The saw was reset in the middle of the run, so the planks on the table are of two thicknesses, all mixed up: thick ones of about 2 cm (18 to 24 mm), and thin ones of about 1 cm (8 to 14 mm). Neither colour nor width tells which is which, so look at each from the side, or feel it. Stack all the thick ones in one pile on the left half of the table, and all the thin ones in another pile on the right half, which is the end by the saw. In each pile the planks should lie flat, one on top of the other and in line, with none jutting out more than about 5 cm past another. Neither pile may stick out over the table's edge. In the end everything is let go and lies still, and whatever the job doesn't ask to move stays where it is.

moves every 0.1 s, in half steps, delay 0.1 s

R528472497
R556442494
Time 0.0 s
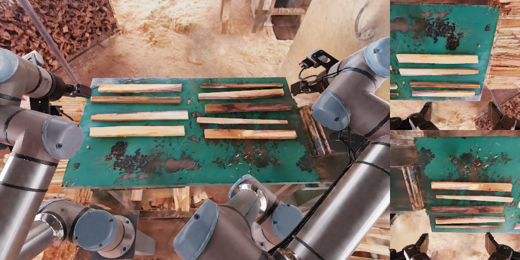C559 R592640373502587548400503499087 L402640368498587550400499497087

R554442494
R544454495
R526472497
R514486498
R506494499
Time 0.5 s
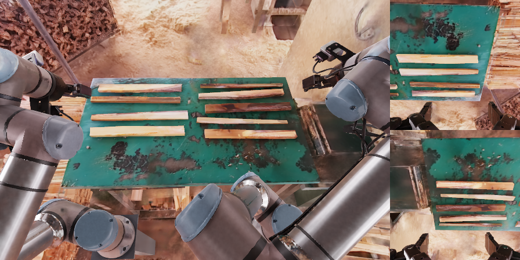C559 R599633373502587548400503499087 L402640368498587550400499497087

hold
R496504500
R494506501
R494506501
R496506500
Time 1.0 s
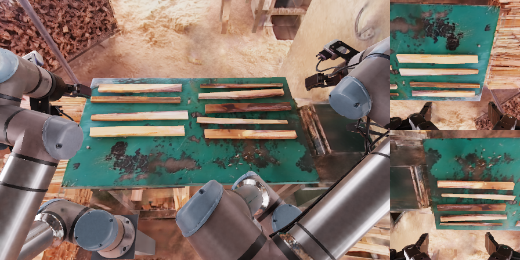C559 R599632373502587548400503499087 L402640368498587550400499497087

R498504500
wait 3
L500502504
L506508513498494496500
L511516527495488493500
L519530546492478487500
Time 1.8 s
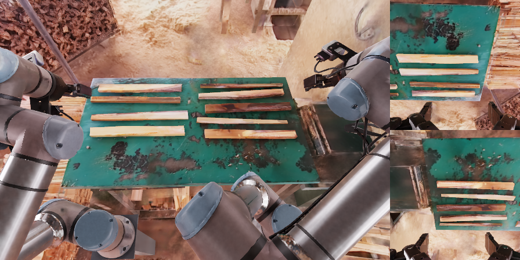C559 R599633373502587548400503499087 L402641369498587549400500496087

L528542565490470483500
L536556582488462479500
L544574598485452476500
L549590611481444472500
L556608620478438470500
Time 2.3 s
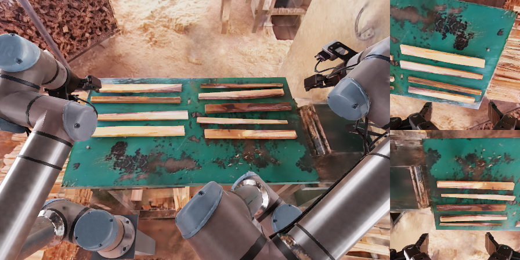C559 R599633373502587548400503499087 L407649380498590543403509477087

L559626626476432471500
L561644628476426471500
L563660628474422471500
L563676624473418473500
L562690618473414473500
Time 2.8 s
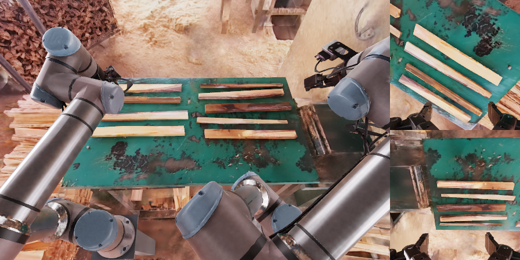C559 R599633373502587548400503499087 L415670399499595531421518442087

L561700608471414477500
L558708598471414479500
L552710585472414483500
L549710573474418485500
L543706559475420489500
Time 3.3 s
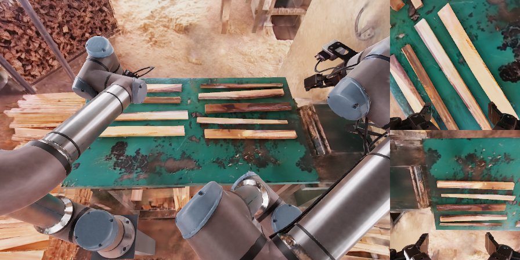C559 R599633373502587548400503499087 L424700415499599516456514411087

L538696546477426491500
L532682535479432494500
L527664525481440496500
L524640517484448498500
L519614512488460497500
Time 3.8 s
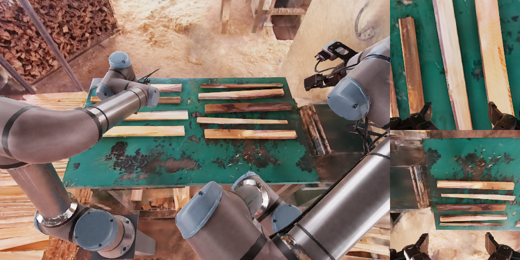C559 R599633373502587548400503499087 L429728420500600504491504400087

L513584509490470499500
L509554505494482499500
L506530503496490498500
L504516502
L502508502
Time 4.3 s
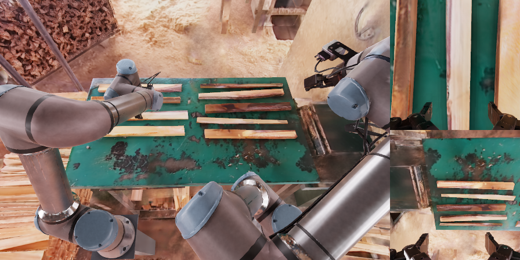C559 R599633373502587548400503499087 L430737421500600500504500400087

L502504502
hold
hold
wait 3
L498508500500500502482
L496518500500500502482
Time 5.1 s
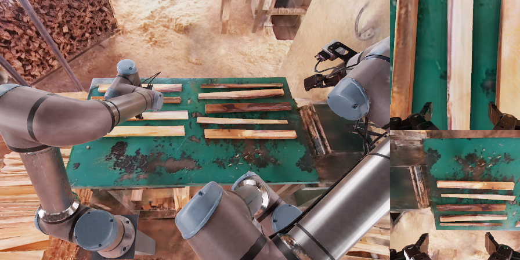C559 R599633373502587548400503499087 L431738421500600500504500400087

L496526500500500502482
L496532498
L498538496500500500489
L498538496
L498534496
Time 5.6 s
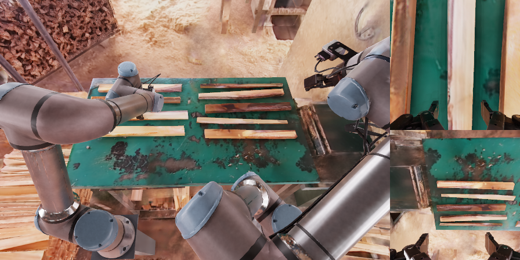C559 R599633373502587548400503499087 L430742422500600500504500400069

L498526496
L500518496
L500514498
L500508498500500500460
L500506498500500500460
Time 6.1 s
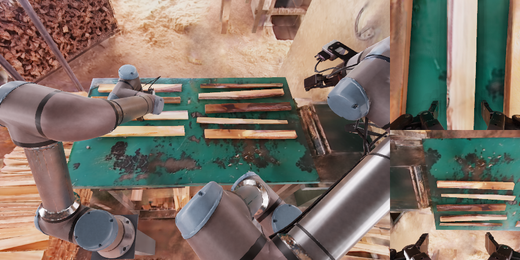C559 R599633373502587548400503499087 L430745422500600500504500400070

L500502496500500500460
hold
L500500496500500500460
L500498498500500500460
L500488498500500500460
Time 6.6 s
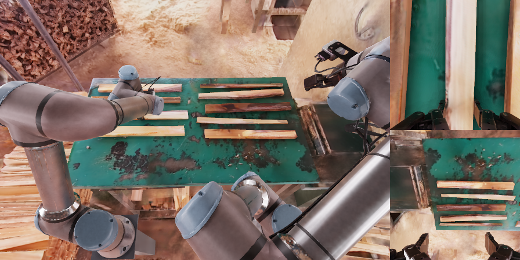C559 R599633373502587548400503499087 L430745422500600500504500400047

L500480498498500500460
L500446498
L500414500
L500406500
L500410500
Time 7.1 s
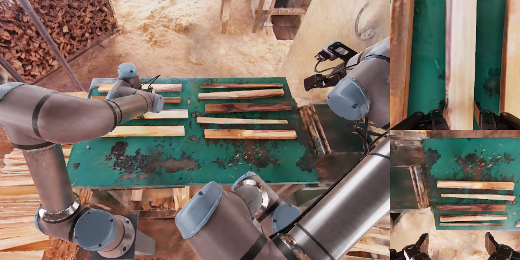C559 R599633373502587548400503499087 L430739421500600499504499400047

L500434500
L500456500
L500472500
L500484500
L500490500
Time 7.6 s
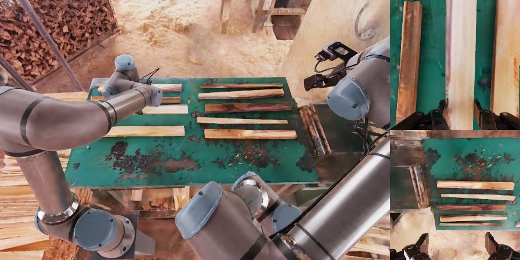C559 R599633373502587548400503499087 L430731421500600499504499400047

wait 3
L500504500
L500504500
L500504500
L500504500
L500506500
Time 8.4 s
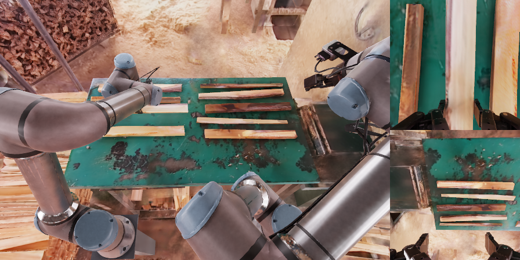C559 R599633373502587548400503499087 L430730422500600500504500400047

L500506498
hold
hold
hold
hold
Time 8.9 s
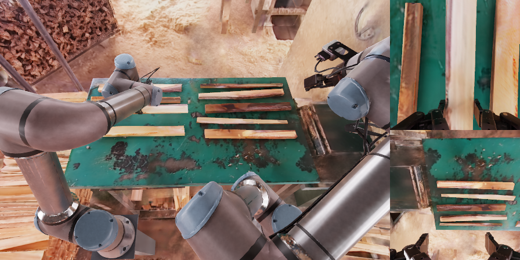C559 R599633373502587548400503499087 L430731421500600500504500400047

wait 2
L519498510
L572496532
L656498560502502500490
L756498585502504500490
L728500572
L806504569
L737504545
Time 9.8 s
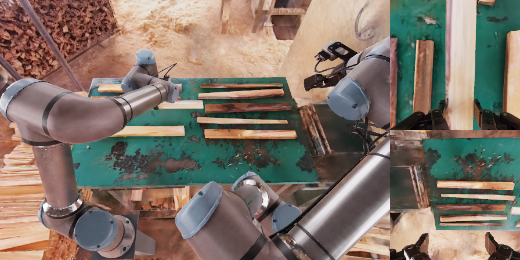C559 R599633373502587548400503499087 L457731431500600500503500400047

L818510532500504500490
L747510516
L827516492500506500490
L754514487
L823520454
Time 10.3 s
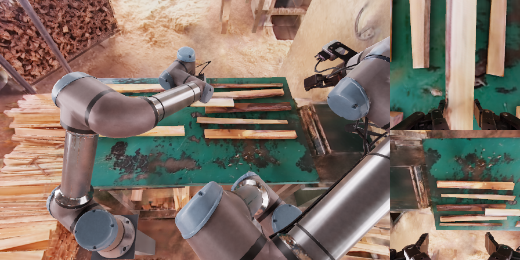C559 R599633373502587548400503499087 L500733434500600500501500400047

L749516459
L799522425500504500490
L726518437
L755524410
L689518428
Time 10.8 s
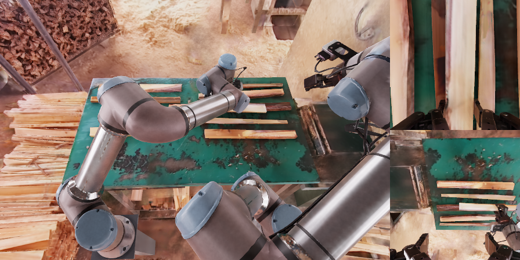C559 R599633373502587548400503499087 L541736426500600500499500400047

L692520415
L658516423500502500490
L614512442
L574508461
L540504479
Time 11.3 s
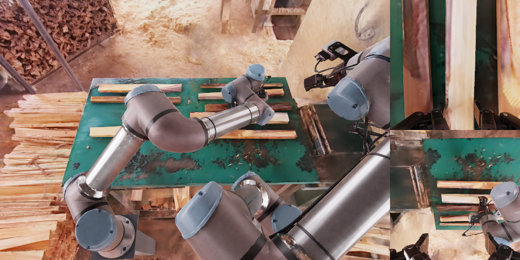C559 R599633373502587548400503499087 L565738415500600500498500400047

L521502490
L510500497
hold
L495498505
L493498505
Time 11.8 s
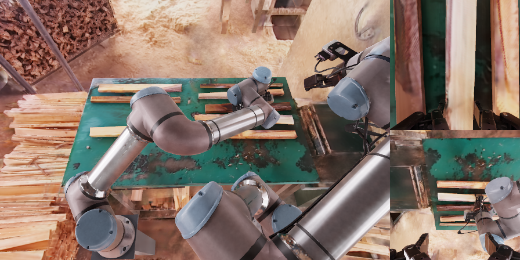C559 R599633373502587548400503499087 L568739414500600500498500400047

L493500505
L493500505
L494500503
L496498500
hold
L502496500
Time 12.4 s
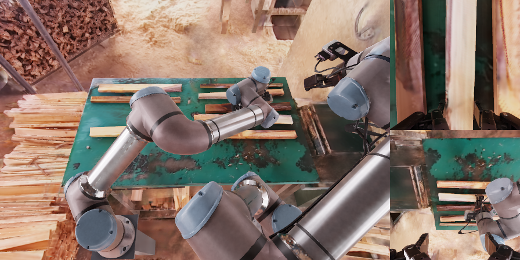C559 R599633373502587548400503499087 L567739414500600500498500400047

L502496500
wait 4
L502506500
L502512500
L502518500
L500524500
L500528498
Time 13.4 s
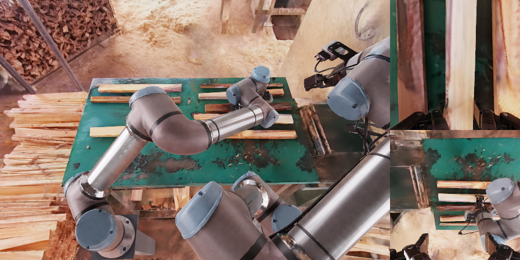C559 R599633373502587548400503499087 L567739415501600500498500400047

L498528496
L498522498
L498518498
L498516498498500502518
L498512498498500502518
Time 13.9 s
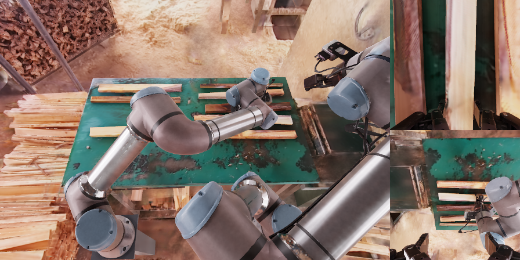C559 R599633373502587548400503499087 L567741414501600500498500400047

L498510498498500502518
L500506498500500502518
L500496498500500500518
L500488498500500500506
L500464500
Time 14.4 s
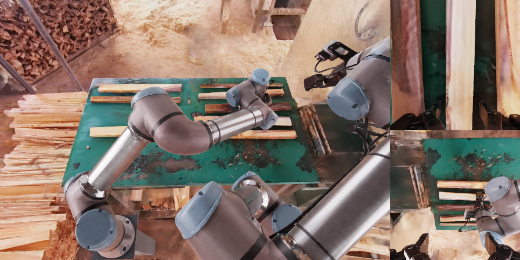C559 R599633373502587548400503499087 L567742414500600500498500400065

L500442500
L502442502
L502452502
L502468500
L500480500
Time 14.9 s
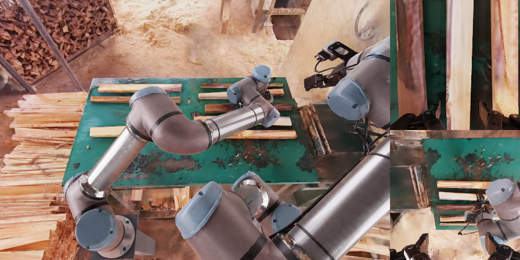C559 R599633373502587548400503499087 L567737414499600500498500400065

L500486500
L502488500
L502492500
L500494500
hold
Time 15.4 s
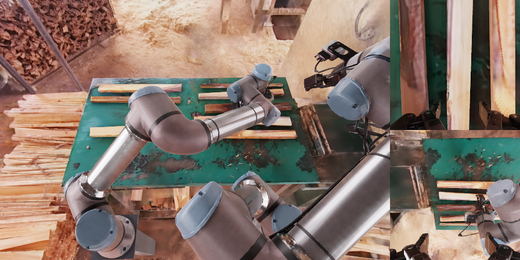C559 R599633373502587548400503499087 L567735414500600500498500400065

hold
hold
hold
L500504500
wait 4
L482504514
L432504552
L353504604
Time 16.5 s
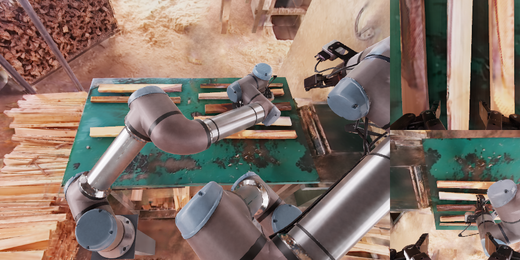C559 R599633373502587548400503499087 L566735415500600500498500400065

L254504655
L282496636
L208498657
L274498613
L193498626
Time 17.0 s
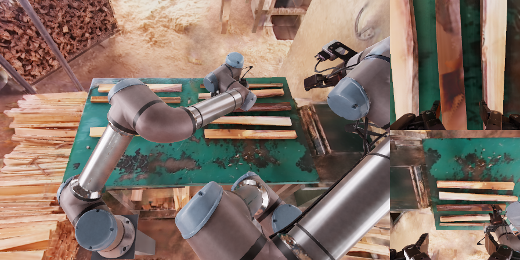C559 R599633373502587548400503499087 L533736436500600500498500400065

L259498592
L175500598
L246498570
L169500565500498500500
L243498542
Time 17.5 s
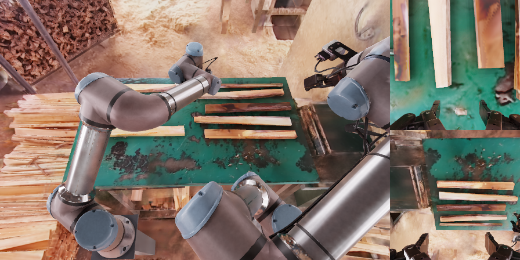C559 R599633373502587548400503499087 L491737450500600500498500400065

L179500529
L254500516
L210502499
L282500495
L256500480
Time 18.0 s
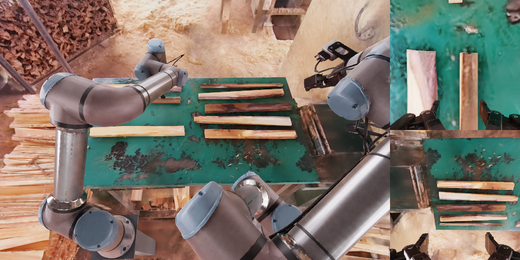C559 R599633373502587548400503499087 L449738454500600499499499400065

L265500471
L295500469
L352498475
L409498482
L450496490
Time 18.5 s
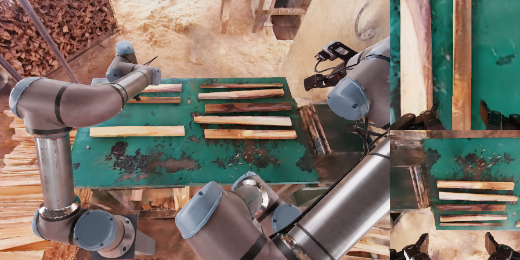C559 R599633373502587548400503499087 L420738450500600499499499400065

L475496495
L488496497
L494496499
L496496498
hold
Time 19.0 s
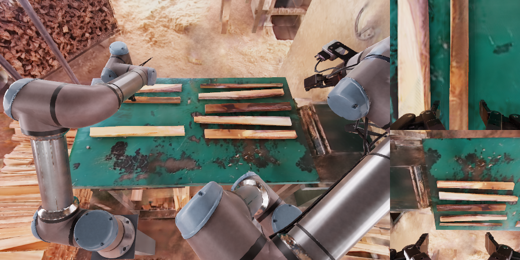C559 R599633373502587548400503499087 L417738449500600499499499400065

hold
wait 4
L502510502
L502520502
L500530502
L500540500
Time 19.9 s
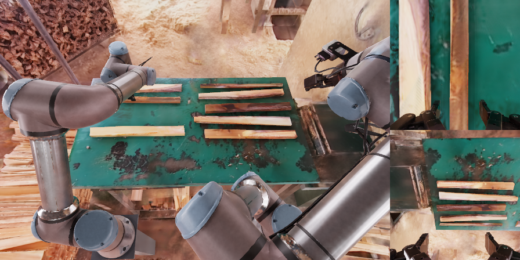C559 R599633373502587548400503499087 L417738450500600500499500400065

L500544500
L500546500
L500540500
L500532498
L500524498
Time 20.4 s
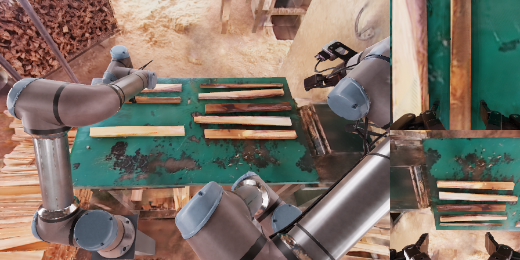C559 R599633373502587548400503499087 L417744450500600500499500400065

L500518498
L500512498500498500460
L500508498500498500460
L500506498500498500460
L500504498
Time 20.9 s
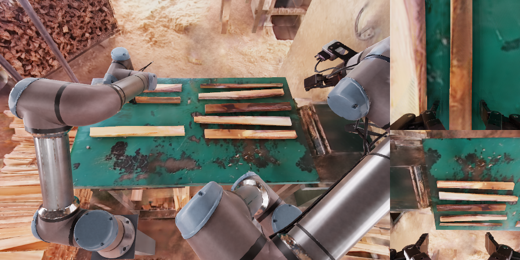C559 R599633373502587548400503499087 L417745450500600500499500400058

L500502500500500500460
L500498500500500500460
L500490500500500500461
L500480500500500500461
L500442500500500500461
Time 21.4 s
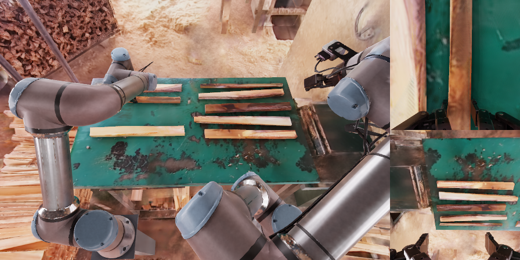C559 R599633373502587548400503499087 L417746449500600500500500400038

L500406500
L502394504
L502400504
L500426502
L500450502
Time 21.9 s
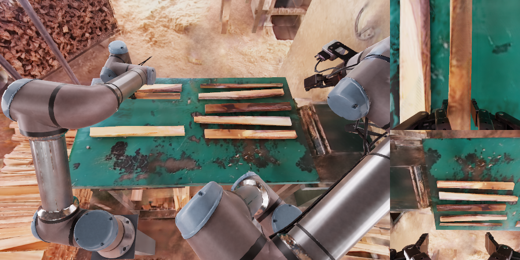C559 R599633373502587548400503499087 L417734449500600500500500400038

L500468502
L500480504
L502484504
L502488504
L500492502
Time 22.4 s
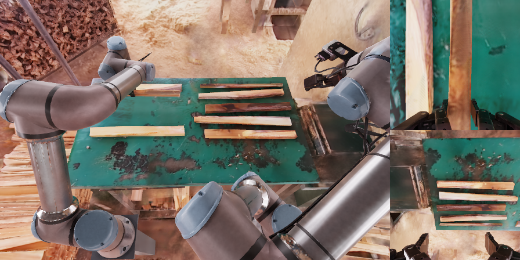C559 R599633373502587548400503499087 L417731449500600500500500400038

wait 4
L500504500
hold
hold
hold
L500504498
L500504498
L500504498
hold
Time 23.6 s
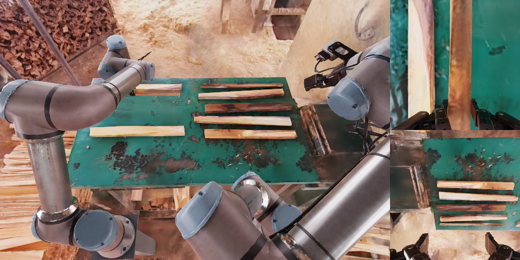C559 R599633373502587548400503499087 L417730450500600500500500400038

hold
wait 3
L523500505
L586502516
L682506527
L795508528
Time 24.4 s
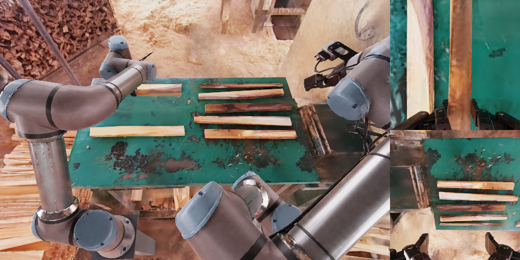C559 R599633373502587548400503499087 L423731450500600500500500400038

L762508522
L701504513
L761508496500502500490
L702506493
L812512466
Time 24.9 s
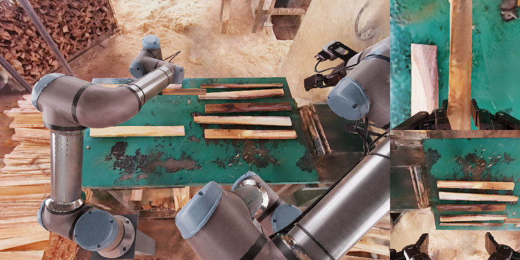C559 R599633373502587548400503499087 L461732453500600500499500400038

L752510467
L842514428
L766510437
L699508449
L757512410
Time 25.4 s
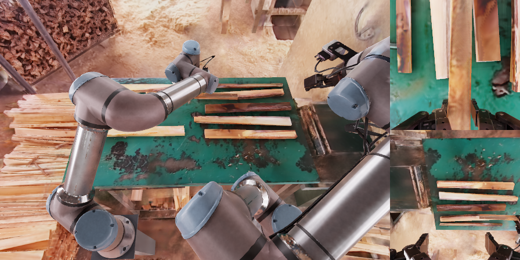C559 R599633373502587548400503499087 L503734446500600500499500400038

L699508427
L774514378
L714510399
L748514364
L685510394
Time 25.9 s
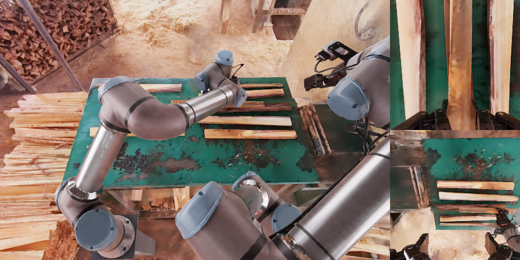C559 R599633373502587548400503499087 L537736431500600500499500400038

L690510381500502500490
L655508395
L614506422
L573502449
L539500471
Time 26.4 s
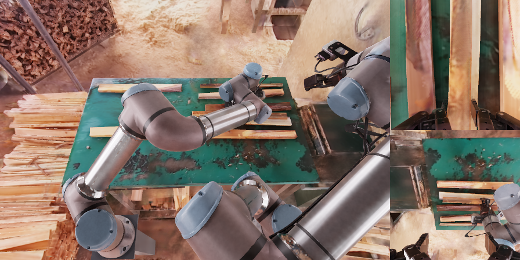C559 R599633373502587548400503499087 L561738416500600500498500400038

L519500488
L509498495
L504498498
hold
hold
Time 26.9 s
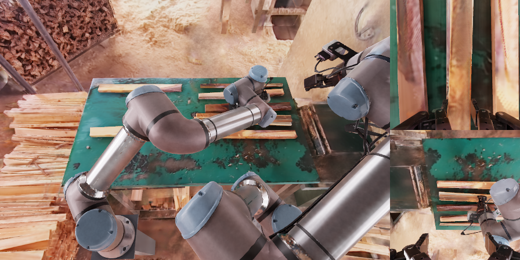C559 R599633373502587548400503499087 L564738414500600500498500400038

hold
L496500502
L496500502
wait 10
L502504500
L502508500
L502510500
L502514500
L500514500
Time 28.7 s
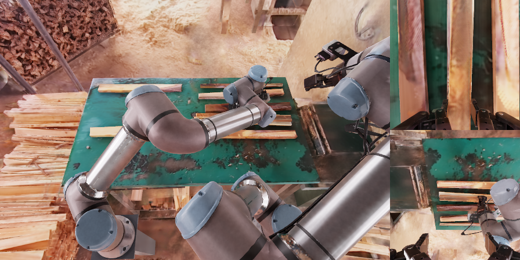C559 R599633373502587548400503499087 L564738415500600500498500400038

L500516498
L500514498500500500518
L500512498500500500518
L500510498500500500518
L500508498498500500518
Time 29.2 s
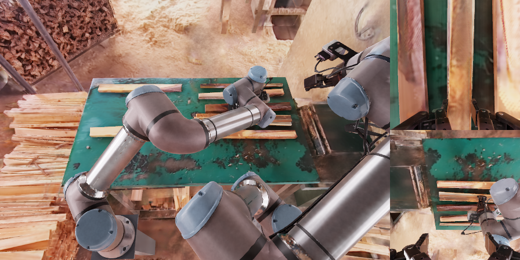C559 R599633373502587548400503499087 L564739415500600500498500400038

L500498498498500502518
L500488498498500502506
L500440498500500502518
L500394500500500500518
L500384500500500500518
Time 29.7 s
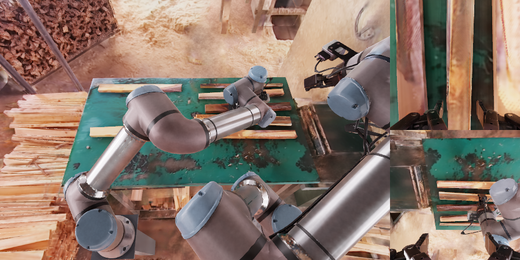C559 R599633373502587548400503499087 L563737414499600500498500400056

L500386502502500498518
L500418502500500498512
L500446502
L500466502
L500480502
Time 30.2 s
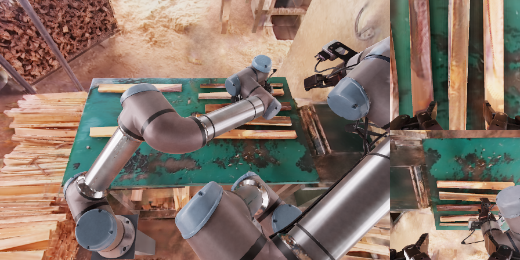C559 R599633373502587548400503499087 L564724414500600500498500400074

L500486502
L500490502
L500494502
hold
hold
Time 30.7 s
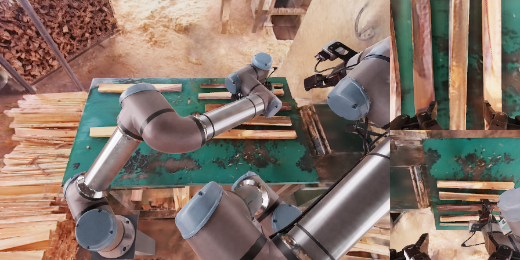C559 R599633373502587548400503499087 L564722414500600500498500400074

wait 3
L487496508
L447482532
L385456570
L305428607
L326436593
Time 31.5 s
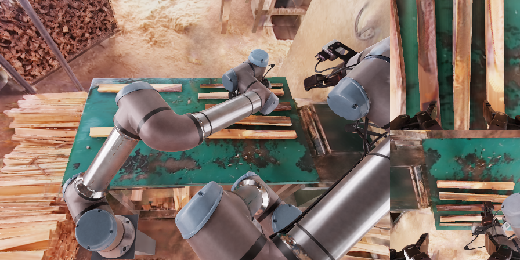C559 R599633373502587548400503499087 L555719420500600500498500400074

L259416611500498502500
L312436580
L235412593
L291432569
L205408575
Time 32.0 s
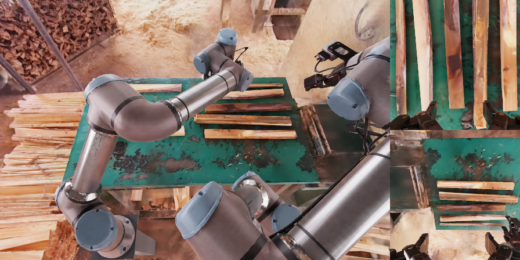C559 R599633373502587548400503499087 L522707435500600500499500400074

L267428553
L179406545
L250426529
L165406511500498500500
L240428500
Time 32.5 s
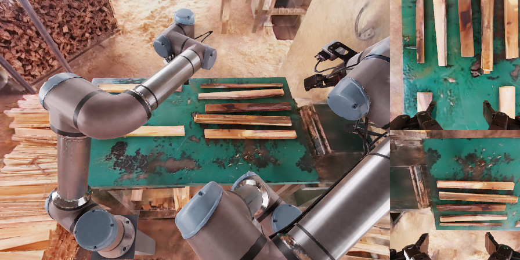C559 R599633373502587548400503499087 L481694443500600500499500400074

L306448494
L241432470
L297448471
L209424435500498500500
L278442443
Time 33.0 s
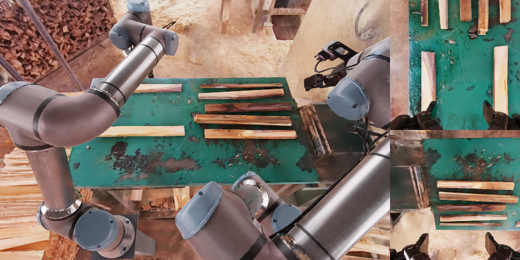C559 R599633373502587548400503499087 L442683440500600500500500400074

L219430404
L292448422
L247438380498498500500
L316454405
L283448366
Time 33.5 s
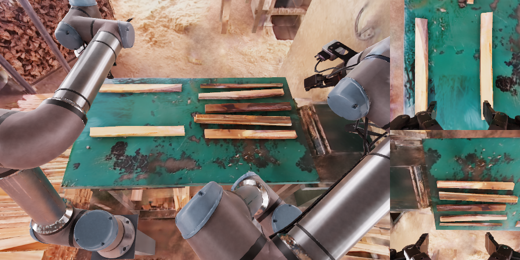C559 R599633373502587548400503499087 L402673426500600500501500400074

L273446335
L321458364
L325458345500498500500
L347464347
L369468356
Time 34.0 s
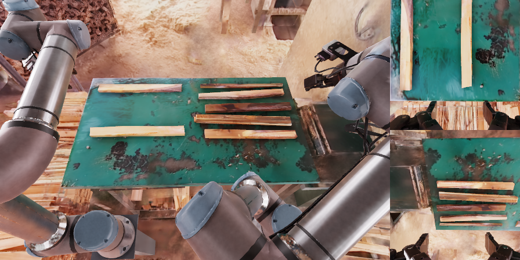C559 R599633373502587548400503499087 L371665403500600500502500400074

L400476385
L439486425
L469494461
L490500487
hold
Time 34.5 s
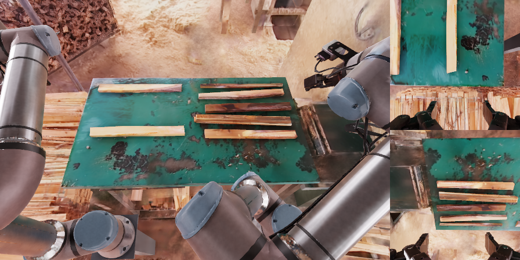C559 R599633373502587548400503499087 L358662388500600500502500400074

L507504509
L509504511
L509504511
L507504509
L505502507
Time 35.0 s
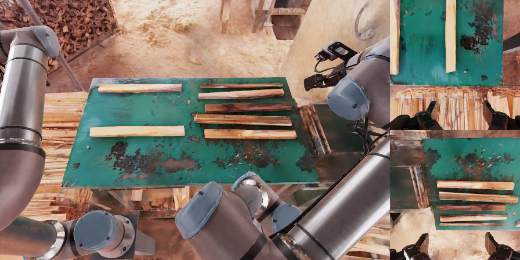C559 R599633373502587548400503499087 L358662388500600500502500400074

L500500504
hold
hold
hold
hold
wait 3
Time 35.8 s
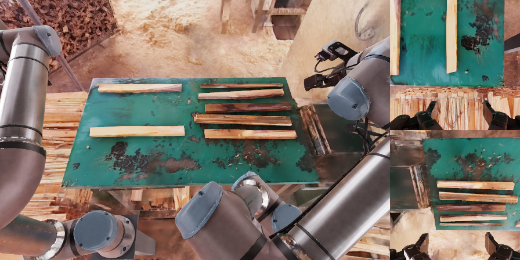C559 R599633373502587548400503499087 L358663388500600500502500400074

hold
R500502502
R501506506498504502500
R503516510499508506500
R506528517495512511500
R509540525494518515500
R512554533492524517500
R513566539490530521500
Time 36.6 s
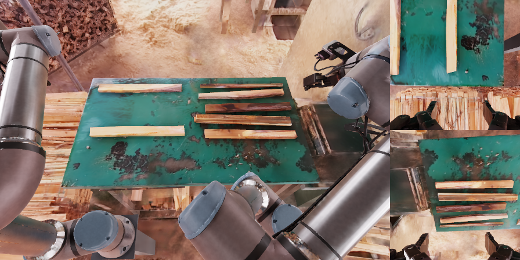C559 R600636375501588547400499505087 L358662388500600500502500400074

R511580545489534523500
R510592549487540526500
R506604554483544526500
R501616558481548528500
R495626559479552529500
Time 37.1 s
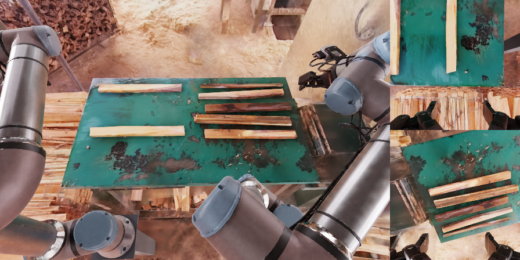C559 R601649382498591541404487525087 L358662388500600500502500400074

R487636560479554529500
R481644559477558527500
R472652558477560525500
R466658552474562523500
R457662547474564521500
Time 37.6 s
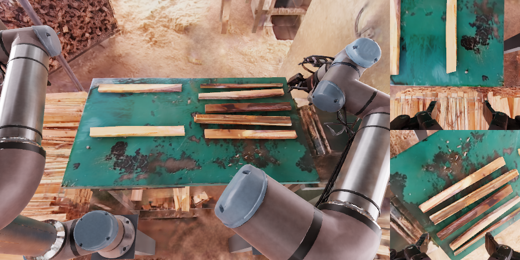C559 R599670391495595531419478554087 L358662388500600500502500400074

R451664542474564519500
R444666535474566517500
R439666527474566515500
R436664520475564511500
R433660512475564509500
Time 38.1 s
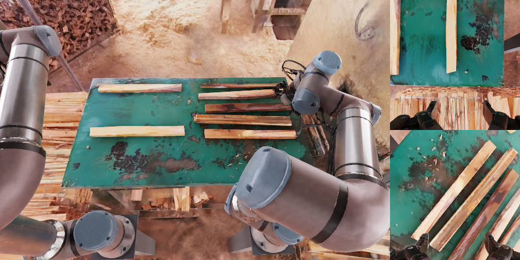C559 R591695397494598519444481581087 L358662388500600500502500400074

R432656504477562507500
R431650498478560505500
R433642492480556502500
R434632486480554500500
R437622481482550498500
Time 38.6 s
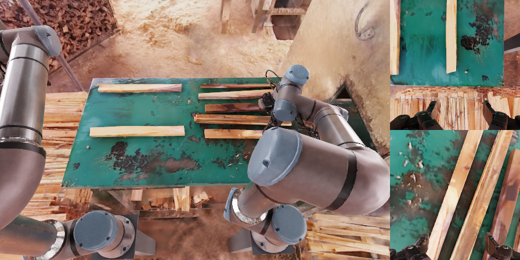C559 R581718398496599509472490596087 L358662388500600500502500400074

R441610479484546498500
R447598478485540496500
R455584477489534495500
R461570478491530495500
R470556481494524497500
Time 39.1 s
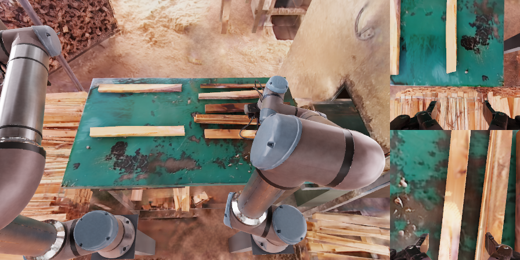C559 R573733395499600502494498600087 L358662388500600500502500400074

R478540486496516498500
R487526491496510498500
R493514495498506500500
R496508496
R498504498
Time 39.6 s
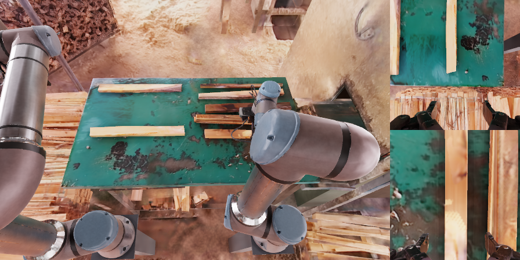C559 R571737393500600500501500600087 L358662388500600500502500400074

hold
hold
hold
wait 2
R502506500500500500477
R502512498500500500477
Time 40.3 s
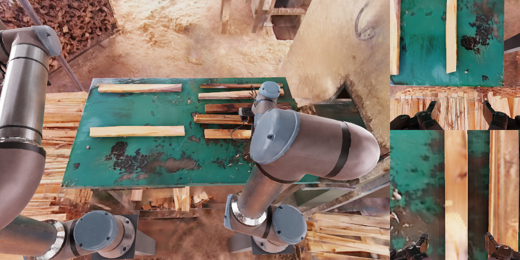C559 R570738393500600500501500600087 L358662388500600500502500400074

R502522498500500500477
R502528500
R502534500500500500488
R502536500
R502532500
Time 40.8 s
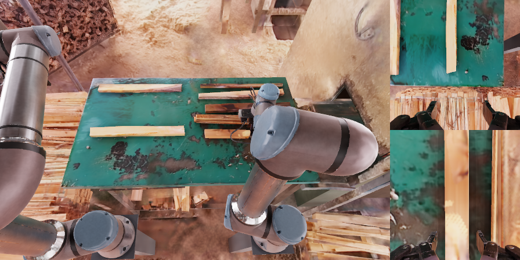C559 R570741393500600500501500600065 L358662388500600500502500400074

R502524500
R502516500500500498460
R502510500500500498460
R502506500500500498460
hold
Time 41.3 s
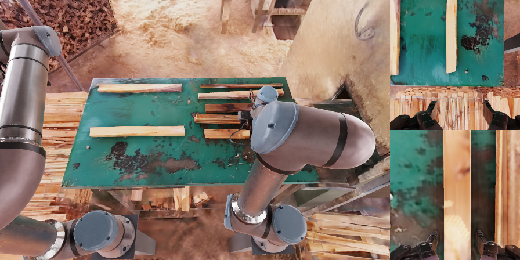C559 R571744393500600500501500600052 L358662388500600500502500400074

R500500500500500500460
R500500500500500500460
R500500500500500500460
R500498500500500500460
R500492500
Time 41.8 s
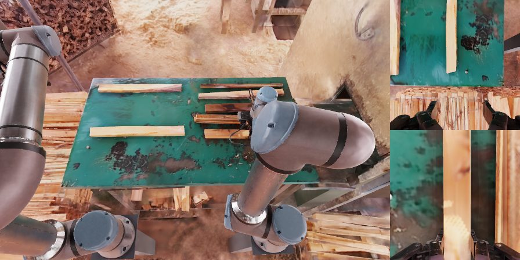C559 R571745393500600500501500600042 L358662388500600500502500400074

R500486500
R500452500
R500420502
R500412502
R500414502
R500436502
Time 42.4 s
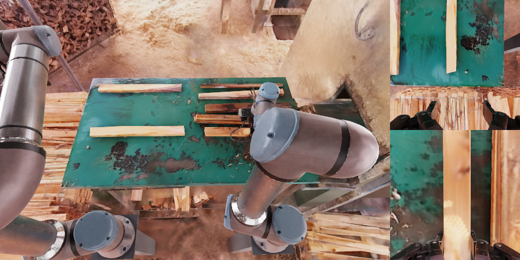C559 R570736392500600500501500600042 L358662388500600500502500400074

R502458502
R502474502
R502486502
R502490502
R502494502
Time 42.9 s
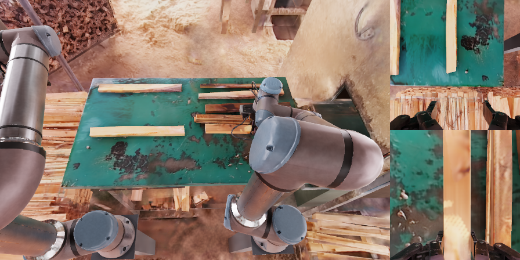C559 R570732392500600500501500600042 L358662388500600500502500400074

R502496502
R500496502
hold
hold
hold
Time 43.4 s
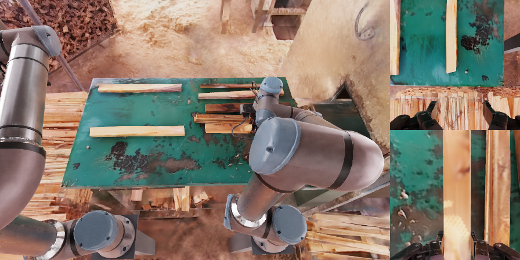C559 R571731393500600500501500600042 L358662388500600500502500400074

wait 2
R491500507
R463496530
R419492564
R360488597
R291486625498498500490
R319490602
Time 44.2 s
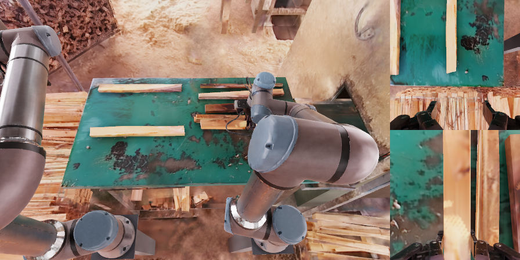C559 R559729401500600500501500600042 L358662388500600500502500400074

R260492604
R201498595
R249500572
R186506555500498500490
R262506530
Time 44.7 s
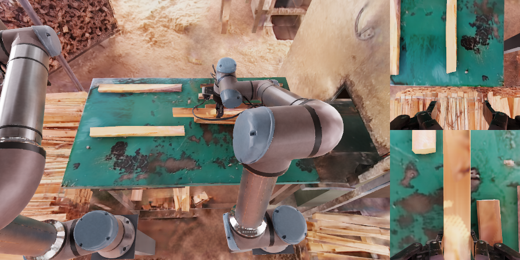C559 R522728416500600500501500600042 L358662388500600500502500400074

R199512509
R268512499
R205518472500498500490
R275516470
R221524440
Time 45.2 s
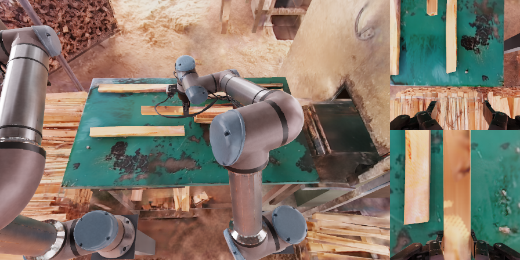C559 R481730417500600500500500600042 L358662388500600500502500400074

R288520446
R251526418
R242530395500498500490
R294526411
R310526405
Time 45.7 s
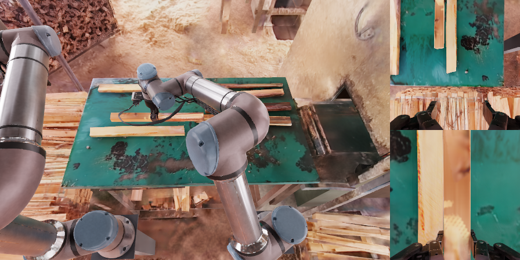C559 R448732408500600500499500600042 L358662388500600500502500400074

R356520422
R401516443
R439510463
R469508479
R485506490
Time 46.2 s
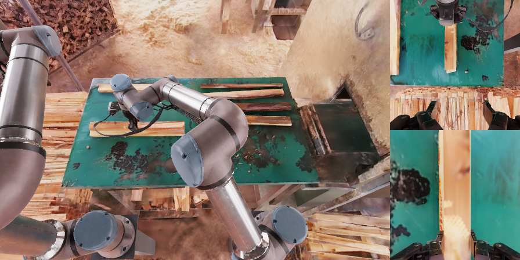C559 R427735397500600500499500600042 L358662388500600500502500400074

R493504495
R498504498
hold
hold
hold
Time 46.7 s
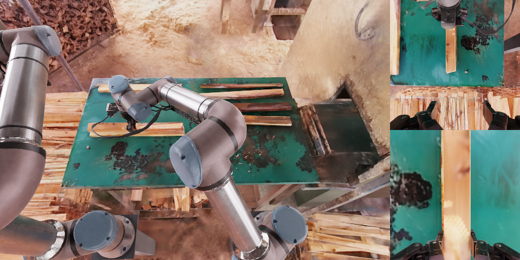C559 R426735396500600500499500600042 L358662388500600500502500400074

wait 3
R502508500
R500516500
R500518500
R500520500
R500514500
R502512500
R502508500500500500518
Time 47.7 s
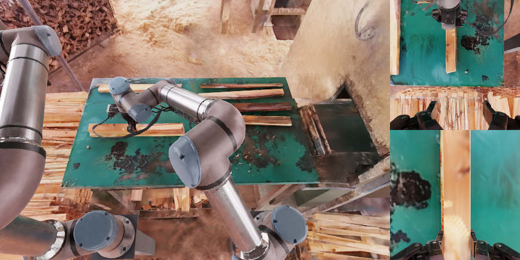C559 R426738396500600500498500600042 L358662388500600500502500400074

R502506500500500500518
R500504500500500500518
R500502500500500500518
R500486500500500500517
R500472500
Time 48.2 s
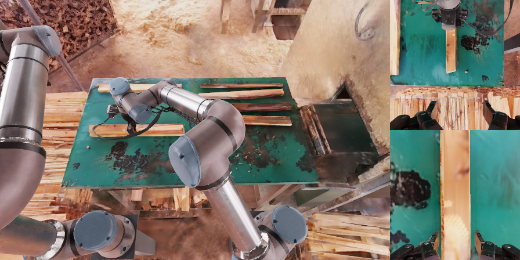C559 R426738397500600500498500600060 L358662388500600500502500400074

R500440500500500500512
R500406502500500500512
R498414502500500500512
R500434502500500500512
R500458500
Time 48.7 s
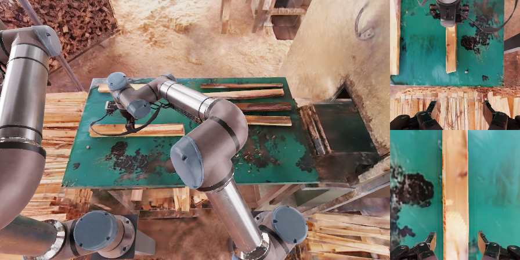C559 R426731396500600500498500600070 L358662388500600500502500400074

R500476500
R498484500
R498490500
R498492500
R498494500
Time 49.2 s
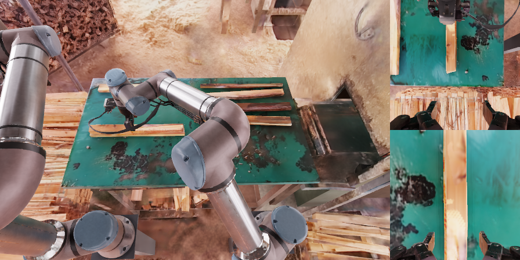C559 R426727396500600500498500600072 L358662388500600500502500400074

hold
hold
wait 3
R512504513
R546508547
R598514599
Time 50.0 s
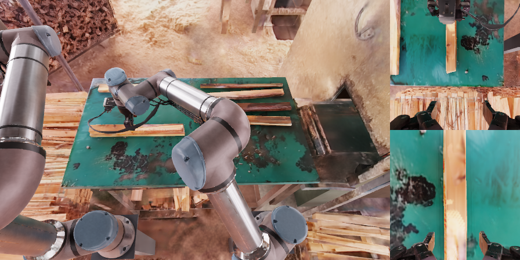C559 R427726397500600500498500600072 L358662388500600500502500400074

R665520658500498500500
R647516638
R701520672
R658516629
R722520659500496500500
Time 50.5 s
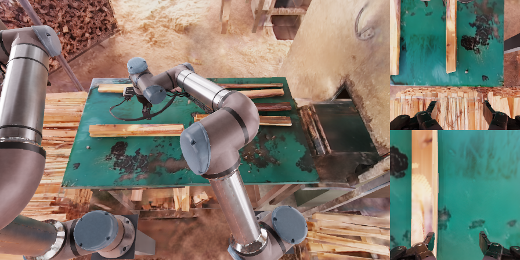C559 R449729418500600500498500600072 L358662388500600500502500400074

R675516621
R747522648
R696518612
R769522632
R711518598
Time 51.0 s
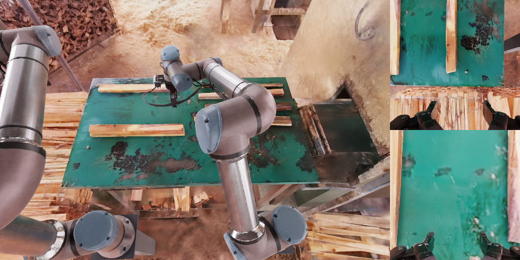C559 R480732439500600500496500600072 L358662388500600500502500400074

R780522608500496500500
R719518579
R779522582
R716518557
R766520554
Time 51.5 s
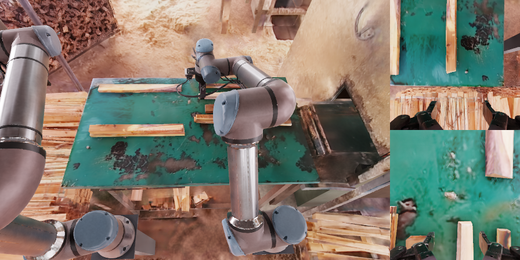C559 R518734453500600500495500600072 L358662388500600500502500400074

R704516537
R739518531500498500500
R750518521
R701516513
R688514506
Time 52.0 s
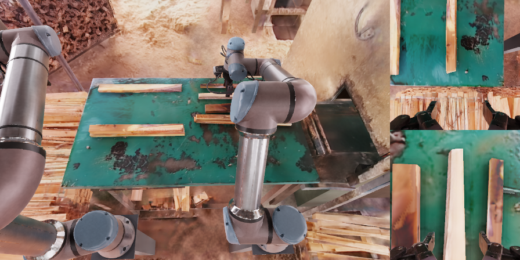C559 R553737459500600500494500600072 L358662388500600500502500400074

R645512499
R600508498
R564506497
R534504498
R518502498
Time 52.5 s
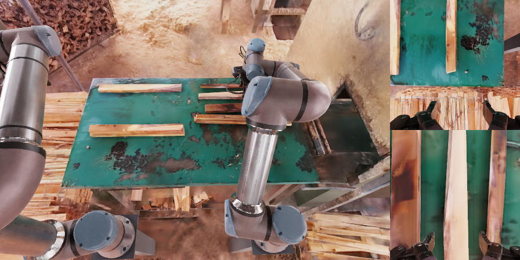C559 R569738459500600500494500600072 L358662388500600500502500400074

R508502499
R506502499
hold
hold
hold
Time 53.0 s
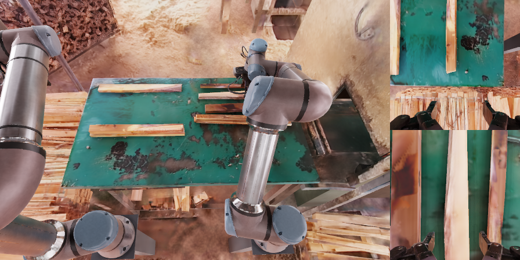C559 R571738459500600500494500600072 L358662388500600500502500400074

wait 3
R498508500
R498518500
R498524500
R498530500
R498532500
R498532500
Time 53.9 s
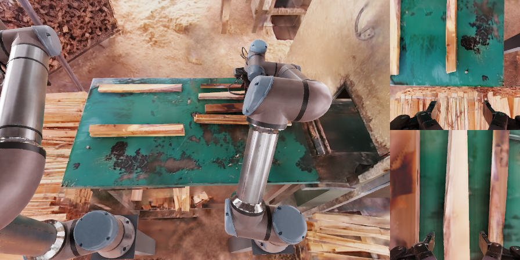C559 R571741459500600500494500600072 L358662388500600500502500400074

R498528498
R498524498
R498518498498498500460
R498512498498498500460
R498508498498498500460
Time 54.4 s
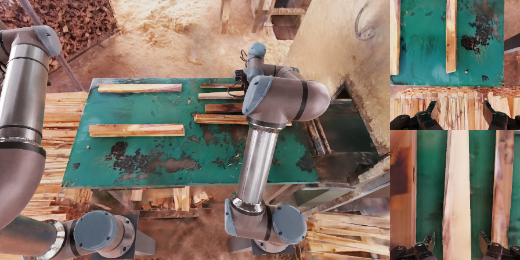C559 R571744459500600500493500600072 L358662388500600500502500400074

R498506500
R498502500500500500460
R498500500500500500460
R498494500500500500460
R498488500500500500460
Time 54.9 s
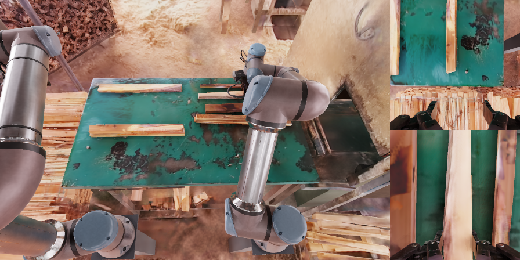C559 R571744459500600500493500600047 L358662388500600500502500400074

R500460500
R500434500
R500408502
R500392502
R500400502
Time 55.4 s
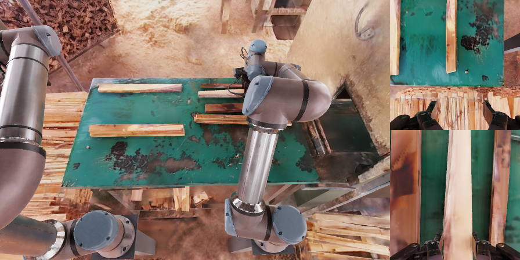C559 R571737459500600499493501600047 L358662388500600500502500400074

R500408502
R500434502
R500456500
R500474500
R500484500
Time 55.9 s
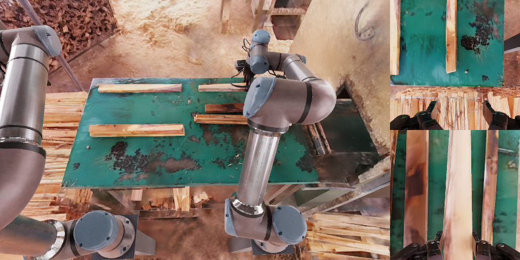C559 R571727459500600499493501600047 L358662388500600500502500400074

R500490502
R500492502
R500492502
R500494502
hold
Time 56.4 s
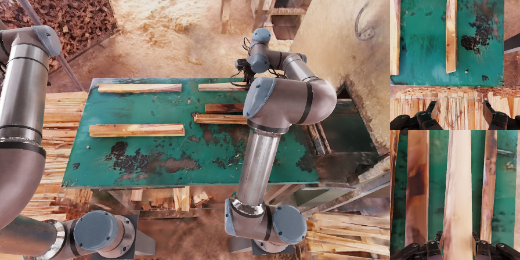C559 R571726459500600500493500600047 L358662388500600500502500400074

hold
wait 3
R484504500
R439504499
R371506495
R291508486500502500490
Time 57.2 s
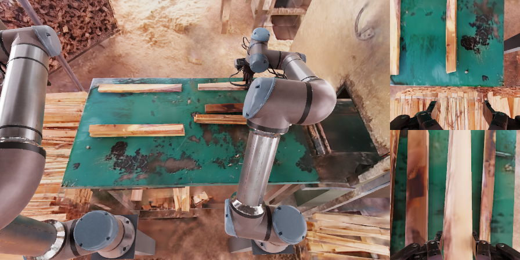C559 R567725459500600500493500600047 L358662388500600500502500400074

R211512469
R255512470
R206514446500504500490
R281512455
R223514423
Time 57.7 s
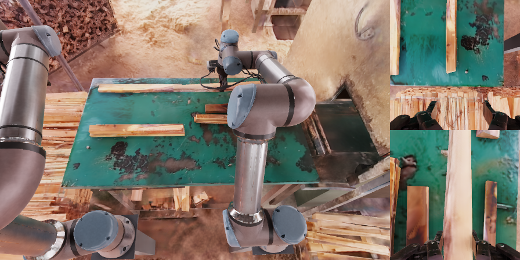C559 R528726454500600500494500600047 L358662388500600500502500400074

R289510436
R226512399
R291510416
R234514374500502500490
R297512399
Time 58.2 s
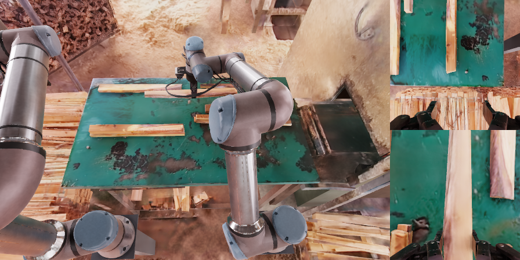C559 R492727442500600500495500600047 L358662388500600500502500400074

R252514356500504500490
R312512387
R279512349
R335510380
R311512349
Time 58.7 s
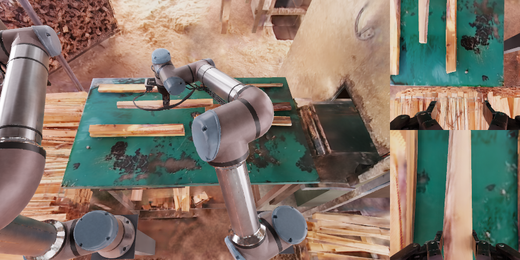C559 R459729423500600500497500600047 L358662388500600500502500400074

R309512333500502500490
R349510364
R364510367
R399508397
R431508427
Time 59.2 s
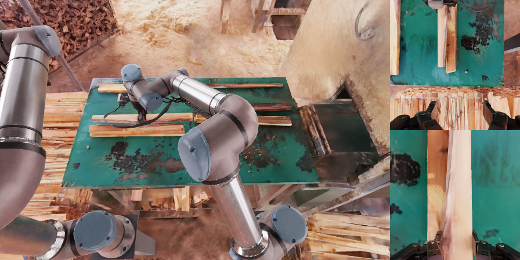C559 R435730402500600500498500600047 L358662388500600500502500400074

R458506454
R477506476
R489506489
R495506495
R498504498
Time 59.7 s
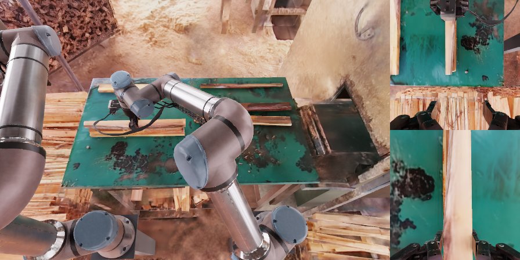C559 R430730396500600500498500600047 L358662388500600500502500400074

R500504500
hold
hold
hold
hold
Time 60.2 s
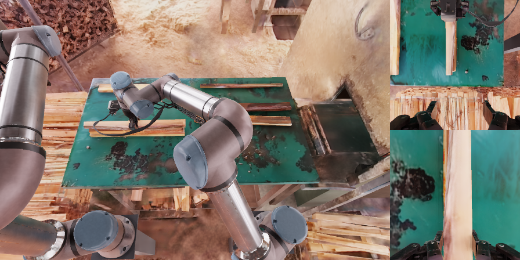C559 R430731396500600500498500600047 L358662388500600500502500400074

hold
R500504500
R500508500
R500510500
R500512500
R502512500
R502510500
R502506500498502500518
R502504500498502500518
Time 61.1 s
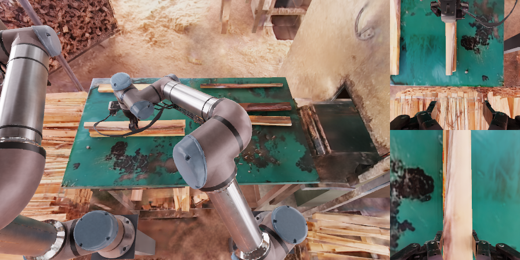C559 R430732397500600500498500600047 L358662388500600500502500400074

R502502498498502500518
R500502498500500500518
R500490498500500500518
R500480498
R500444498500500500505
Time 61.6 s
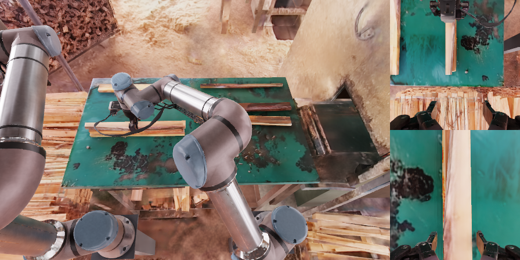C559 R430732396500600500498500600065 L358662388500600500502500400074

R500410500500500500506
R498402502502500500505
R498406500502500500505
R498432500
R498454500
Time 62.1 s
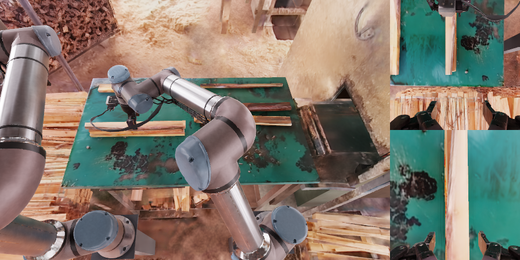C559 R430721396500600500499500600070 L358662388500600500502500400074

R498472500
R498482500
R498488500
R498490500
R498492500
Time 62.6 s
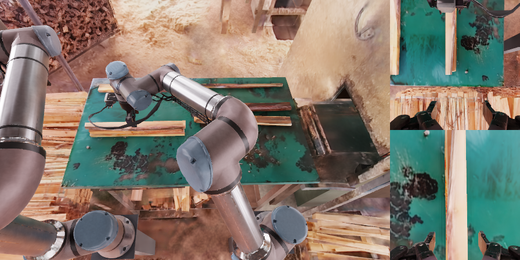C559 R430718396500600500499500600070 L358662388500600500502500400074

R498494500
hold
hold
hold
hold
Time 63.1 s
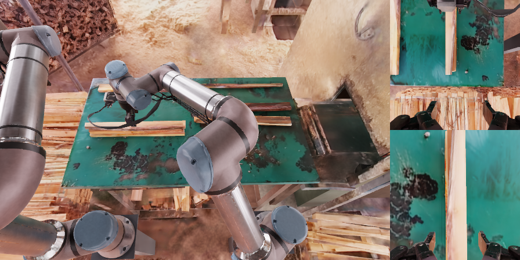C559 R430717396500600500498500600070 L358662388500600500502500400074

hold
R513506511
R549512543
R607520588
R679532638
R661528620
R718536646498498500500
R670528607
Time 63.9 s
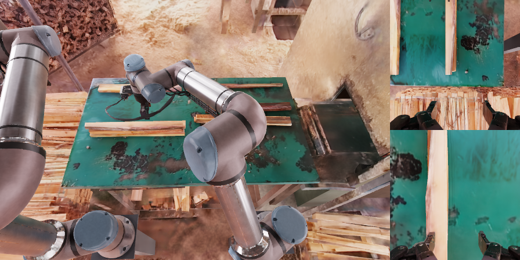C559 R448721412500600500498500600070 L358662388500600500502500400074

R734536628
R684528595
R757538613
R703530583
R774540591
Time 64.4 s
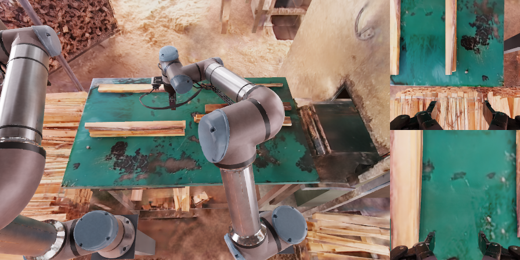C559 R481725429500600500497500600070 L358662388500600500502500400074

R713530564
R779538562
R714530542
R772538535500498500500
R708530520
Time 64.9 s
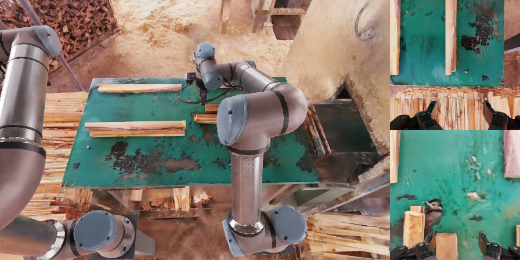C559 R517730439500600500497500600070 L358662388500600500502500400074

R753536509
R773538494
R720530490
R721530478
R694526471
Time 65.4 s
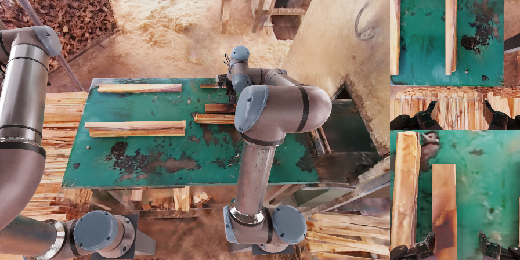C559 R553735440500600500496500600070 L358662388500600500502500400074

R658522472
R610516477
R567510484
R535506492
R518504496
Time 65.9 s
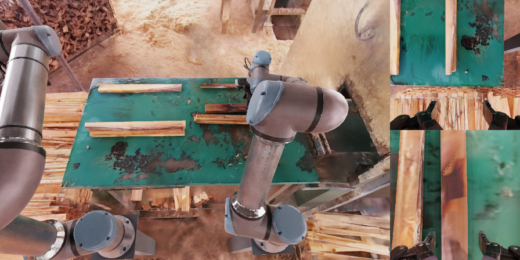C559 R572738436500600500496500600070 L358662388500600500502500400074

R508502497
hold
hold
R494500501
R494500503
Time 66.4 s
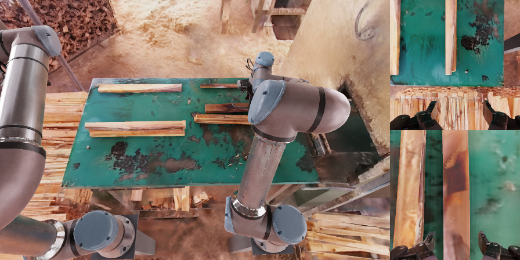C559 R574738436500600500496500600070 L358662388500600500502500400074

R494500503
R494500503
hold
hold
hold
hold
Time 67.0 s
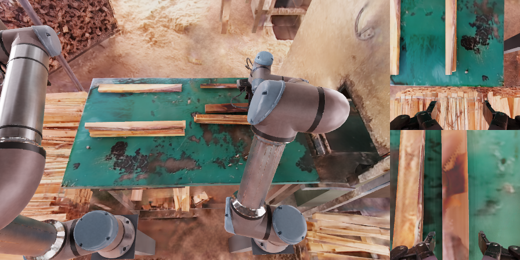C559 R573738436500600500496500600070 L358662388500600500502500400074

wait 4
R502506498
R504512496
R502520496
R502528496
R502532498
R500534500
R500530500
R500524500
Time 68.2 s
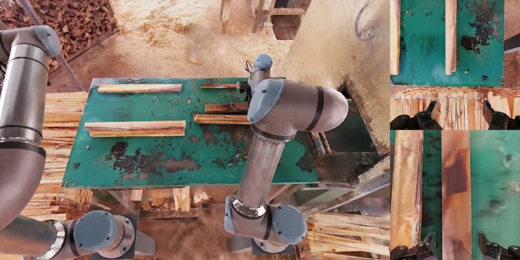C559 R573742436500600500496500600070 L358662388500600500502500400074

R500518500500498500460
R500512498500498500460
R500506498500498500460
hold
R500500500500500500460
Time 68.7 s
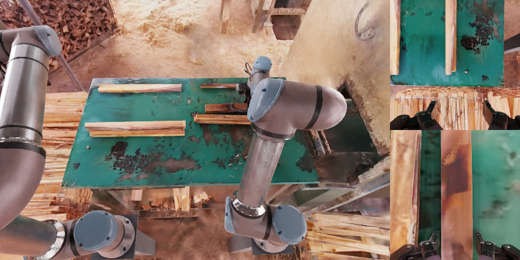C559 R573744436500600500495500600048 L358662388500600500502500400074

R500494498500500500460
R500488498500500500460
R500482498500500500460
R500442500
R500406500
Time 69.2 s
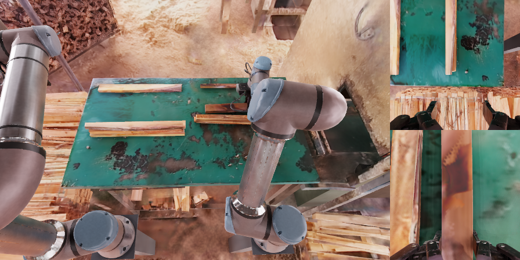C559 R573743435500600499495501600049 L358662388500600500502500400074

R500374502
R500354502
R500370502
R500388502
R500424500
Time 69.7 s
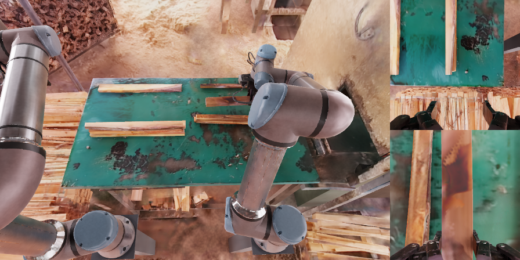C559 R573725436500600499495501600049 L358662388500600500502500400074

R500450500
R500472500
R500484502
R500490502
R500492502
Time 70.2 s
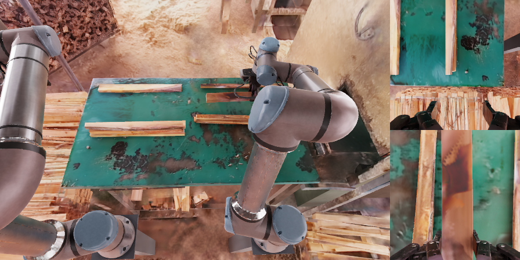C559 R573720435500600499495501600049 L358662388500600500502500400074

R500494502
R500496502
hold
hold
hold
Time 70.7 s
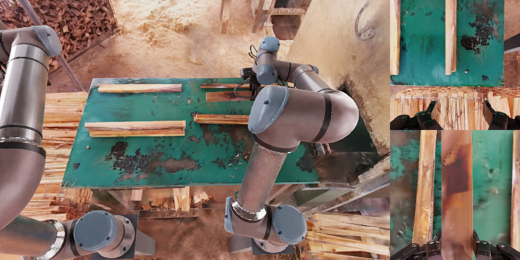C559 R573719436500600500495500600049 L358662388500600500502500400074

hold
R484502502
R445502510
R382502522
R306506531
R227510528500502500490
R267508521
R213510505
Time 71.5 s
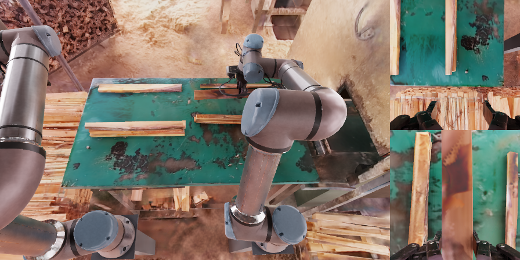C559 R548719440500600500496500600049 L358662388500600500502500400074

R284510497
R221512476
R286510475
R216514446
R279512453
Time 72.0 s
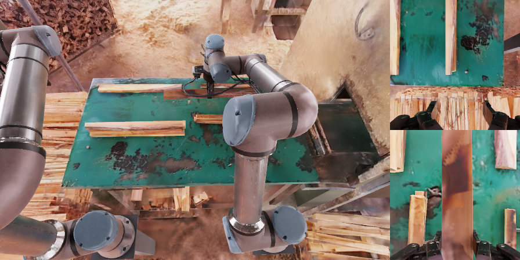C559 R512720438500600500496500600049 L358662388500600500502500400074

R215516418498502500490
R281514431
R226518395
R293514413
R250518376
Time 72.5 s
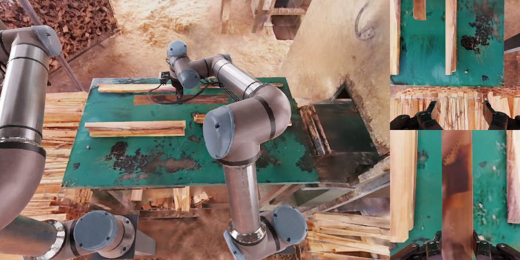C559 R474722427500600500497500600049 L358662388500600500502500400074

R311514401
R282518370
R277518351
R323516378
R337516376500502500490
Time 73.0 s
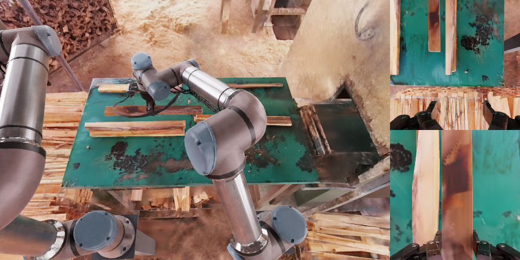C559 R441723409500600500497500600049 L358662388500600500502500400074

R378514401
R417512429
R448508454
R473506475
R486506487
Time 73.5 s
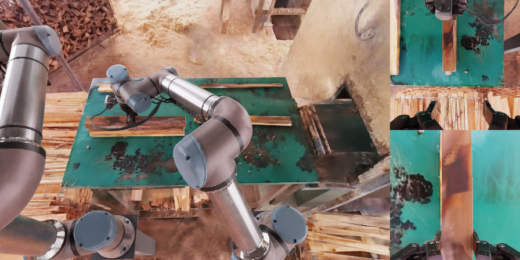C559 R427725398500600500498500600049 L358662388500600500502500400074

R493506493
R498506496
R500504496
hold
hold
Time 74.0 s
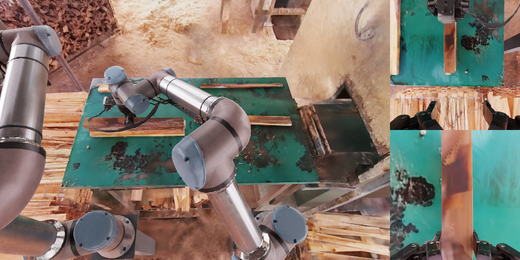C559 R426725397500600500498500600049 L358662388500600500502500400074

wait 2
R502506500
R502510500
R500510502
R500512502
R500510502
R500508502
R500506502500500500518
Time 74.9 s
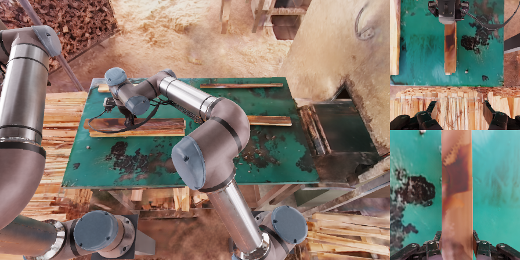C559 R426727397500600500498500600049 L358662388500600500502500400074

R498504502500500500518
R498500502500500500518
R498498502500500500518
R498484502500500500517
R500472502
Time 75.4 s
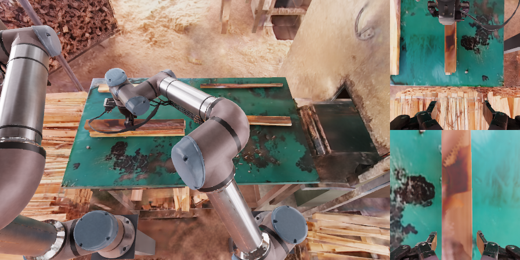C559 R426727397500600500498500600066 L358662388500600500502500400074

R500442500500500500483
R500412500500500500483
R500418500502500502482
R500436500
R502460500500500500493
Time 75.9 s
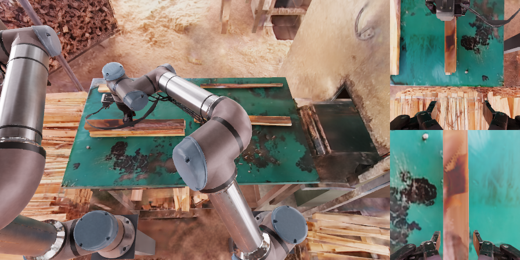C559 R426719397500600500498500600049 L358662388500600500502500400074

R502478500
R502486500
R500490500
R500494500
R500496500
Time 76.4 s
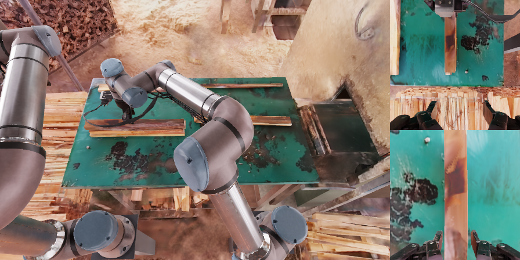C559 R426716397500600499498501600049 L358662388500600500502500400074

hold
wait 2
R512504519
R550512567
R611524638
R686538714
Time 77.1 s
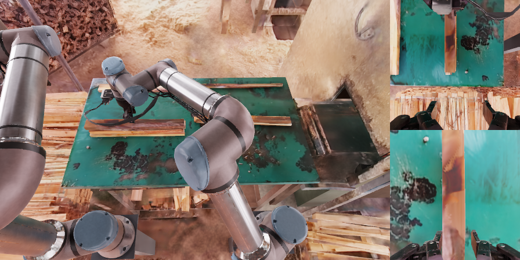C559 R429716402500600500498500600049 L358662388500600500502500400074

R667538688
R734548731
R683538672
R760548711
R706538659
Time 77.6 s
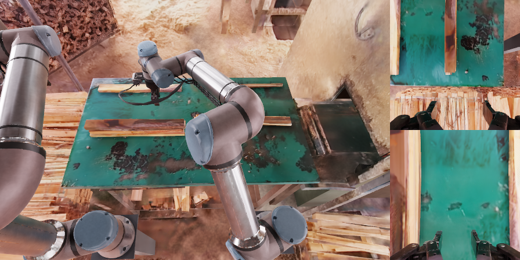C559 R459721433500600500498500600049 L358662388500600500502500400074

R790550692
R728540645
R673532603
R744540621
R692532590
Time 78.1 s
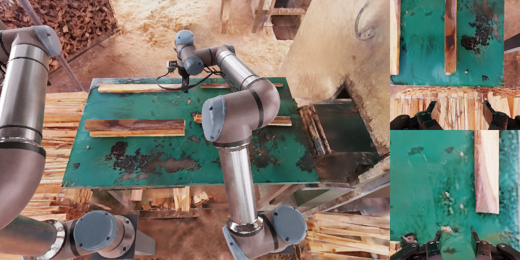C559 R493726455500600500498500600049 L358662388500600500502500400074

R787544616
R730538588
R792546591
R723536565
R759540561
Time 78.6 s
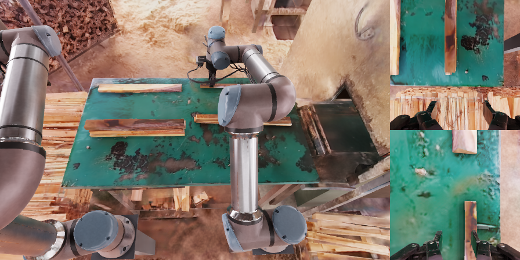C559 R531731471500600500498500600049 L358662388500600500502500400074

R755540549
R701532535
R664526523
R602518512
R561514507
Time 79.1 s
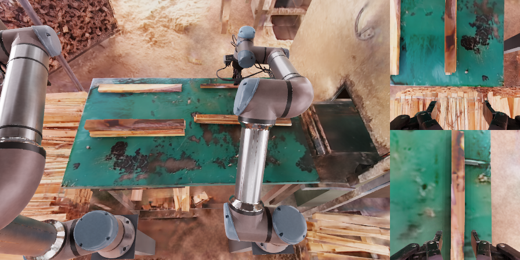C559 R562735476500600500498500600049 L358662388500600500502500400074

R532510502
R514508500
R506508501
R502508500
R500506500
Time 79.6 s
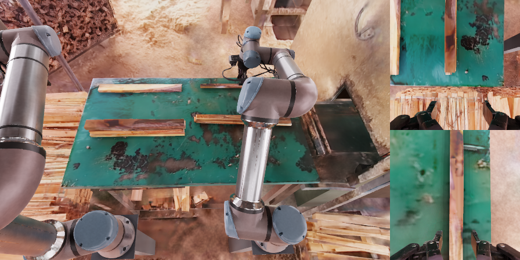C559 R566736477500600500498500600049 L358662388500600500502500400074

R500504500
hold
hold
hold
hold
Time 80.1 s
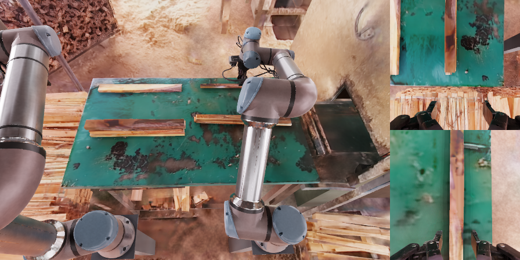C559 R566737477500600500498500600049 L358662388500600500502500400074

hold
R498508500
R498518498
R498524498
R498530498
R498532498
R498532498
R498532498
R498532498
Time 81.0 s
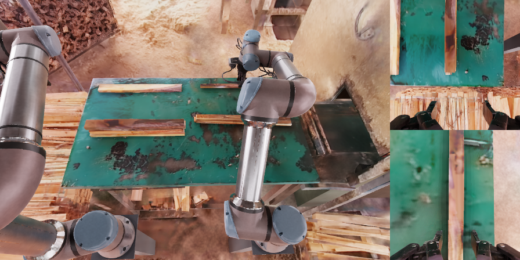C559 R566741477500600500498500600049 L358662388500600500502500400074

R498528498
R498524498
R498518498
R498512498
R498508498500500500460
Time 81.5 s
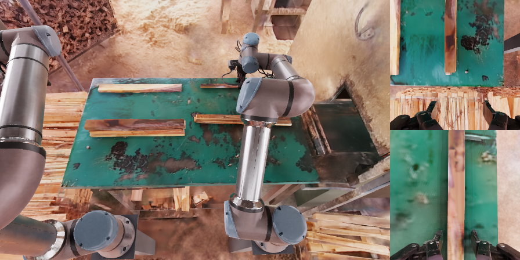C559 R566744477500600500498500600049 L358662388500600500502500400074

R498506496500500500460
R498504496500500500460
R500500498
R500498498500500500464
R500496500500500500473
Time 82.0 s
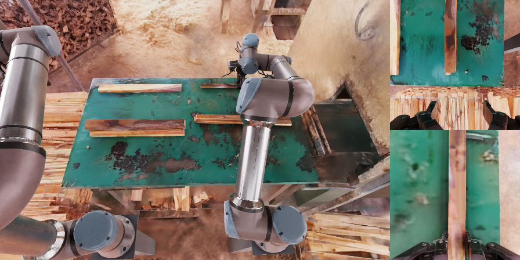C559 R566745477500600500498500600027 L358662388500600500502500400074

R500486500500500500473
R500478500500500500473
R500444500
R500410502
R500402504
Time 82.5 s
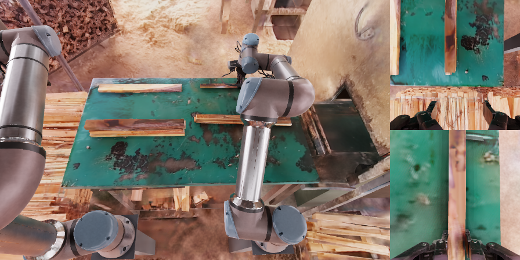C559 R566742476500600499498501600027 L358662388500600500502500400074

R500406502
R500430502
R500452502
R502468502
R502478502
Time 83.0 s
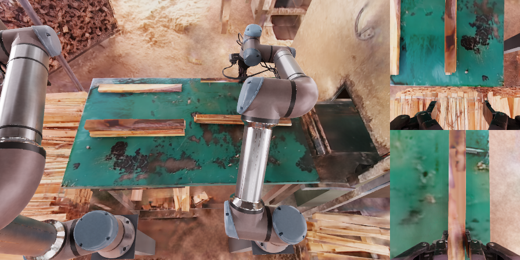C559 R566733477500600499498501600027 L358662388500600500502500400074

R502484502
R502488502
R502494502
R500498502
hold
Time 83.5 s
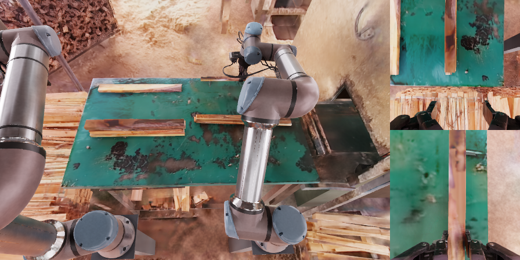C559 R566730477500600500498500600027 L358662388500600500502500400074

hold
hold
hold
hold
hold
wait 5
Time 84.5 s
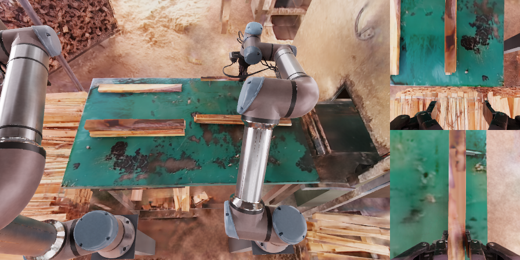C559 R566731477500600500498500600027 L358662388500600500502500400074

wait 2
R499498492
R499496474
R496494446
R492488410
R489488372502502500490
R485492337
R482496307502504500490
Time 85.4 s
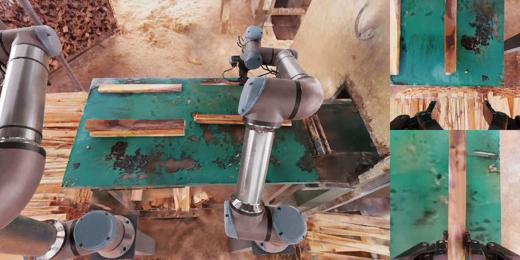C559 R565730465500600499498501600027 L358662388500600500502500400074

R479502283
R477508271500506500490
R477512269
R477516283
R480516311
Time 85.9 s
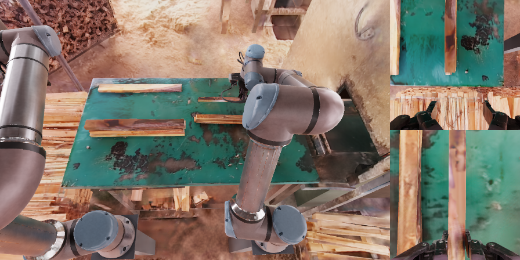C559 R561732432500600499501501600027 L358662388500600500502500400074

R485514357
R491510406
R494504446
R497500472
R499498488
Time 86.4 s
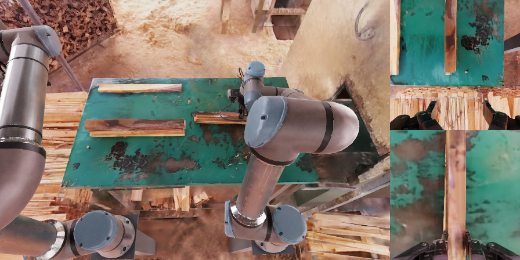C559 R559734415500600499501501600027 L358662388500600500502500400074

R499498494
hold
hold
hold
hold
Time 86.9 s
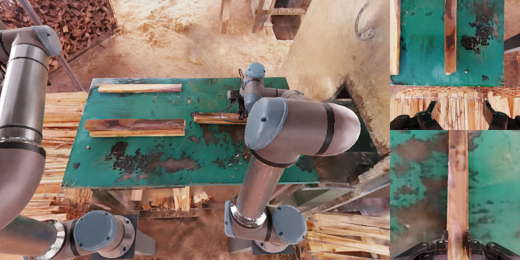C559 R559733414500600500501500600027 L358662388500600500502500400074

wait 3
R500504502
R500508502
R500510502
R500514500
R500512500
R500512498
R500510498500502500518
R500508498500502500518
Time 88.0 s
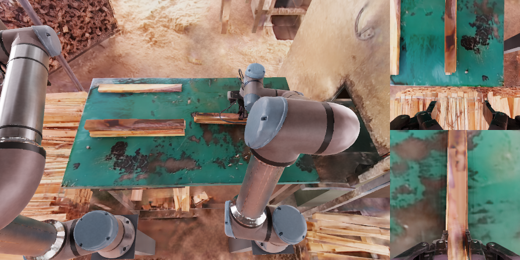C559 R559735414500600500501500600027 L358662388500600500502500400074

R500504498500502500518
R500502498500500500518
R500492498500500500516
R500482500
R510452499500500500530
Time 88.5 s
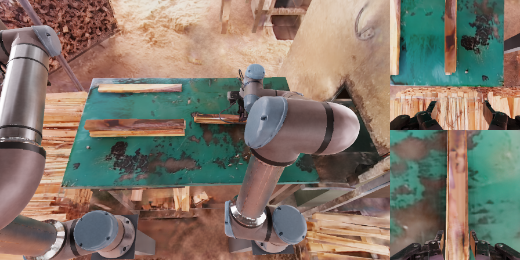C559 R559735414500600500502500600045 L358662388500600500502500400074

R520422498500500500530
R550398496500500500530
R574384493500500500530
R595378489500500500519
R607374488
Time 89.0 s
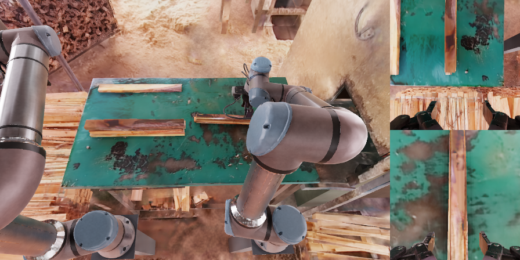C559 R564724413500600500502500600074 L358662388500600500502500400074

R615372487
R617372486
R619370486
R619370484
R619370484
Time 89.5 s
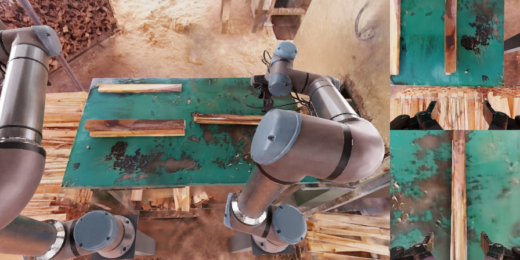C559 R583704411500600500502500600076 L358662388500600500502500400074

R619370484
R619370484
R619370484
R619370484
R619372484
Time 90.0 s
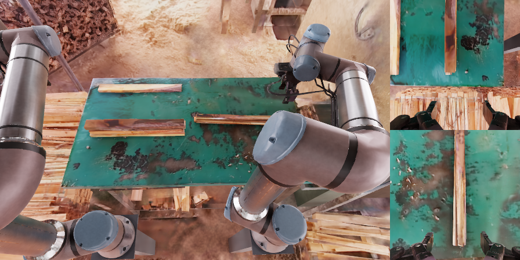C559 R601685409500600500502500600076 L358662388500600500502500400074

R599392486
R581410489
R553440492
R532462494
R518478496
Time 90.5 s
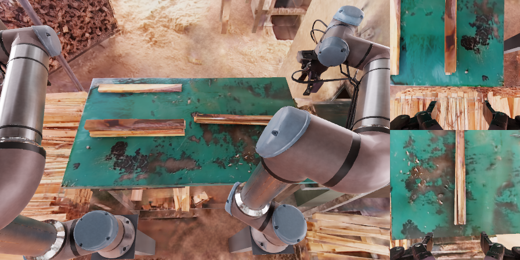C559 R614672408500600500502500600076 L358662388500600500502500400074

R508488499
R504492500
R502494500
hold
hold
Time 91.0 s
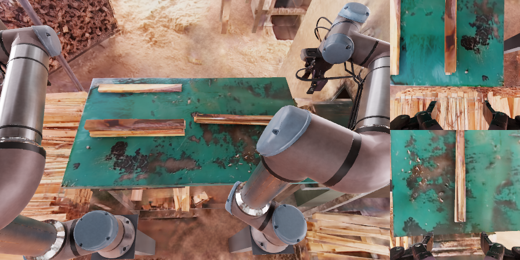C559 R615670407500600500502500600076 L358662388500600500502500400074

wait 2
L504506516
L515524557
L534552617
L562590688
L595634749
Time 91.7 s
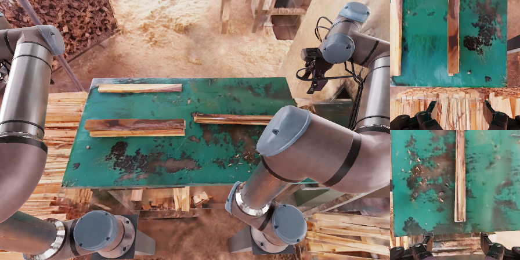C559 R615670407500600500502500600076 L361666397500600500502500400074

L585618710
L618654738
L593620674
L630660704
L602626651
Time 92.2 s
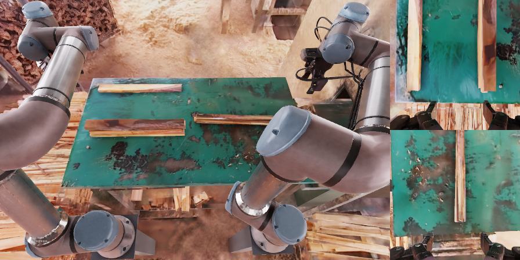C559 R615670407500600500502500600076 L375686430500600500502500400074

L644672681
L612636636
L651678656
L618638615
L647672624
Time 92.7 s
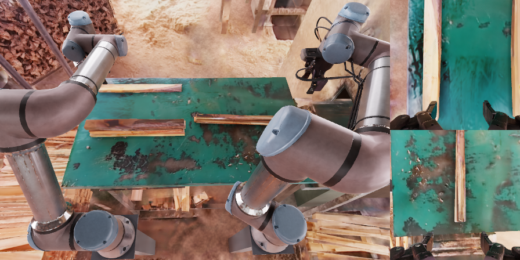C559 R615670407500600500502500600076 L394709453500600500502500400074

L661688618
L631654591
L628650580
L601618559
L571584540
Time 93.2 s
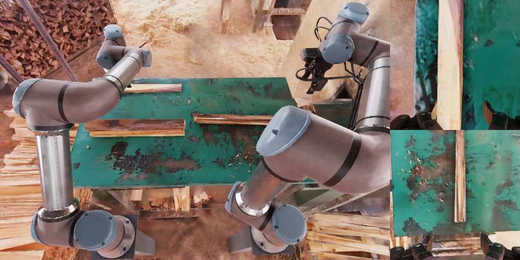C559 R615670407500600500502500600076 L414733468500600500502500400074

L547552525
L526528513
L513514507
L506508503
L504504502
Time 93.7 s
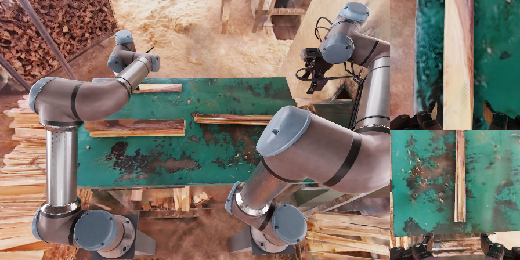C559 R615670407500600500502500600076 L420739471500600500502500400074

L502502502
hold
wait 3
L500508500500502500508
L500518502500502500508
L500526502500502500508
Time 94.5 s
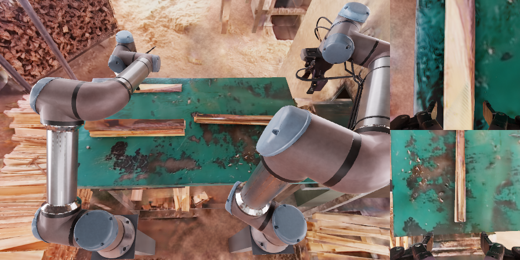C559 R615670407500600500502500600076 L420740471500600500502500400074

L500532500500502500508
L500534500
L500536498
L500530498
L500526498
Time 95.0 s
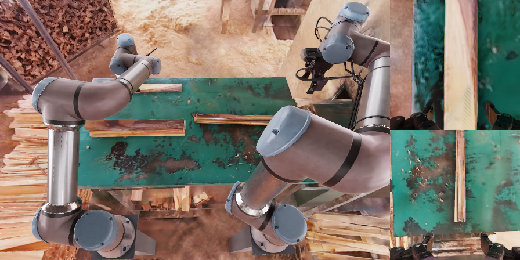C559 R615670407500600500502500600076 L420744472500600500501500400082

L500518498
L500514496
L500510496500500500460
L500506496500500500460
L500504498498500500460
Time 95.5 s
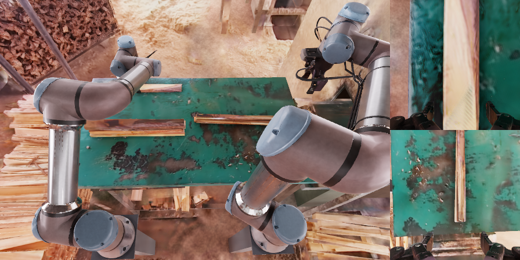C559 R615670407500600500502500600076 L420746472500600500501500400082

hold
L500500498498500500460
L500498500500500500460
L500488500500500500460
L500480500500500500460
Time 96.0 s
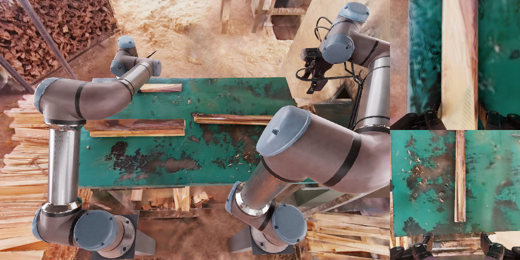C559 R615670407500600500502500600076 L420746471500600500501500400061

L500450500
L500422500
L500398502
L500384502
L500394502
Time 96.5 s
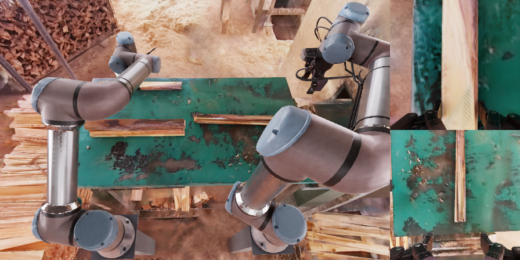C559 R615670407500600500502500600076 L420738471500600499501499400061

L500404502
L500430502
L500452502
L500470502
L500482502
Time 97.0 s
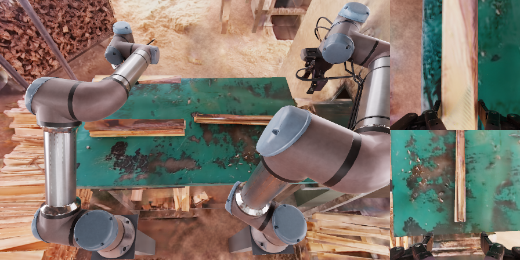C559 R615670407500600500502500600076 L420728471500600499501499400061

L500488502
L500494502
hold
hold
L500504500
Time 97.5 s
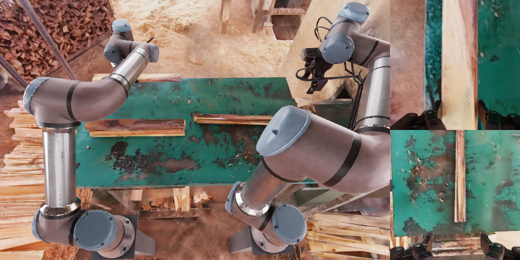C559 R615670407500600500502500600076 L420726471500600500501500400061

L500504500
L500504500
L500504500
L500504500
L500504498
L500504498
L500504498
L500504500
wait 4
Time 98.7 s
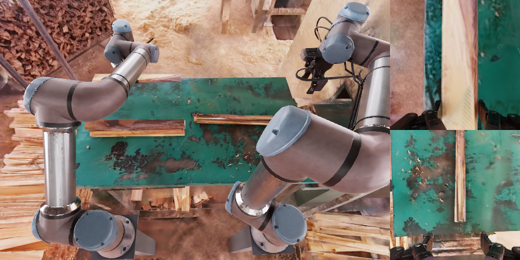C559 R615670407500600500502500600076 L420726471500600500501500400061

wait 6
L524500499
L592504497
L694506490
L811512472
L775512472
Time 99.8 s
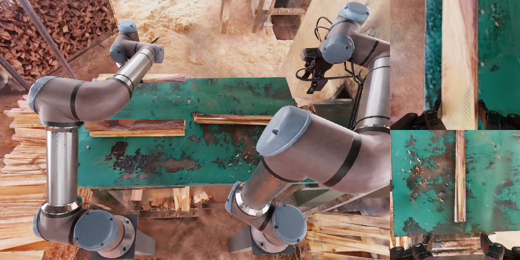C559 R615670407500600500502500600076 L430726471500600500501500400061

L708510474
L768512447500502500490
L706510456
L812512411
L749510425
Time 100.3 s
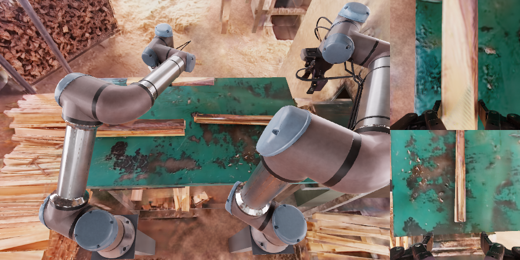C559 R615670407500600500502500600076 L473728465500600500500500400061

L832514373500502500490
L758510396
L690508418
L741510373
L685508398
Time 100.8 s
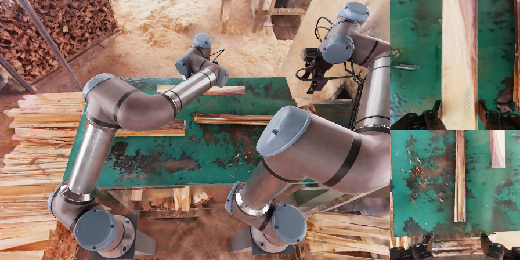C559 R615670407500600500502500600076 L513729450500600500500500400061

L753512342500502500490
L697510372
L726512335
L666508372
L669508360
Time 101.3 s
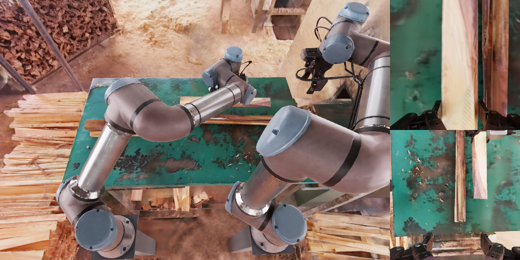C559 R615670407500600500502500600076 L546731429500600500499500400061

L637508379500502500490
L600506410
L564504442
L535502468
L516502486
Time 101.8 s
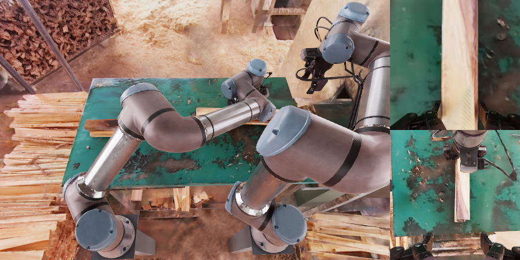C559 R615670407500600500502500600076 L562731415500600500498500400061

L507502493
L504502498
hold
hold
L496500502
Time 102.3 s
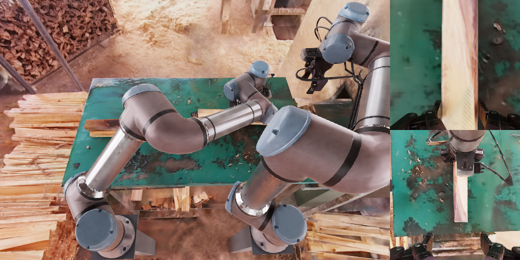C559 R615670407500600500502500600076 L563732414500600500498500400061

L496500502
L496500502
L496500502
L496500502
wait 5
L502502500
L502506500
L502510500
L502512500
L502512500
L500512500
L500510500500500500518
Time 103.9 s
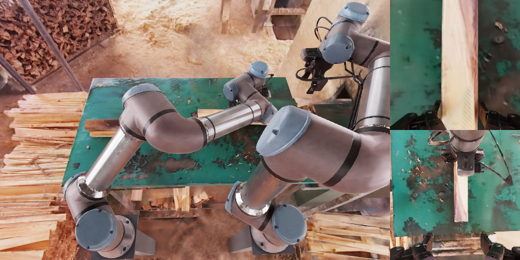C559 R615670407500600500502500600076 L563732414500600500498500400061

L500508498500500500518
L500506500500500500518
L502504500500500500518
L502496500500500500518
L502492500500500500506
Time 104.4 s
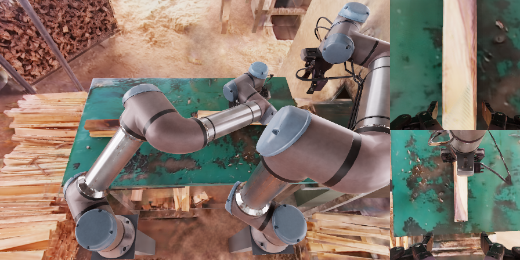C559 R615670407500600500502500600076 L563733414500600500498500400079

L502460500
L502428500
L502398500
L502376500
L502368500
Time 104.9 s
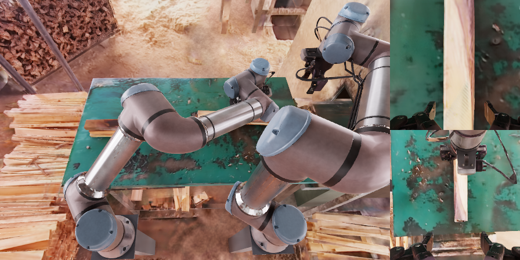C559 R615670407500600500502500600076 L563725414500600499498499400079

L502364500
L502380500
L500398500
L500428500
L500454500
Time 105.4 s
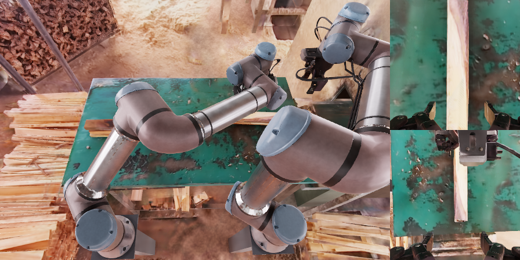C559 R615670407500600500502500600076 L563708414500600499498499400079

L500472500
L502484500
L502488500
L502492500
L502496500
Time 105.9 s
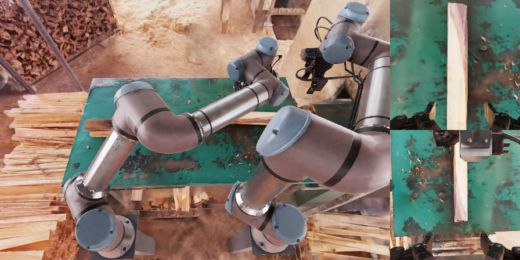C559 R615670407500600500502500600076 L563705414500600500498500400079

hold
hold
hold
hold
hold
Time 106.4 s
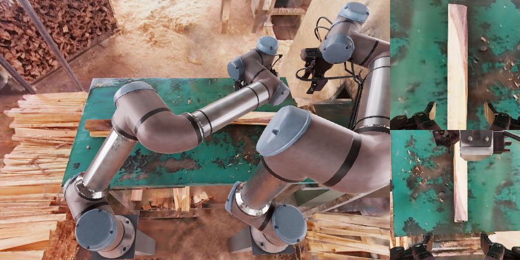C559 R615670407500600500502500600076 L563704414500600500498500400079

hold
hold
hold
hold
hold
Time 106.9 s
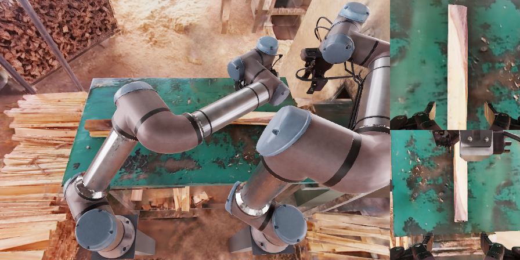C559 R615670407500600500502500600076 L563704414500600500498500400079

hold
hold
hold
hold
hold
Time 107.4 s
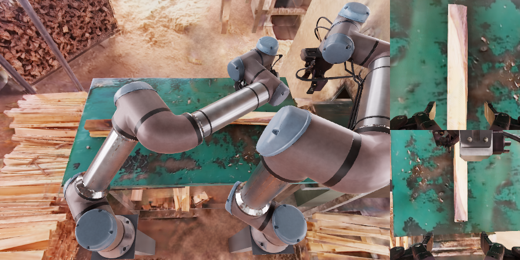C559 R615670407500600500502500600076 L563705414500600500498500400079

done
